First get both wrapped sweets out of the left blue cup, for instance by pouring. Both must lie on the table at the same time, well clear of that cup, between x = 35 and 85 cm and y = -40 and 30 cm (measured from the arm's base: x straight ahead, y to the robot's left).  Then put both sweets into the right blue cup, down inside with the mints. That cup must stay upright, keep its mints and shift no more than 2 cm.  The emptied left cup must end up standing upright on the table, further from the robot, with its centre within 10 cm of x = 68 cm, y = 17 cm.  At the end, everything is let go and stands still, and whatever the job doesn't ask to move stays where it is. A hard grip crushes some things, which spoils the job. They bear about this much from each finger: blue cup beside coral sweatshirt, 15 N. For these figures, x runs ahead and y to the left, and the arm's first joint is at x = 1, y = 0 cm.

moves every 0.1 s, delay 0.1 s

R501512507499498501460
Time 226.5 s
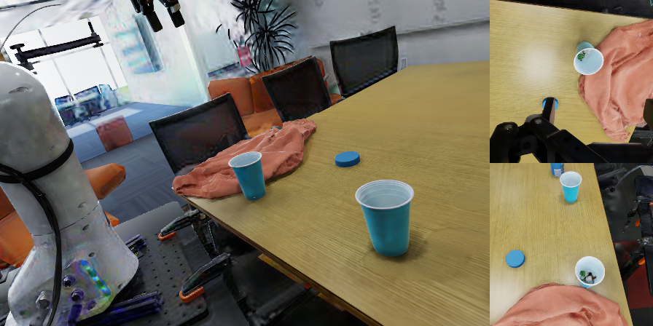C522 R461493431510598518436493577087e364437341

R503524513497496501460
R505536520496493502460
R507543525495492502460
R508545526495491502465
R509545527495491502474
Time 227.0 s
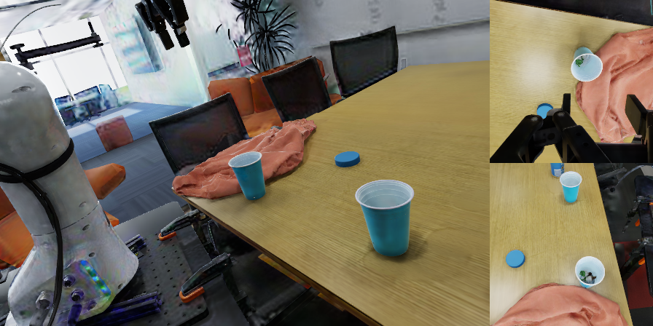C522 R461502435507599515433494574053e369433343

R509544528495491502483
R508543528495491502493
R508543528495490502500
R509544528495490502500
R510542528495490501500
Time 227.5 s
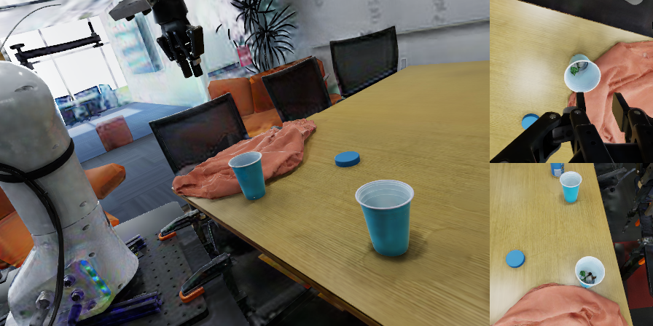C522 R463519444503600509426496567032e381425353

R511542529494490501500
R511541529494490501500
R512541530494490502500
R512542530494490502500
R513543531494490502500
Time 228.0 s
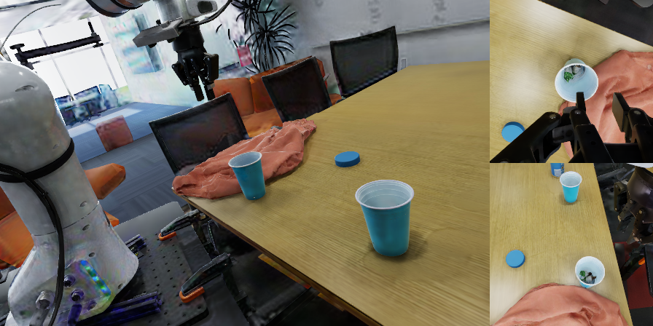C522 R465534452499600502419498559032e395420366

R513543531495490502500
R513543531495491502500
R513543531495491502500
R513543531495491501500
R512543532495491501500
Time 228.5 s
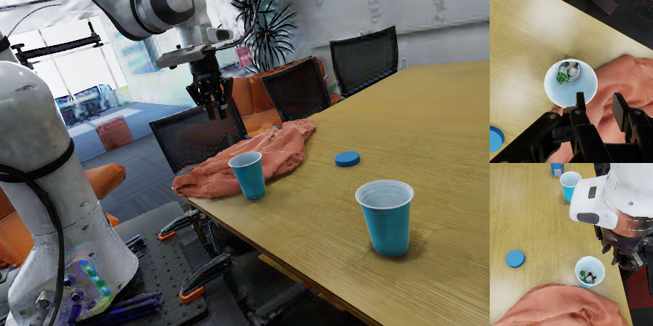C522 R467550460496600494413499550032e412421381

R512543532495492501500
R511541531496493501500
R509532526497495501500
R508527523498496501500
R508521521498497500500
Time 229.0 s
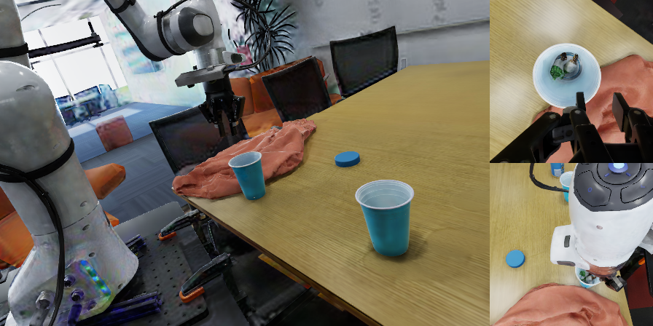C522 R469565468494599488409499540032e427426394

R508518519498497499500
R507515517
R507513514498499499500
R506511511
R507507509
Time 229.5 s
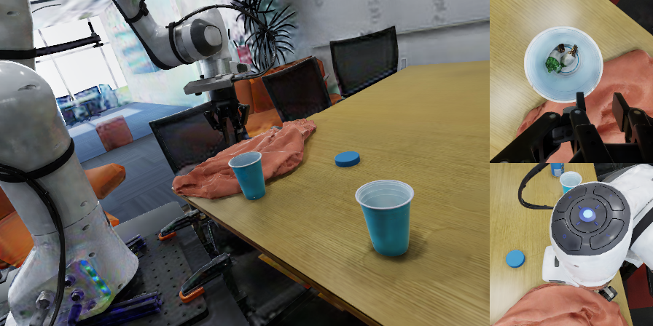C522 R470571472493599486407498537032e433431400

R506506507499499498500
R507506507
R506506507499499498500
R506505507
R506504506
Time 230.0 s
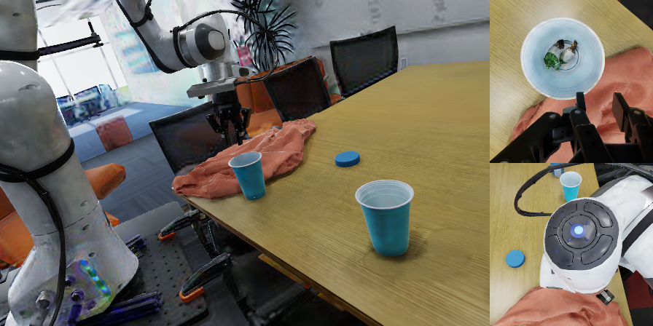C522 R470574474492599485406498535032e435433403

R506502504
R506500503
R506499503
R506499503
R505499502
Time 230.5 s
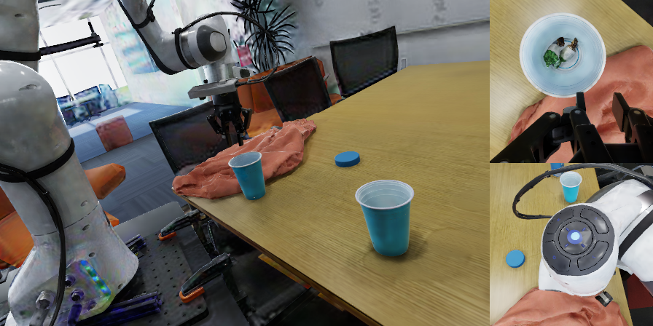C522 R471575475493599484406499535032e436434404

R503500501
hold
hold
hold
hold
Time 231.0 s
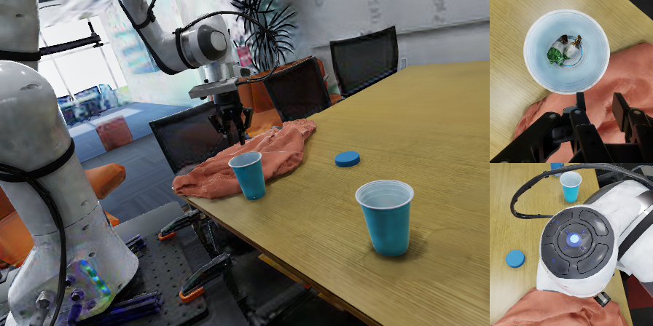C522 R472575475494599484407500535032e436434404

hold
R497499494494498500500
R494498489489497500500
R490497482482496501500
R487496478478495501500
R486495476475495501500
R486496475474495500500
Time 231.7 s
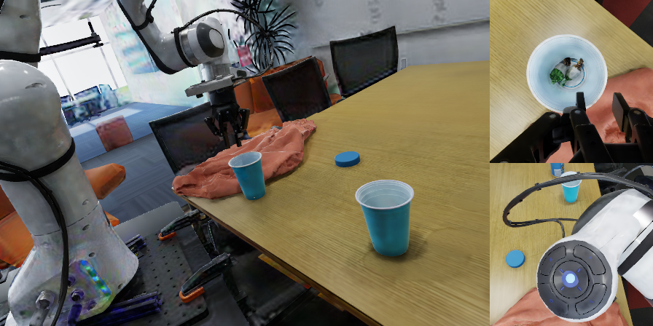C522 R469574470495594467405506531032e436435407

R488499479477495500500
R490502482479496501500
R494509488486498501500
R497513493492499501500
R499515496495500501500
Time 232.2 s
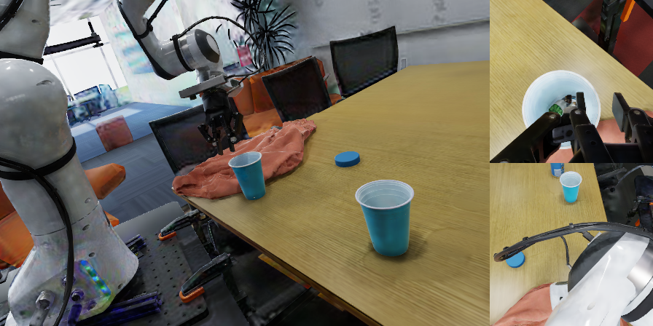C522 R464575463498583445403512523032e436440414

R500512497497500501500
R499507498
R498506500
R498506500
R498507500
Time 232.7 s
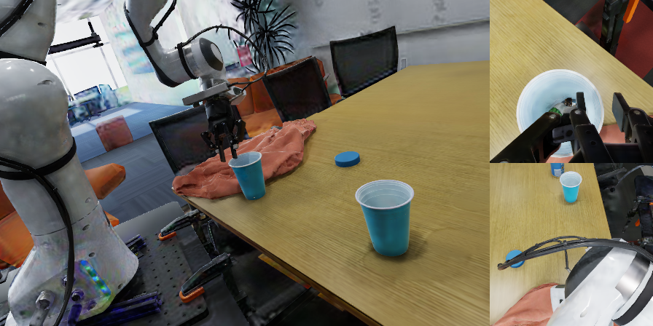C522 R465579462497581442403513522032e438443417

R498509500
R498507501
R498505502
R498503502
R499502502
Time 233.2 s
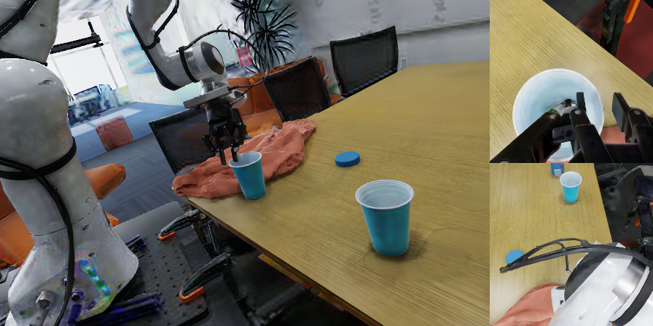C522 R465581461497581441403513522032e439445418

R499501502
R499501502
R499501501
hold
hold
hold
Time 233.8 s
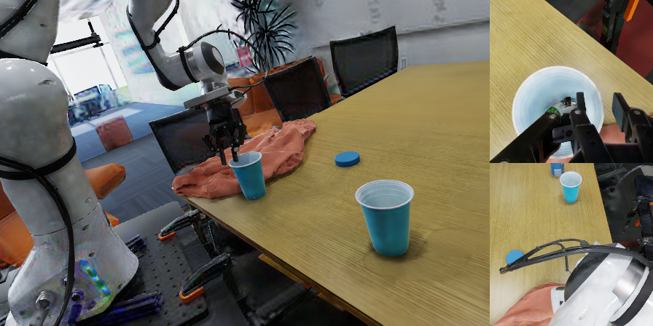C522 R465582462497581442403513522032e439445418

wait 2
R499500499500500501477
R499500500500500501477
R499500500500500501480
R499500500500500501489
R499500500
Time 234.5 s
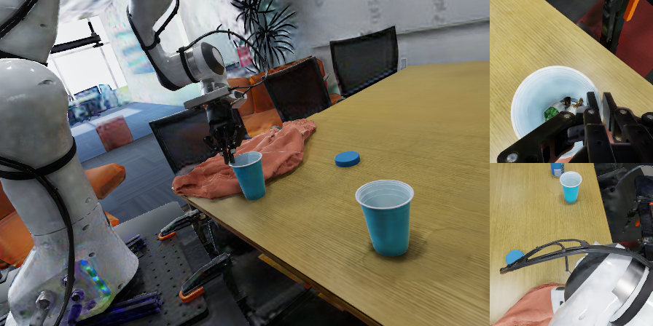C522 R465582462497581442403513522010e439445418

R499499500
hold
hold
hold
hold
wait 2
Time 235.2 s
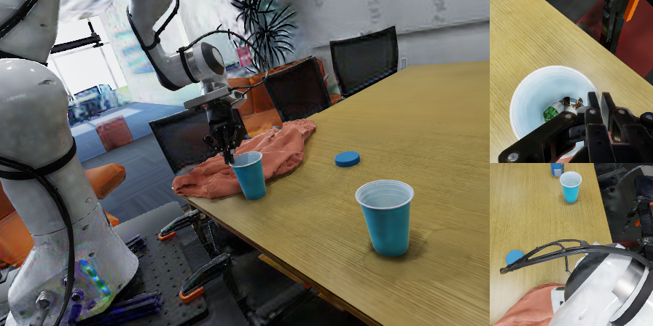C522 R464582462497581442403512522009e439445418

R499503500
R500506500
R500507500
R500510500
R500512501
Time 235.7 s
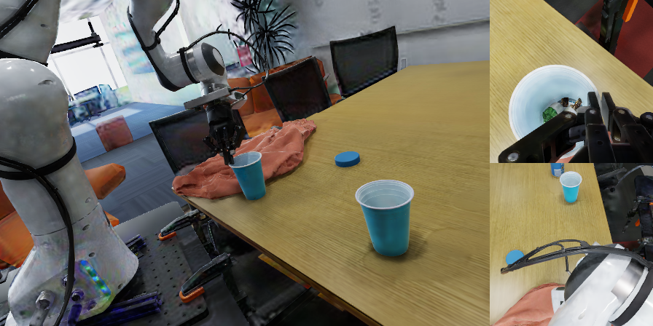C522 R464582462497581442403512522009e439445418

R500513501
R501513501
R501512501
R501512501
R501512501
R501512501
R501511501
R501511501
R501511501
R501511501
R501510500
R501510500
R501510500
R501510500
R501510500
R501510500
R501510500
R501495500
R501479500
R506466498506499498500
R512454494512499497500
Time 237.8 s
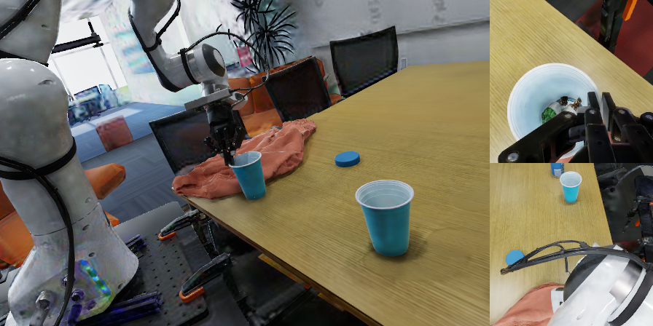C522 R464583462496581442403512522009e439444417

R518456488519498496500
R520462481523498495500
R519473475524497495500
R517481472524497495500
R515487472524497495500
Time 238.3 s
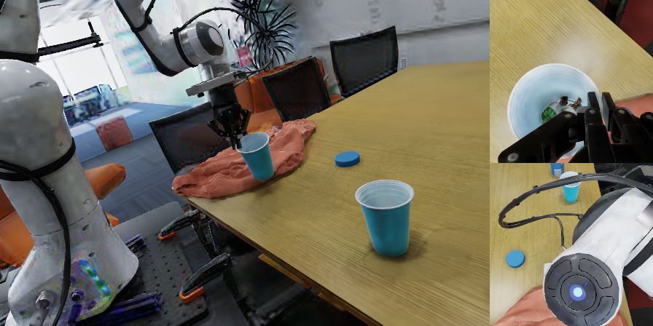C522 R473573463502593463403511523009e434434405

R514491474524497495500
R514493475524497495500
R514495477524497495500
R514497478523497496500
R514499479523497496500
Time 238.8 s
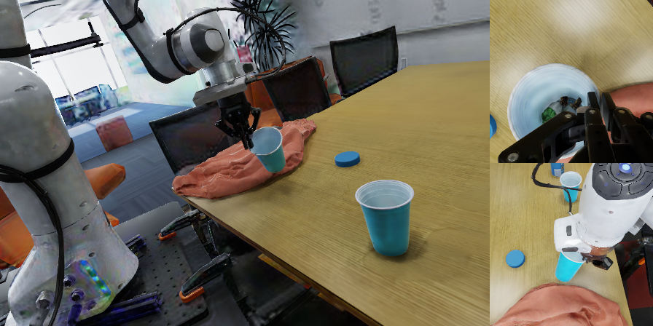C522 R482573457508600495403509524009e430427393

R514500480522496496500
R515502481522496495500
R514504483521496495500
R515507485521496495500
R517511487523496495500e578527435
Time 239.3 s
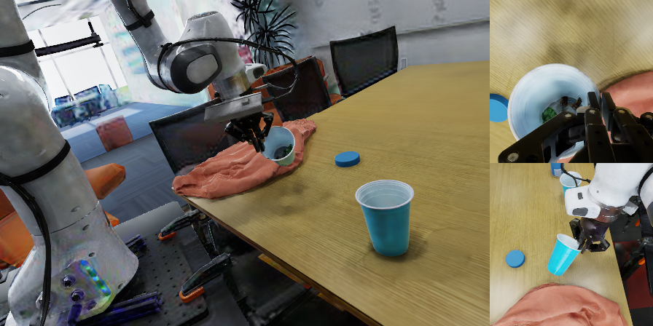C522 R489575452512597523403506525009e433427387

R521514489525496495500e596544413
R522515492529497496500e606561392
R523513497533498496500e604579376
R521510503535499497500e592592370
R516508508535499497500e572600373
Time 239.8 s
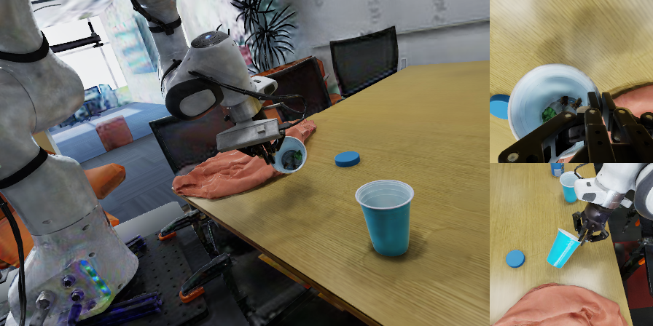C522 R494582443515590540403506523009e453437368

R508507512533499498500
R502506514530499497500
R499505513527499497500
R500505511526499496500
R502503510524500496500
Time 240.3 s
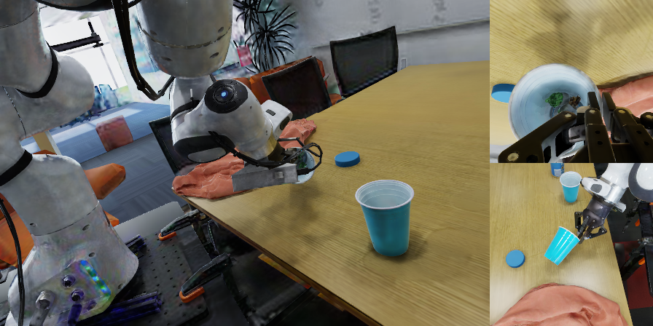C522 R496588440516573567403500524009e468468330

R504501509523500495500
R503499509522500495500
R503497510521499496500
R503496509520498496500
R504495508520498495500
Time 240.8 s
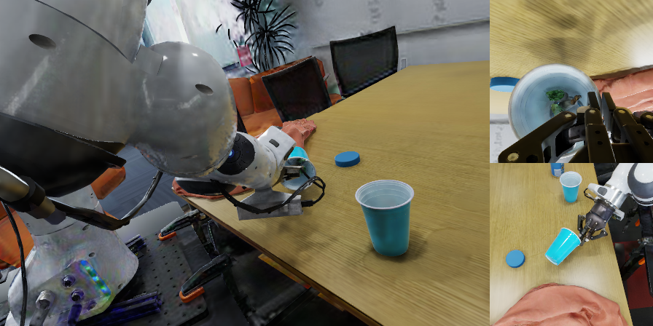C522 R495593440519556581403497525009e460495310

R505494507518499495500
R505493506517499495500
R504492506516499495500
R504492505515499495500
R504491504513499495500
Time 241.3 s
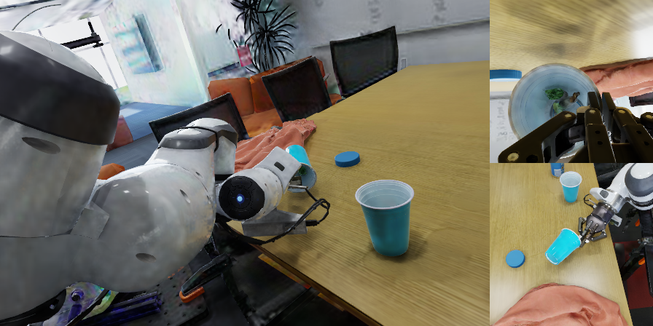C522 R495595440520541589403494524009e446514300

R504491504512499495500
R504490504508499495500
R504489503506499495500
R503489503504498495500
R502489502503497495500
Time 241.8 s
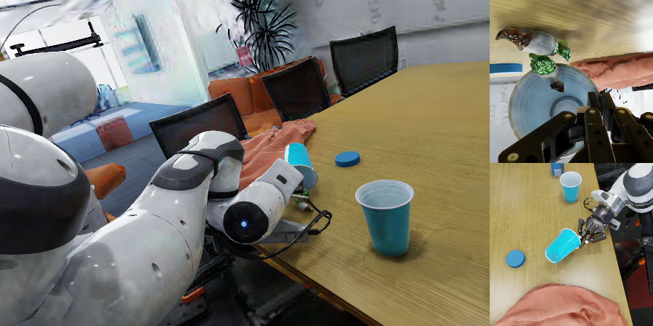C522 R496596441522532592403493525009e436525297

R502490501502497496500
R502491499501498497500
R502493499
R501495500
R501496501
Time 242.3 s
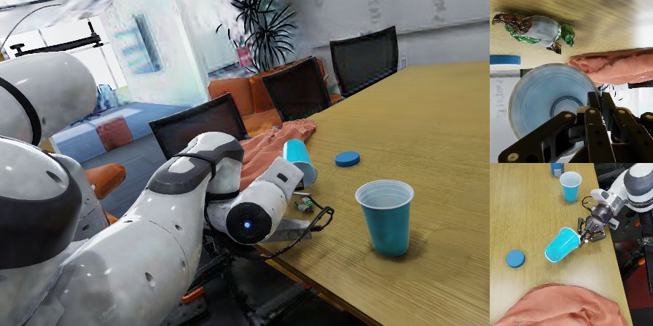C522 R496594441521530593403496523009e435526297

R500497501
R500498501
hold
hold
hold
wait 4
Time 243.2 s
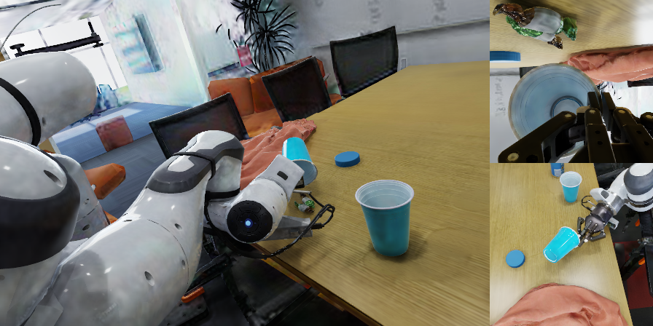C522 R497593441521529593403497523009e435526297

hold
R499499501494500501500
R500497502489500501500
R500495503482500501500
R498494503476499502500
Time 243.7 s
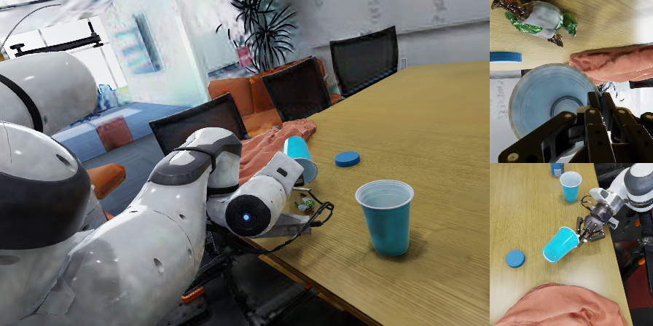C522 R497592442522532592403496524009e440522299

R496493502472498502500
R496492500469498502500
R497488498468498501500
R499485496467498501500
R502482495467499500500
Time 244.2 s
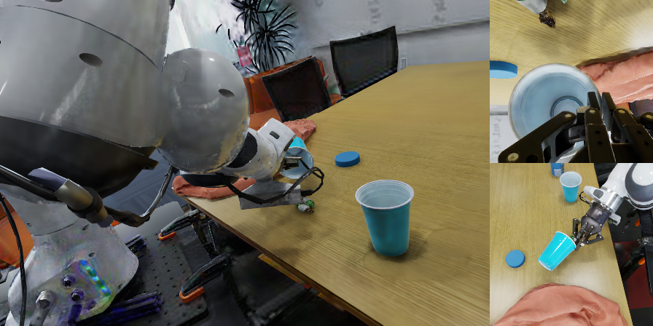C522 R496588449518556581403497524009e466492317

R506479494466499500500
R510478494466499498500
R512476495467498498500
R518475495467497497500
R524473497469497497500
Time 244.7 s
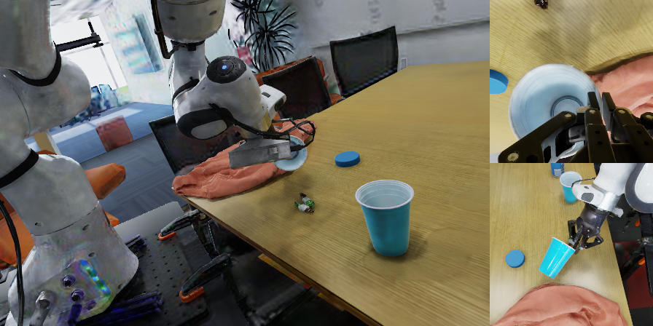C522 R494583453511581558402500519009e467453352

R528474497471497496500
R528473498479499495500
R526473502482499495500
R521477501487500496500
R520482502485498498500
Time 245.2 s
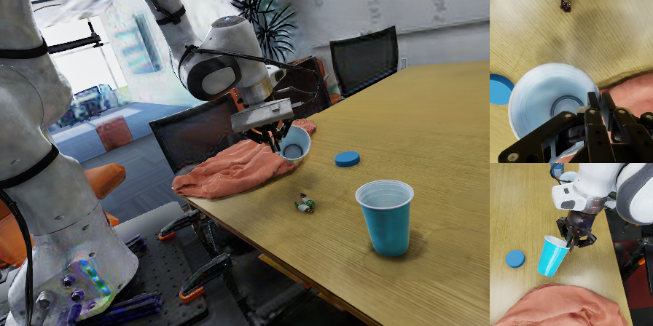C522 R499577454510595531401506512009e445431383

R520484505482496498500
R521485507479495499500
R522486509478495498500
R523488510478495498500
R524491510478495497500
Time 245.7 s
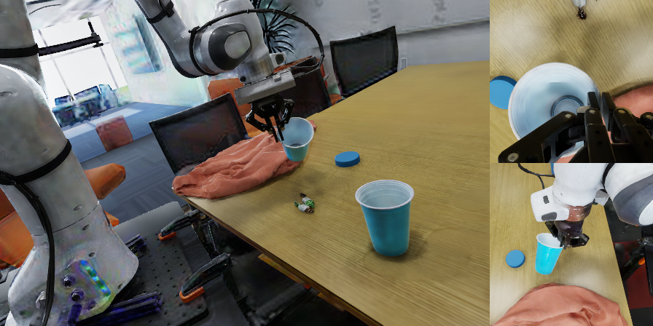C522 R502572456509599508400509504009e437429392

R524496511478495497500
R525501512479495497500
R525505513479495497500
R526507514479495497500
R525508514480495497500
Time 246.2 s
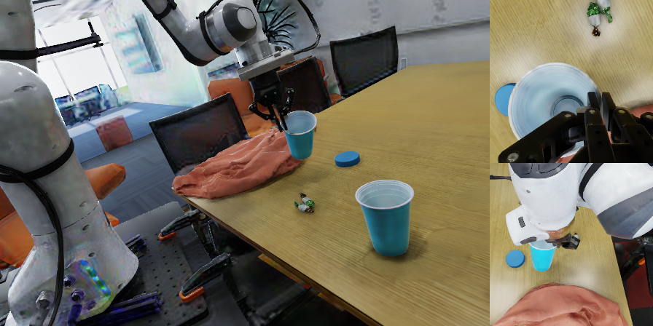C522 R507568459512598482401511493009e438432399

R525509514480495497500
R524510514481495496500
R524511514481495496500
R523511514482495496500
R523512514482495496500
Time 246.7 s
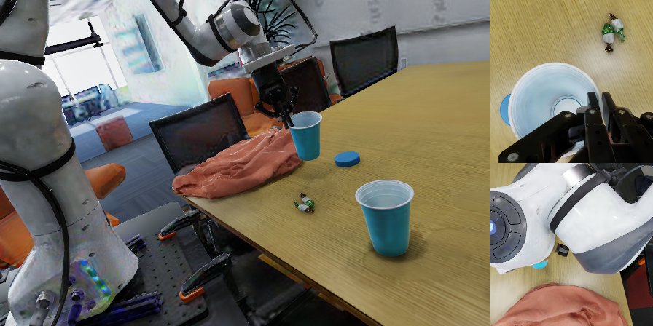C522 R511568463517590461402512484009e442440409

R521516512485496496500
R519520510487497497500
R515525507491498498500
R513527505494499499500
R511521503496500499500
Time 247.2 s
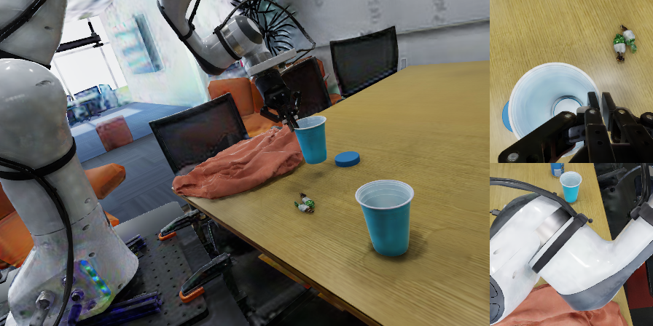C522 R515573466522583449403512477009e445449418

R510519501
R509516501
R508515501
R507515501
R507515502
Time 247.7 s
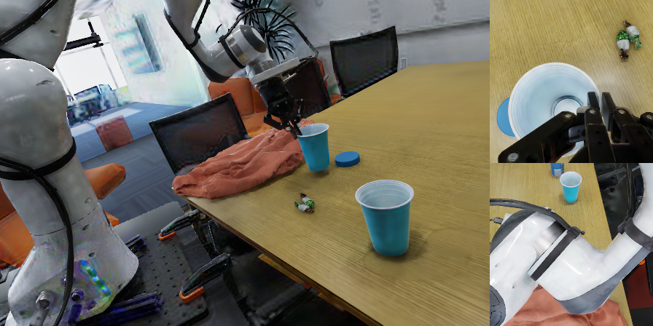C522 R515578466522582447403511478009e447453420

R508515502
R508516503
R508515503
R508513503
R508510503
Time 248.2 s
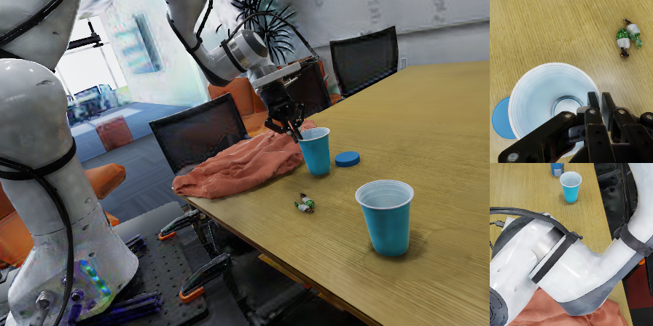C522 R515581466521581446403511478009e448455421

R508508503
R508508503
R506507503
R504506503
R503504502
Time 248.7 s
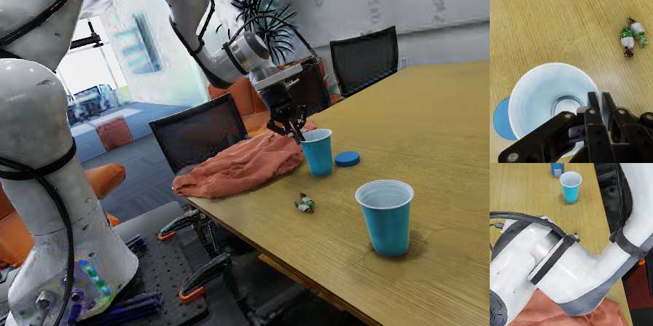C522 R517582466522581446403512478009e448456422

R501502501
R500502500
R500502500
R499502500
R499502500
R499502500
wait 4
R499502499501499501520
R499501499501499501520
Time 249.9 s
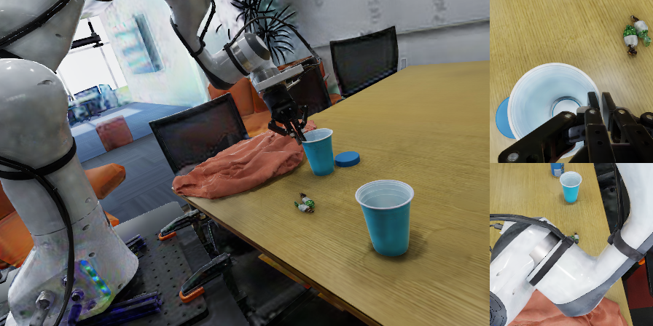C522 R518583467523581446403512477010e448457423

R499501498500500500518
R500497496499500500509
R501493497
R501492498
R501492498
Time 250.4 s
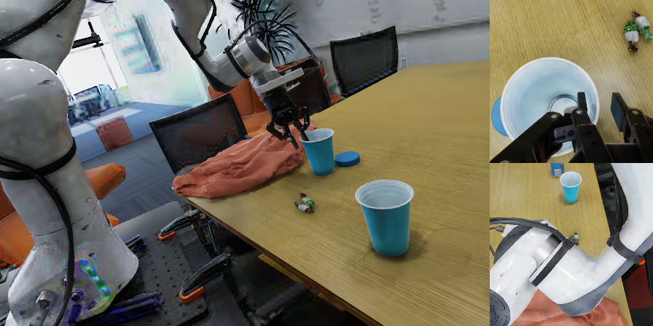C522 R517585467523581447403512477029e449458423

R500492498
R500493498
R499495498
R498497497
R497499497
R497484497
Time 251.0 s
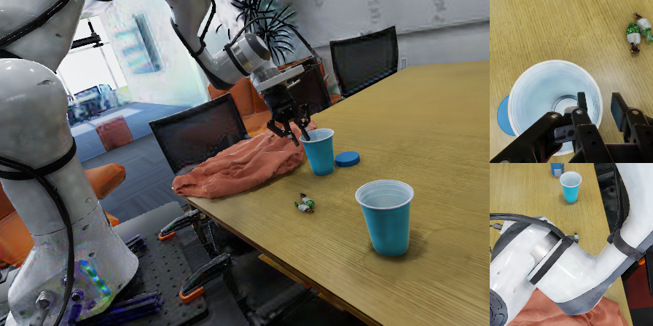C522 R518583467523581447404512477029e448456422

R497469498
R494464488506503502500
R490465476512506504500
R488476476512506505500
R484489469517508506500
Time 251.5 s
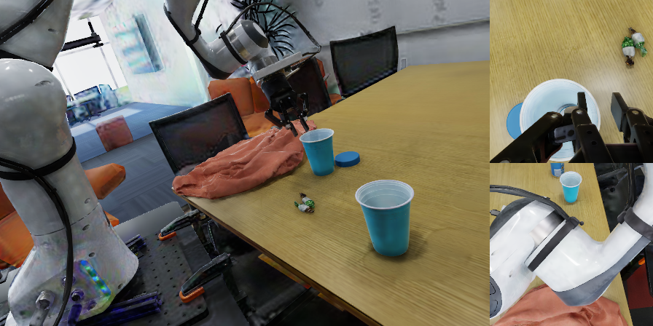C522 R518574463522582448403513479029e447450417

R481500466521510507500
R480505473518508506500
R480504469520509507500
R479503468522510507500
R482501477519508506500
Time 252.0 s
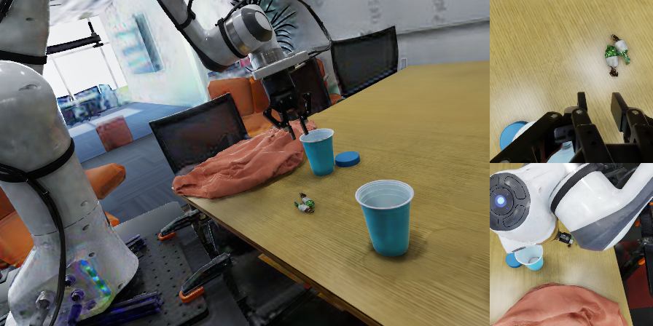C522 R515573450513592463401510491029e444438404

R484499474519509505500
R485498477519509504500
R486498479519508504500
R490497486514506503500
R492497489513506502500
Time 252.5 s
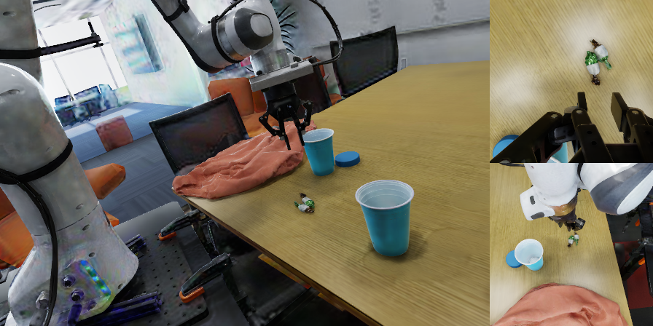C522 R510574438504598480400505502029e441431393

R494497494512505502500
R495498496512505502500
R498497496511505501500
R500497497510505501500
R501497498509504500500
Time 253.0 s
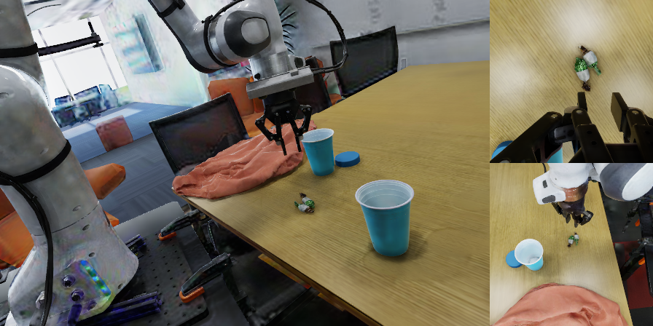C522 R506574432501599490400501507029e438428388

R501497499508504500500
R501497499508504500500
R502497500508504500500
R503496503507503500500
R505496505506503499500
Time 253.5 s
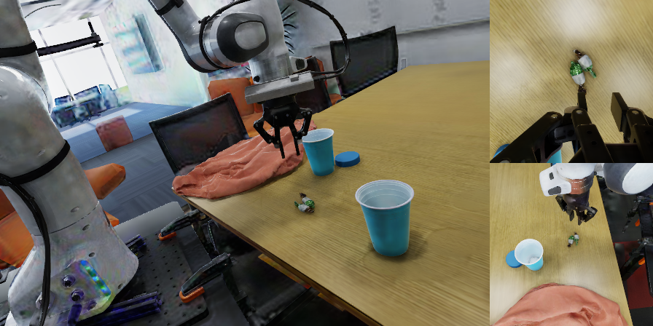C522 R505574429499600495400499509029e436427385

R505496507505502499500
R506497508504502498500
R506497508504502499500
R506497508504502499500
R505498507503502499500
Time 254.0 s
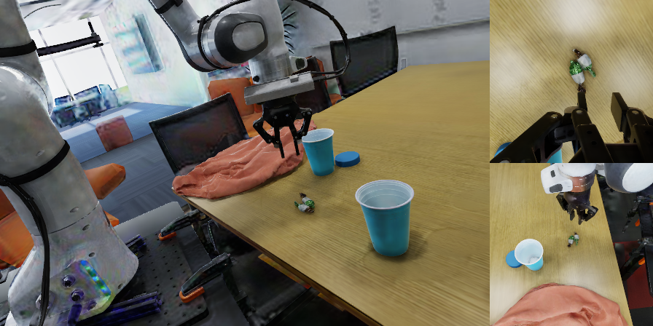C522 R505574429499600498401499510029e436427385

R505498504
R503499503
R502500502
hold
hold
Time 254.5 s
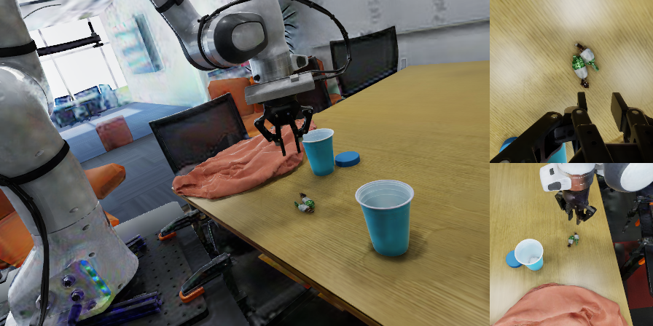C522 R506573430500600500401500512029e436427385

R502514503500498500509
R504528504500496500509
R505543506500494500508
R505555506499493501500
R507559506499492501500
R509560506498493500500
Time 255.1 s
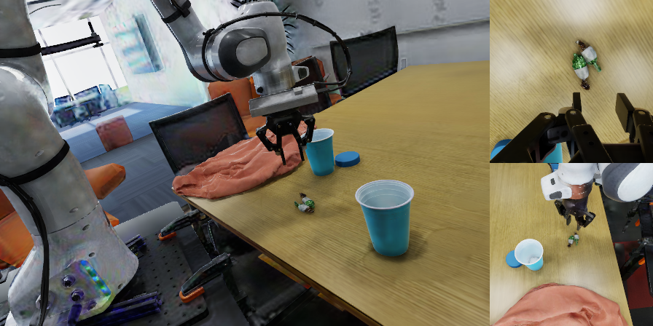C522 R506582432500600501400500508039e442431387

R511557505498493500500
R510544503498495500500
R509539502498496500500
R508535501498497499500
R507528499498497499500
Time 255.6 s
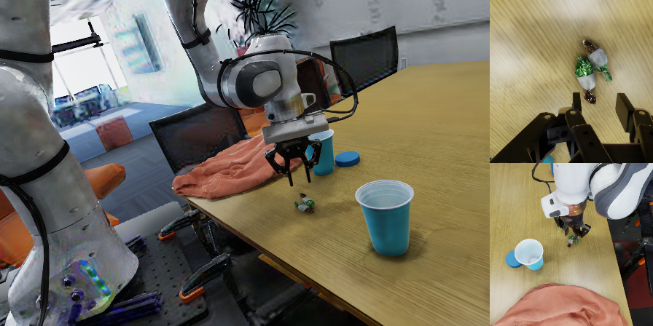C522 R507597433499600502400499503039e454440392

R505527498498497499500
R504525498497497499500
R504524498497497499500
R504522498497498499500
R504519498498498499500
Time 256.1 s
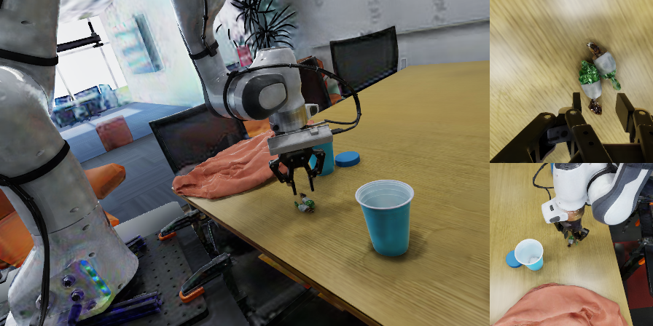C522 R508603434499600502400498502039e458444394

R503518498498498498500
R503518497498498498500
R503519497497498499500
R502518497497499499500
R503516498497499499500
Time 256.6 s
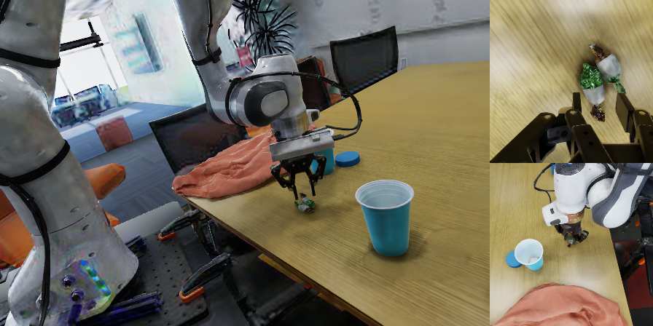C522 R508606434499600502400499501039e460446395

R503513498497499499500
R502511498498499499500
R502510497498499499500
R502509497498499499500
R502509497497499499500
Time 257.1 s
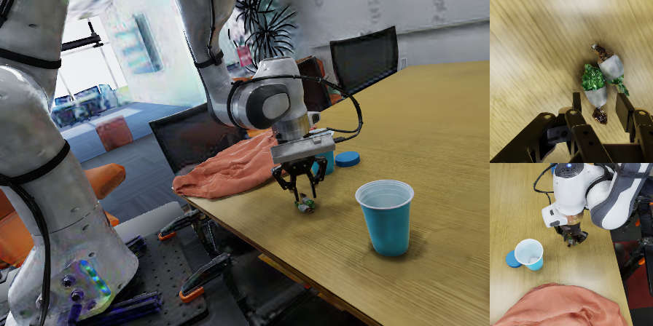C522 R508608434499600502400499501039e461448396

R501508497
R501506499
R500503501
hold
hold
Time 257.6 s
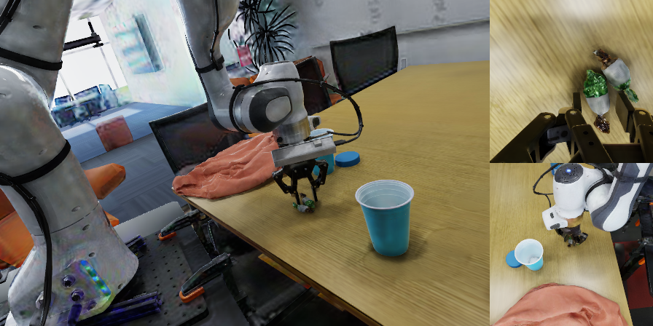C522 R508610433499600500400499500039e462449398

hold
hold
hold
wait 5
R499499499500500500461
R499499499500500500461
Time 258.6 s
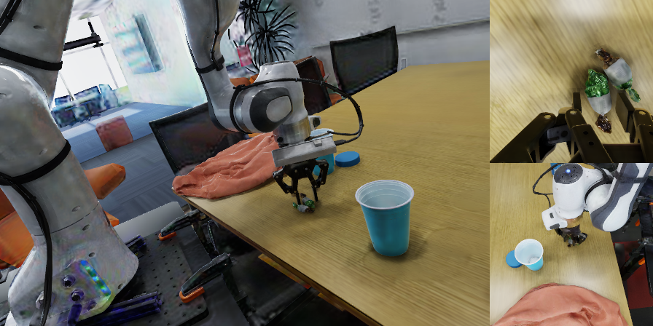C522 R509610433500600499400500500038e462450398

R499499499500500500463
R499499499500500500472
R499499499500500500477
R499499499500500500477
R499499499500500500477
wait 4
R500483499
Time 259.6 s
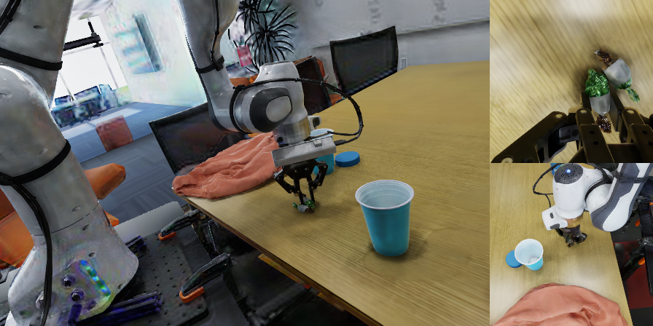C522 R509610433500600499400500500023e461449397

R501467499
R507450486
R511439473
R517437457
R520438447
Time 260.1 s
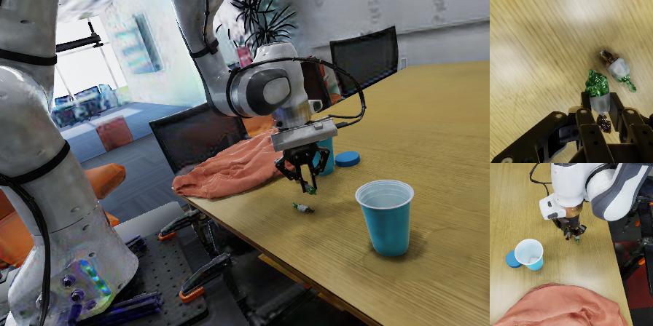C522 R513598430502600500400502502023e456442392

R521442444501498503490
R520445445501498503490
R516455454501498503490
R514464462502498503490
R511471468502498503490
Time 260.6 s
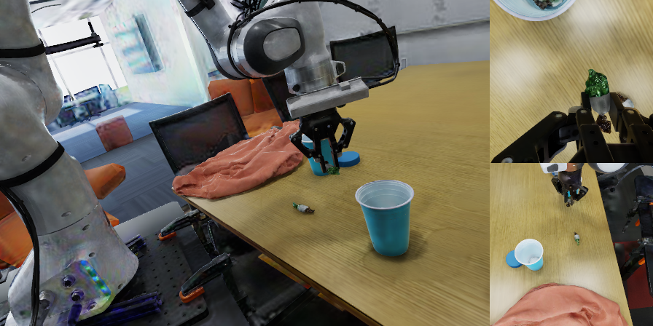C522 R523578407503600498400503502023e446431379

R507481480502498504490
R509488479502498504490
R514493476503498504490
R519495471503498503490
R518497476503498503490
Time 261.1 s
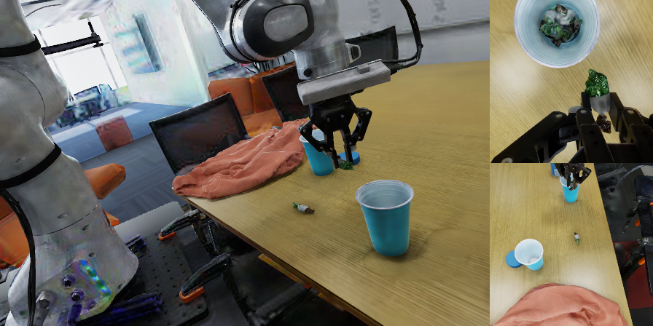C522 R527572394502600497400502502023e442428374

R518499478503498503490
R517501483503498503490
R516503486503498503490
R515504489503499504490
R514506492503499504490
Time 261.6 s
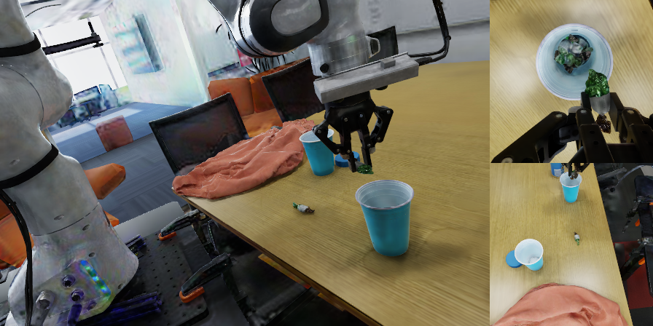C522 R531570383503600497400503501023e442428371

R513506495503499504490
R512506498504498503490
R511506499504498503490
R511506499504498503490
R511506499503499503490
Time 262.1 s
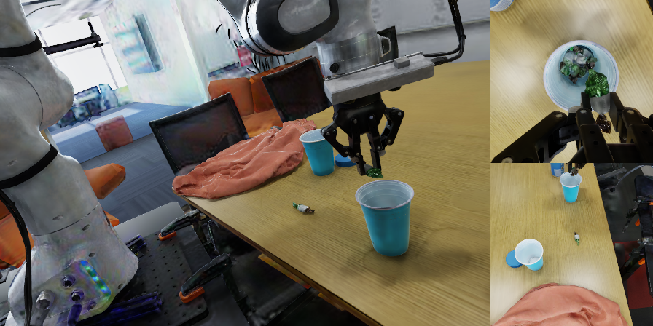C522 R534570379502600497400502501023e444429370

R511506498503499503490
R510506500503499503490
R508505502503498503490
R507505504503498503490
R507505505503498503490
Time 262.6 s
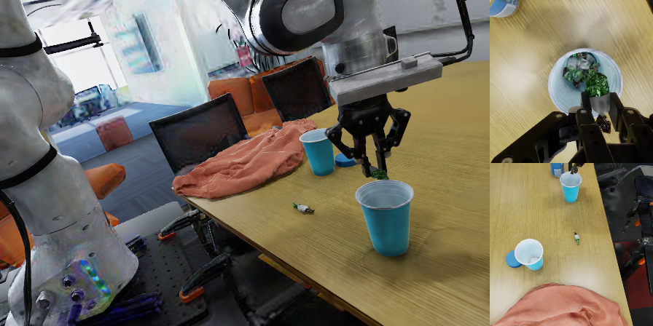C522 R535571377503600497400503502023e445430369

R507505505503498503490
R506505505503498503490
R506505505503499503490
R505504504502499502490
R503502503
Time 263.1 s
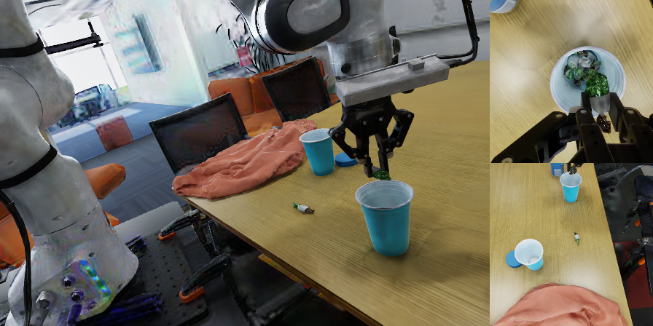C522 R536571378501600499400501500023e446430369

R501501502
hold
R498498501
R498498501
R498498500
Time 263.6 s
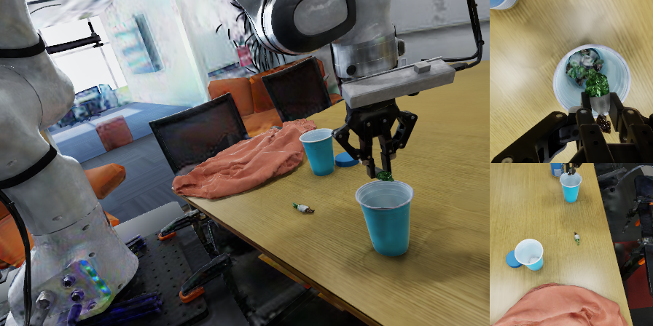C522 R537572378500600500400500500023e448431369

R498498500
R498498499
R498498499
R498498499
R498498500
R498509500
R499519499
R499531499
R502540499
R505546498
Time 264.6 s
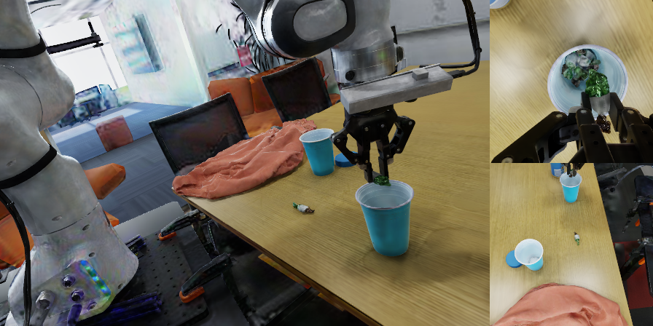C522 R536575378498600500400498500023e449432369

R507548497
R508540496
R510532496
R511521496498500497490
R512513496498500497490
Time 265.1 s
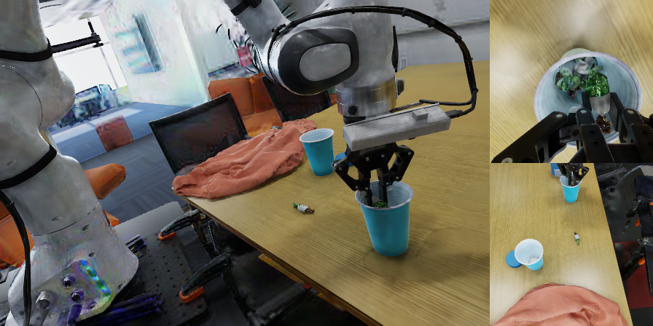C522 R534587379497600502400497500022e457437368

R511509495498500497514
R510507495498500497507
R509508495498500497507
R509508496498500497500
R507508497
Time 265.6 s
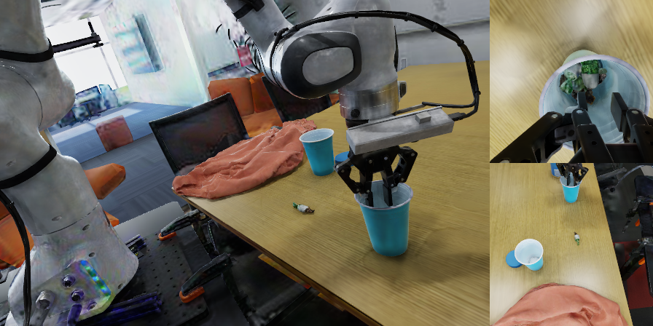C522 R535588378498600501400498500029e458439368

R505506498
R503504499
R502501500
hold
R500498501
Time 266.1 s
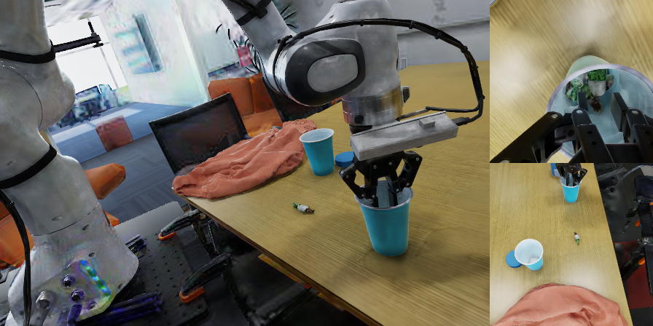C522 R537591377500600500400500500029e460440368

R499498501
R498483501
R498468500
R494447504500498501500
R488431508500495502500
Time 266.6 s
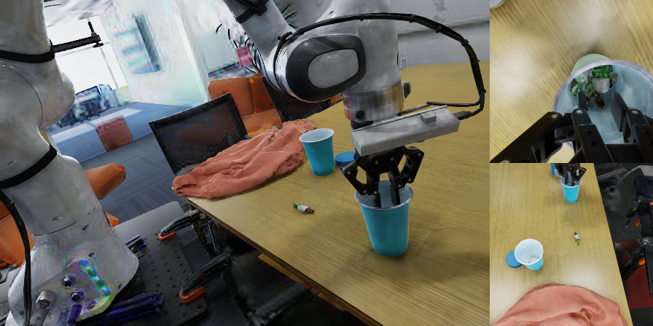C522 R539588378501600500400501500029e458439368

R477442521500489502519
R466460531501483502519
R461480530501483503517
R457497530501483504508
R458506530500483503500
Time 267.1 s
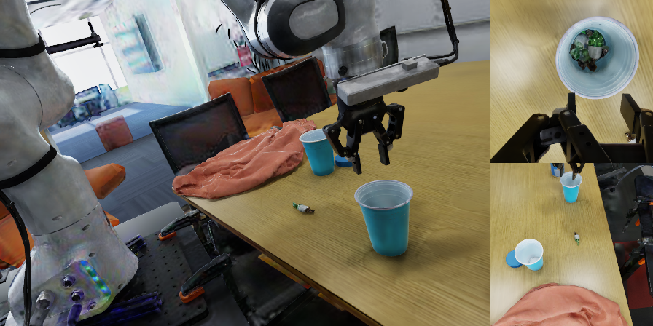C522 R535573387502600499401502487048e448431370

R460510532500482502500
R470506524500486501500
R472509523501488500500
R473513523501489500500
R471518527501489500500
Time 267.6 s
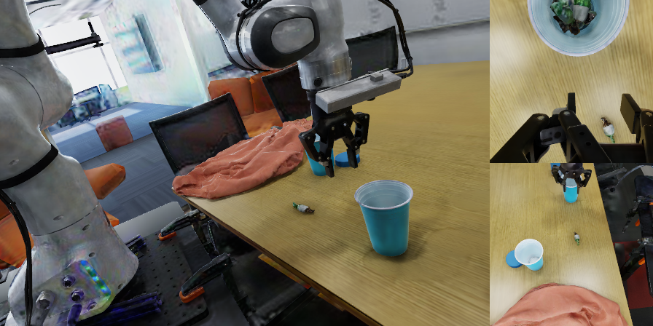C522 R525577399500600499404500472049e447431373

R475516522501491500500e501502511
R476520525501492500500e505504512
R476522526500492500500
R474526528500492500500
R479521521500494500500
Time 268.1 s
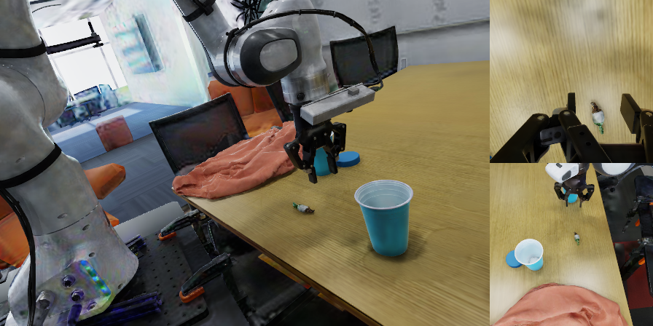C522 R517584409500600500408500461049e448432377

R479522521500494500500
R479523522500494500500
R476526526500493500500
R480520520500495501500
R482522518501495501500
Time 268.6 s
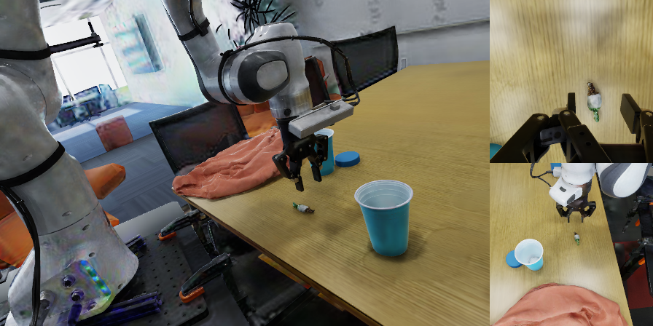C522 R510592420500600499412500453049e452436383

R486523515501496500500
R491518509
R493521506
R496522504
R499517502
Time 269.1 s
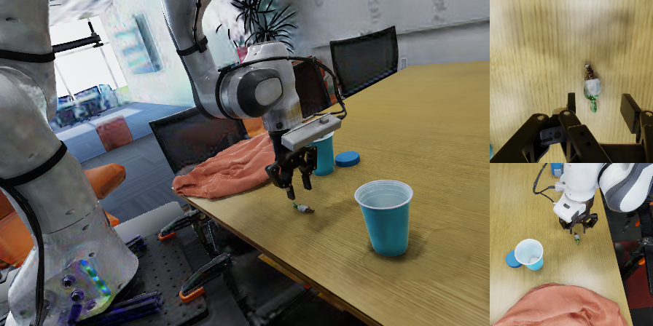C522 R505599425500600500414500449049e456440387

R501517501
R502516500
R502515500
R502515500
R501511500
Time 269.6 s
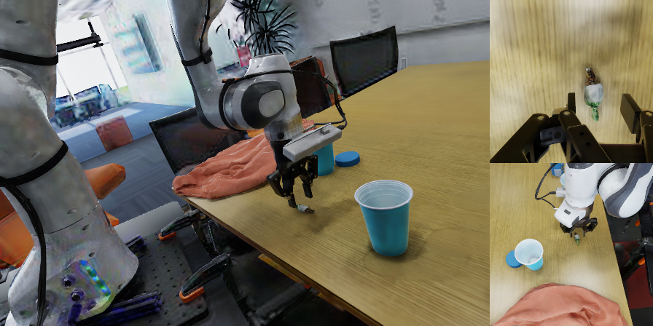C522 R504605425500600500414500449049e459443390

R501510500
R502509500
R502510500
R501510500
R501508500
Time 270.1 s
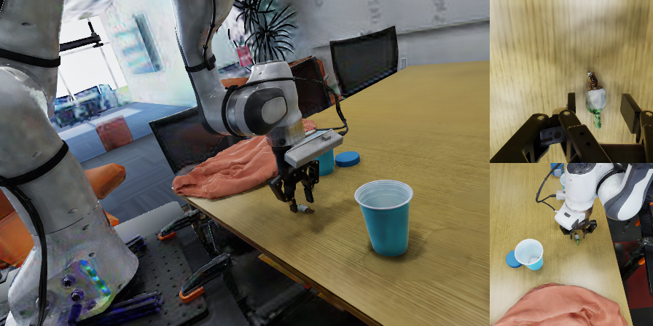C522 R504608425500600500414500449048e461446391

R501505500
R501503500
hold
hold
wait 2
R500500500500499500460
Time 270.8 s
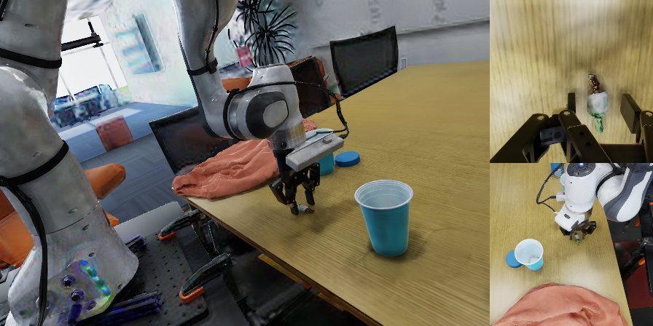C522 R504610425500600500414500449048e462447392

R500500500500499500460
R500500500500499500460
R500500500500500500463
R500500500500500500472
R500500500500500500479
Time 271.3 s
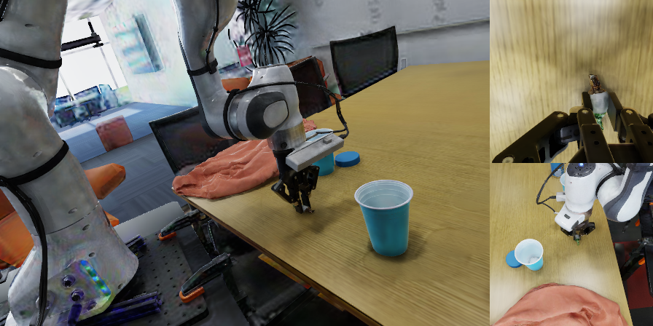C522 R505610425500600500414500449021e462447392

R500500500500500500479
R500500500500500500479
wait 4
R500485499
R500469499
R507451489
R512435476
R517429459
R520429448
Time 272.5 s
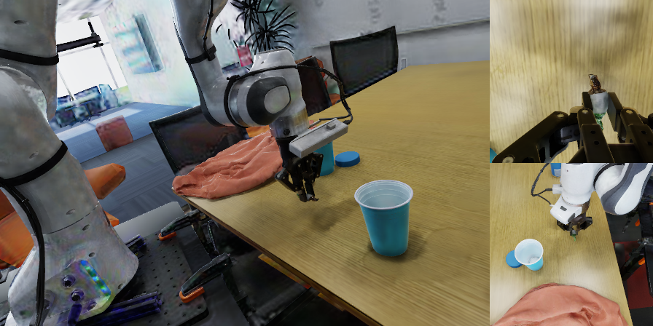C522 R510601424502600501414502449020e459442387

R519432444498499503490
R517436445499498503490
R513447452499498503490
R511457459500498503490
R510465464500498503490
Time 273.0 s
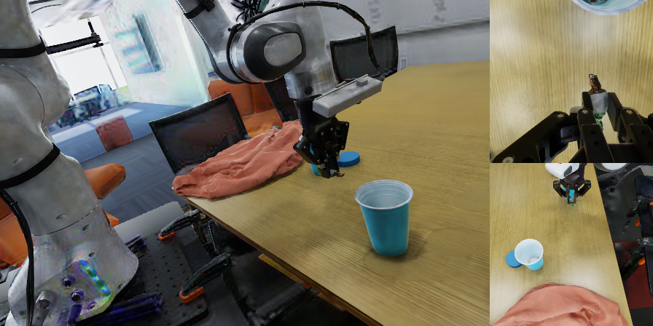C522 R522579404503600499413502450020e447431375

R504475477501498504490
R507482476501498504490
R511488473501499504490
R514490469501499504490
R512493473501499503490
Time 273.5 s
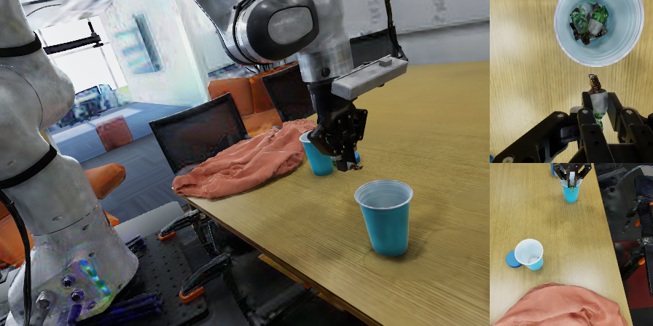C522 R528573392503600498414502450020e444429372

R511496476502499504490
R509499481502499504490
R509500484502499504490
R508501486502499504490
R506501489502498504490
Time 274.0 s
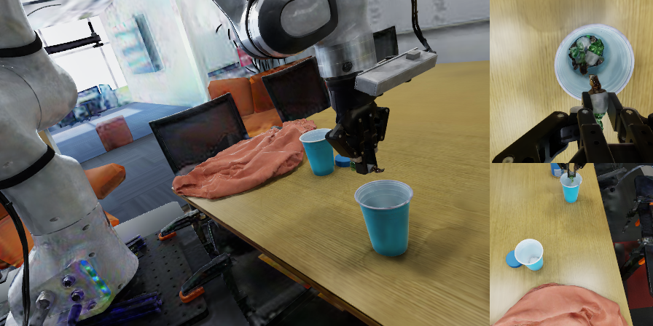C522 R534571383503600498413502450021e445430369

R504500491502498504490
R501500494502498504490
R500499495502499504490
R500499495502499504490
R500499494502499504490
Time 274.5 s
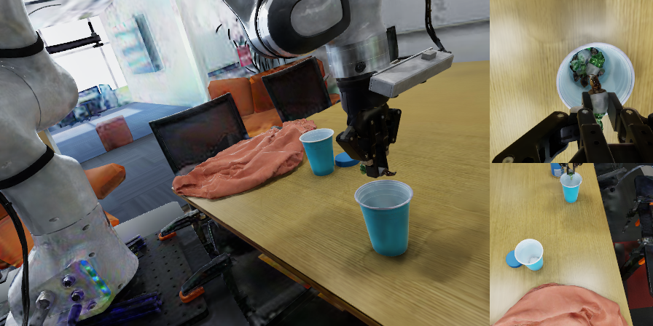C522 R537572379503600498414501450021e447431368

R501499494502499503490
R499499496502499503490
R497499498502499504490
R496499500502498504490
R496498501502498504490
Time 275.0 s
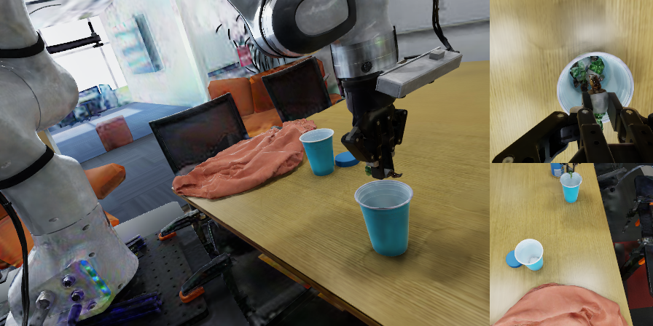C522 R538572377503600498414501450021e448431367

R496498501502499503490
R495498501502499503490
R496498501502499503490
R497498502
R498498502
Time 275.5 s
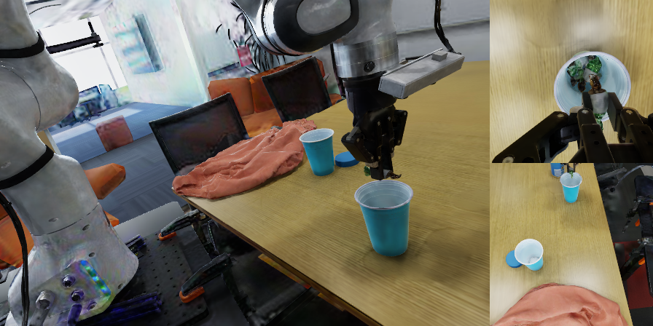C522 R537572376500600499414500449020e448431367

R499499503
R499500502
hold
hold
hold
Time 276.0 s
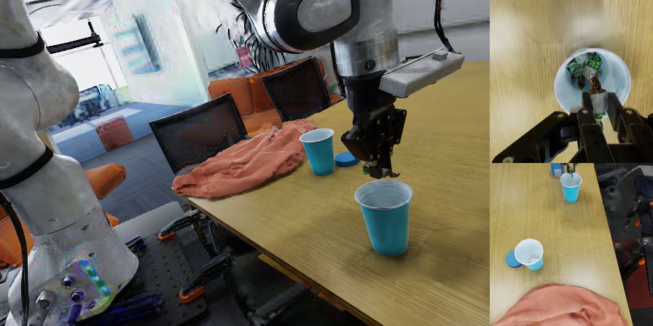C522 R537572377499600500414499448020e448432366

hold
R499510500
R499521500
R500532500
R502540500
R505543499
R506544497499500497490
R508535496498500497490
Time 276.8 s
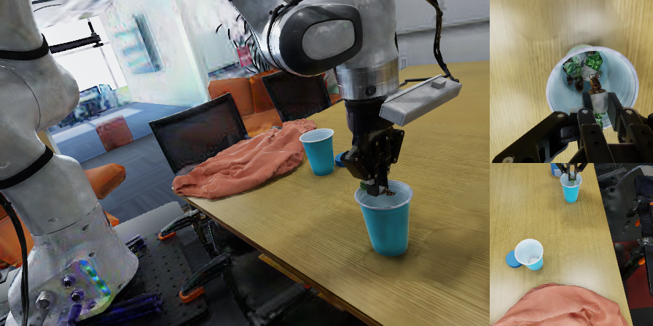C522 R535582378497600502414498448020e454435365

R509527497498500497490
R509516498497500497490
R509509498497500496490
R508505498497500496514
R507503498497501496507
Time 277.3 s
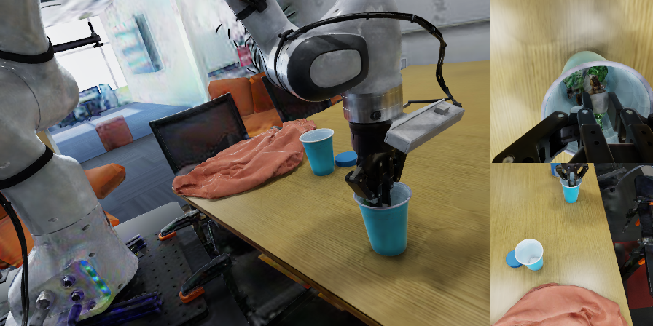C522 R535589378497600503415499448020e459440364

R507503497497501497507
R506503497497501497507
R505503498497500497500
R503503499
R501502500
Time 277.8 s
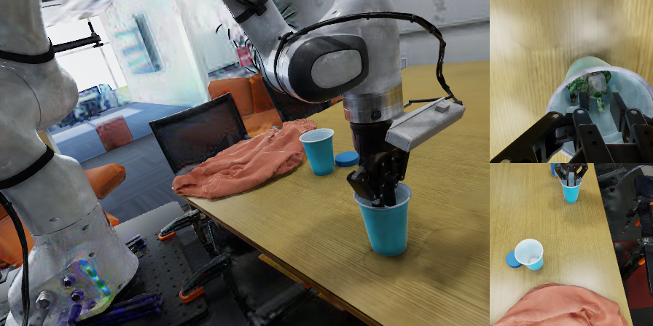C522 R537590377499600500414500448028e459440365

hold
hold
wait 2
R499486500
R499473500
R498452501
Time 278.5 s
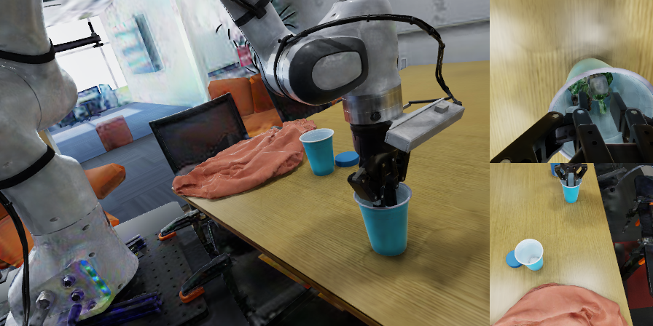C522 R538590377501600499414500448028e459439366

R496435502
R486426511501500502540
R478424519502500503540
R471433525502500503540
R466443526502499503540
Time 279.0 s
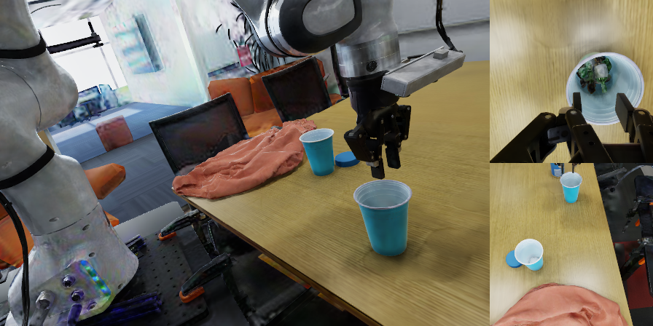C522 R540570380503600498414501449043e448432368

R468459521502499503540
R472471516502499504531
R478483510502500504523
R482491506502500504514
R485495505502500503506
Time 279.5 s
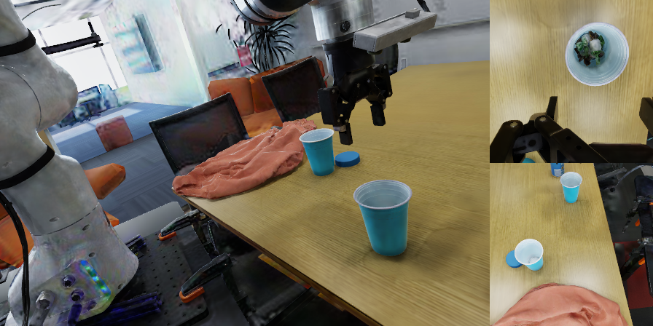C522 R535558385503600498414501449084e437426370

R486496505502500503500
R487495505502500503500
R488495505502500503500
R489494504502499502500
R492495502
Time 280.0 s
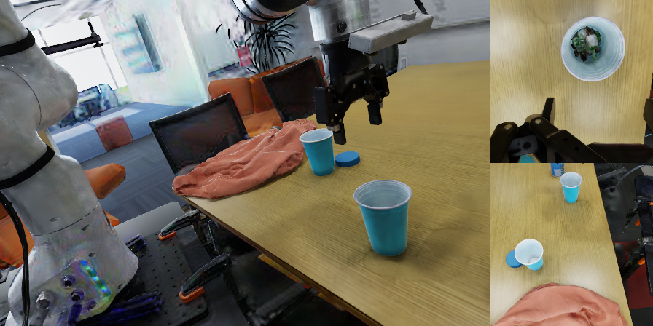C522 R533557386501600499414500450087e436425371

R495497500
R498499498
hold
R502501499
R502501500
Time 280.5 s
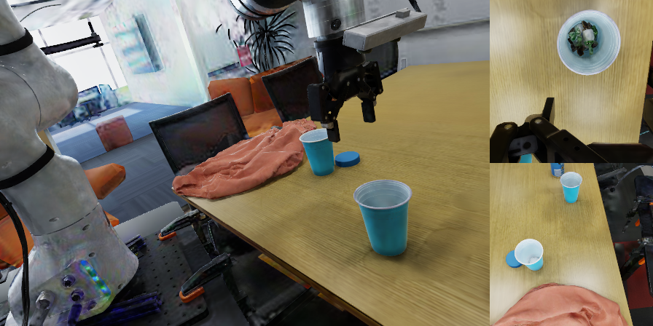C522 R531556387500600500414500448087e434425371

R502501501
R502501501
R502501501
R502501501
R502501501
R502501501
R502501501
R502501501
R502501501
R502501501
R502501501
R502501501
R502501500
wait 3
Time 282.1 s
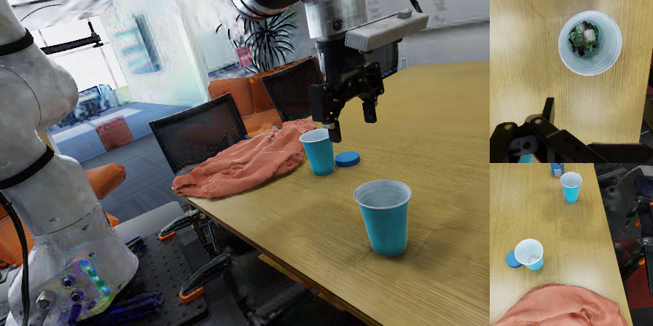C522 R531556387500600500414500448087e435425371

done
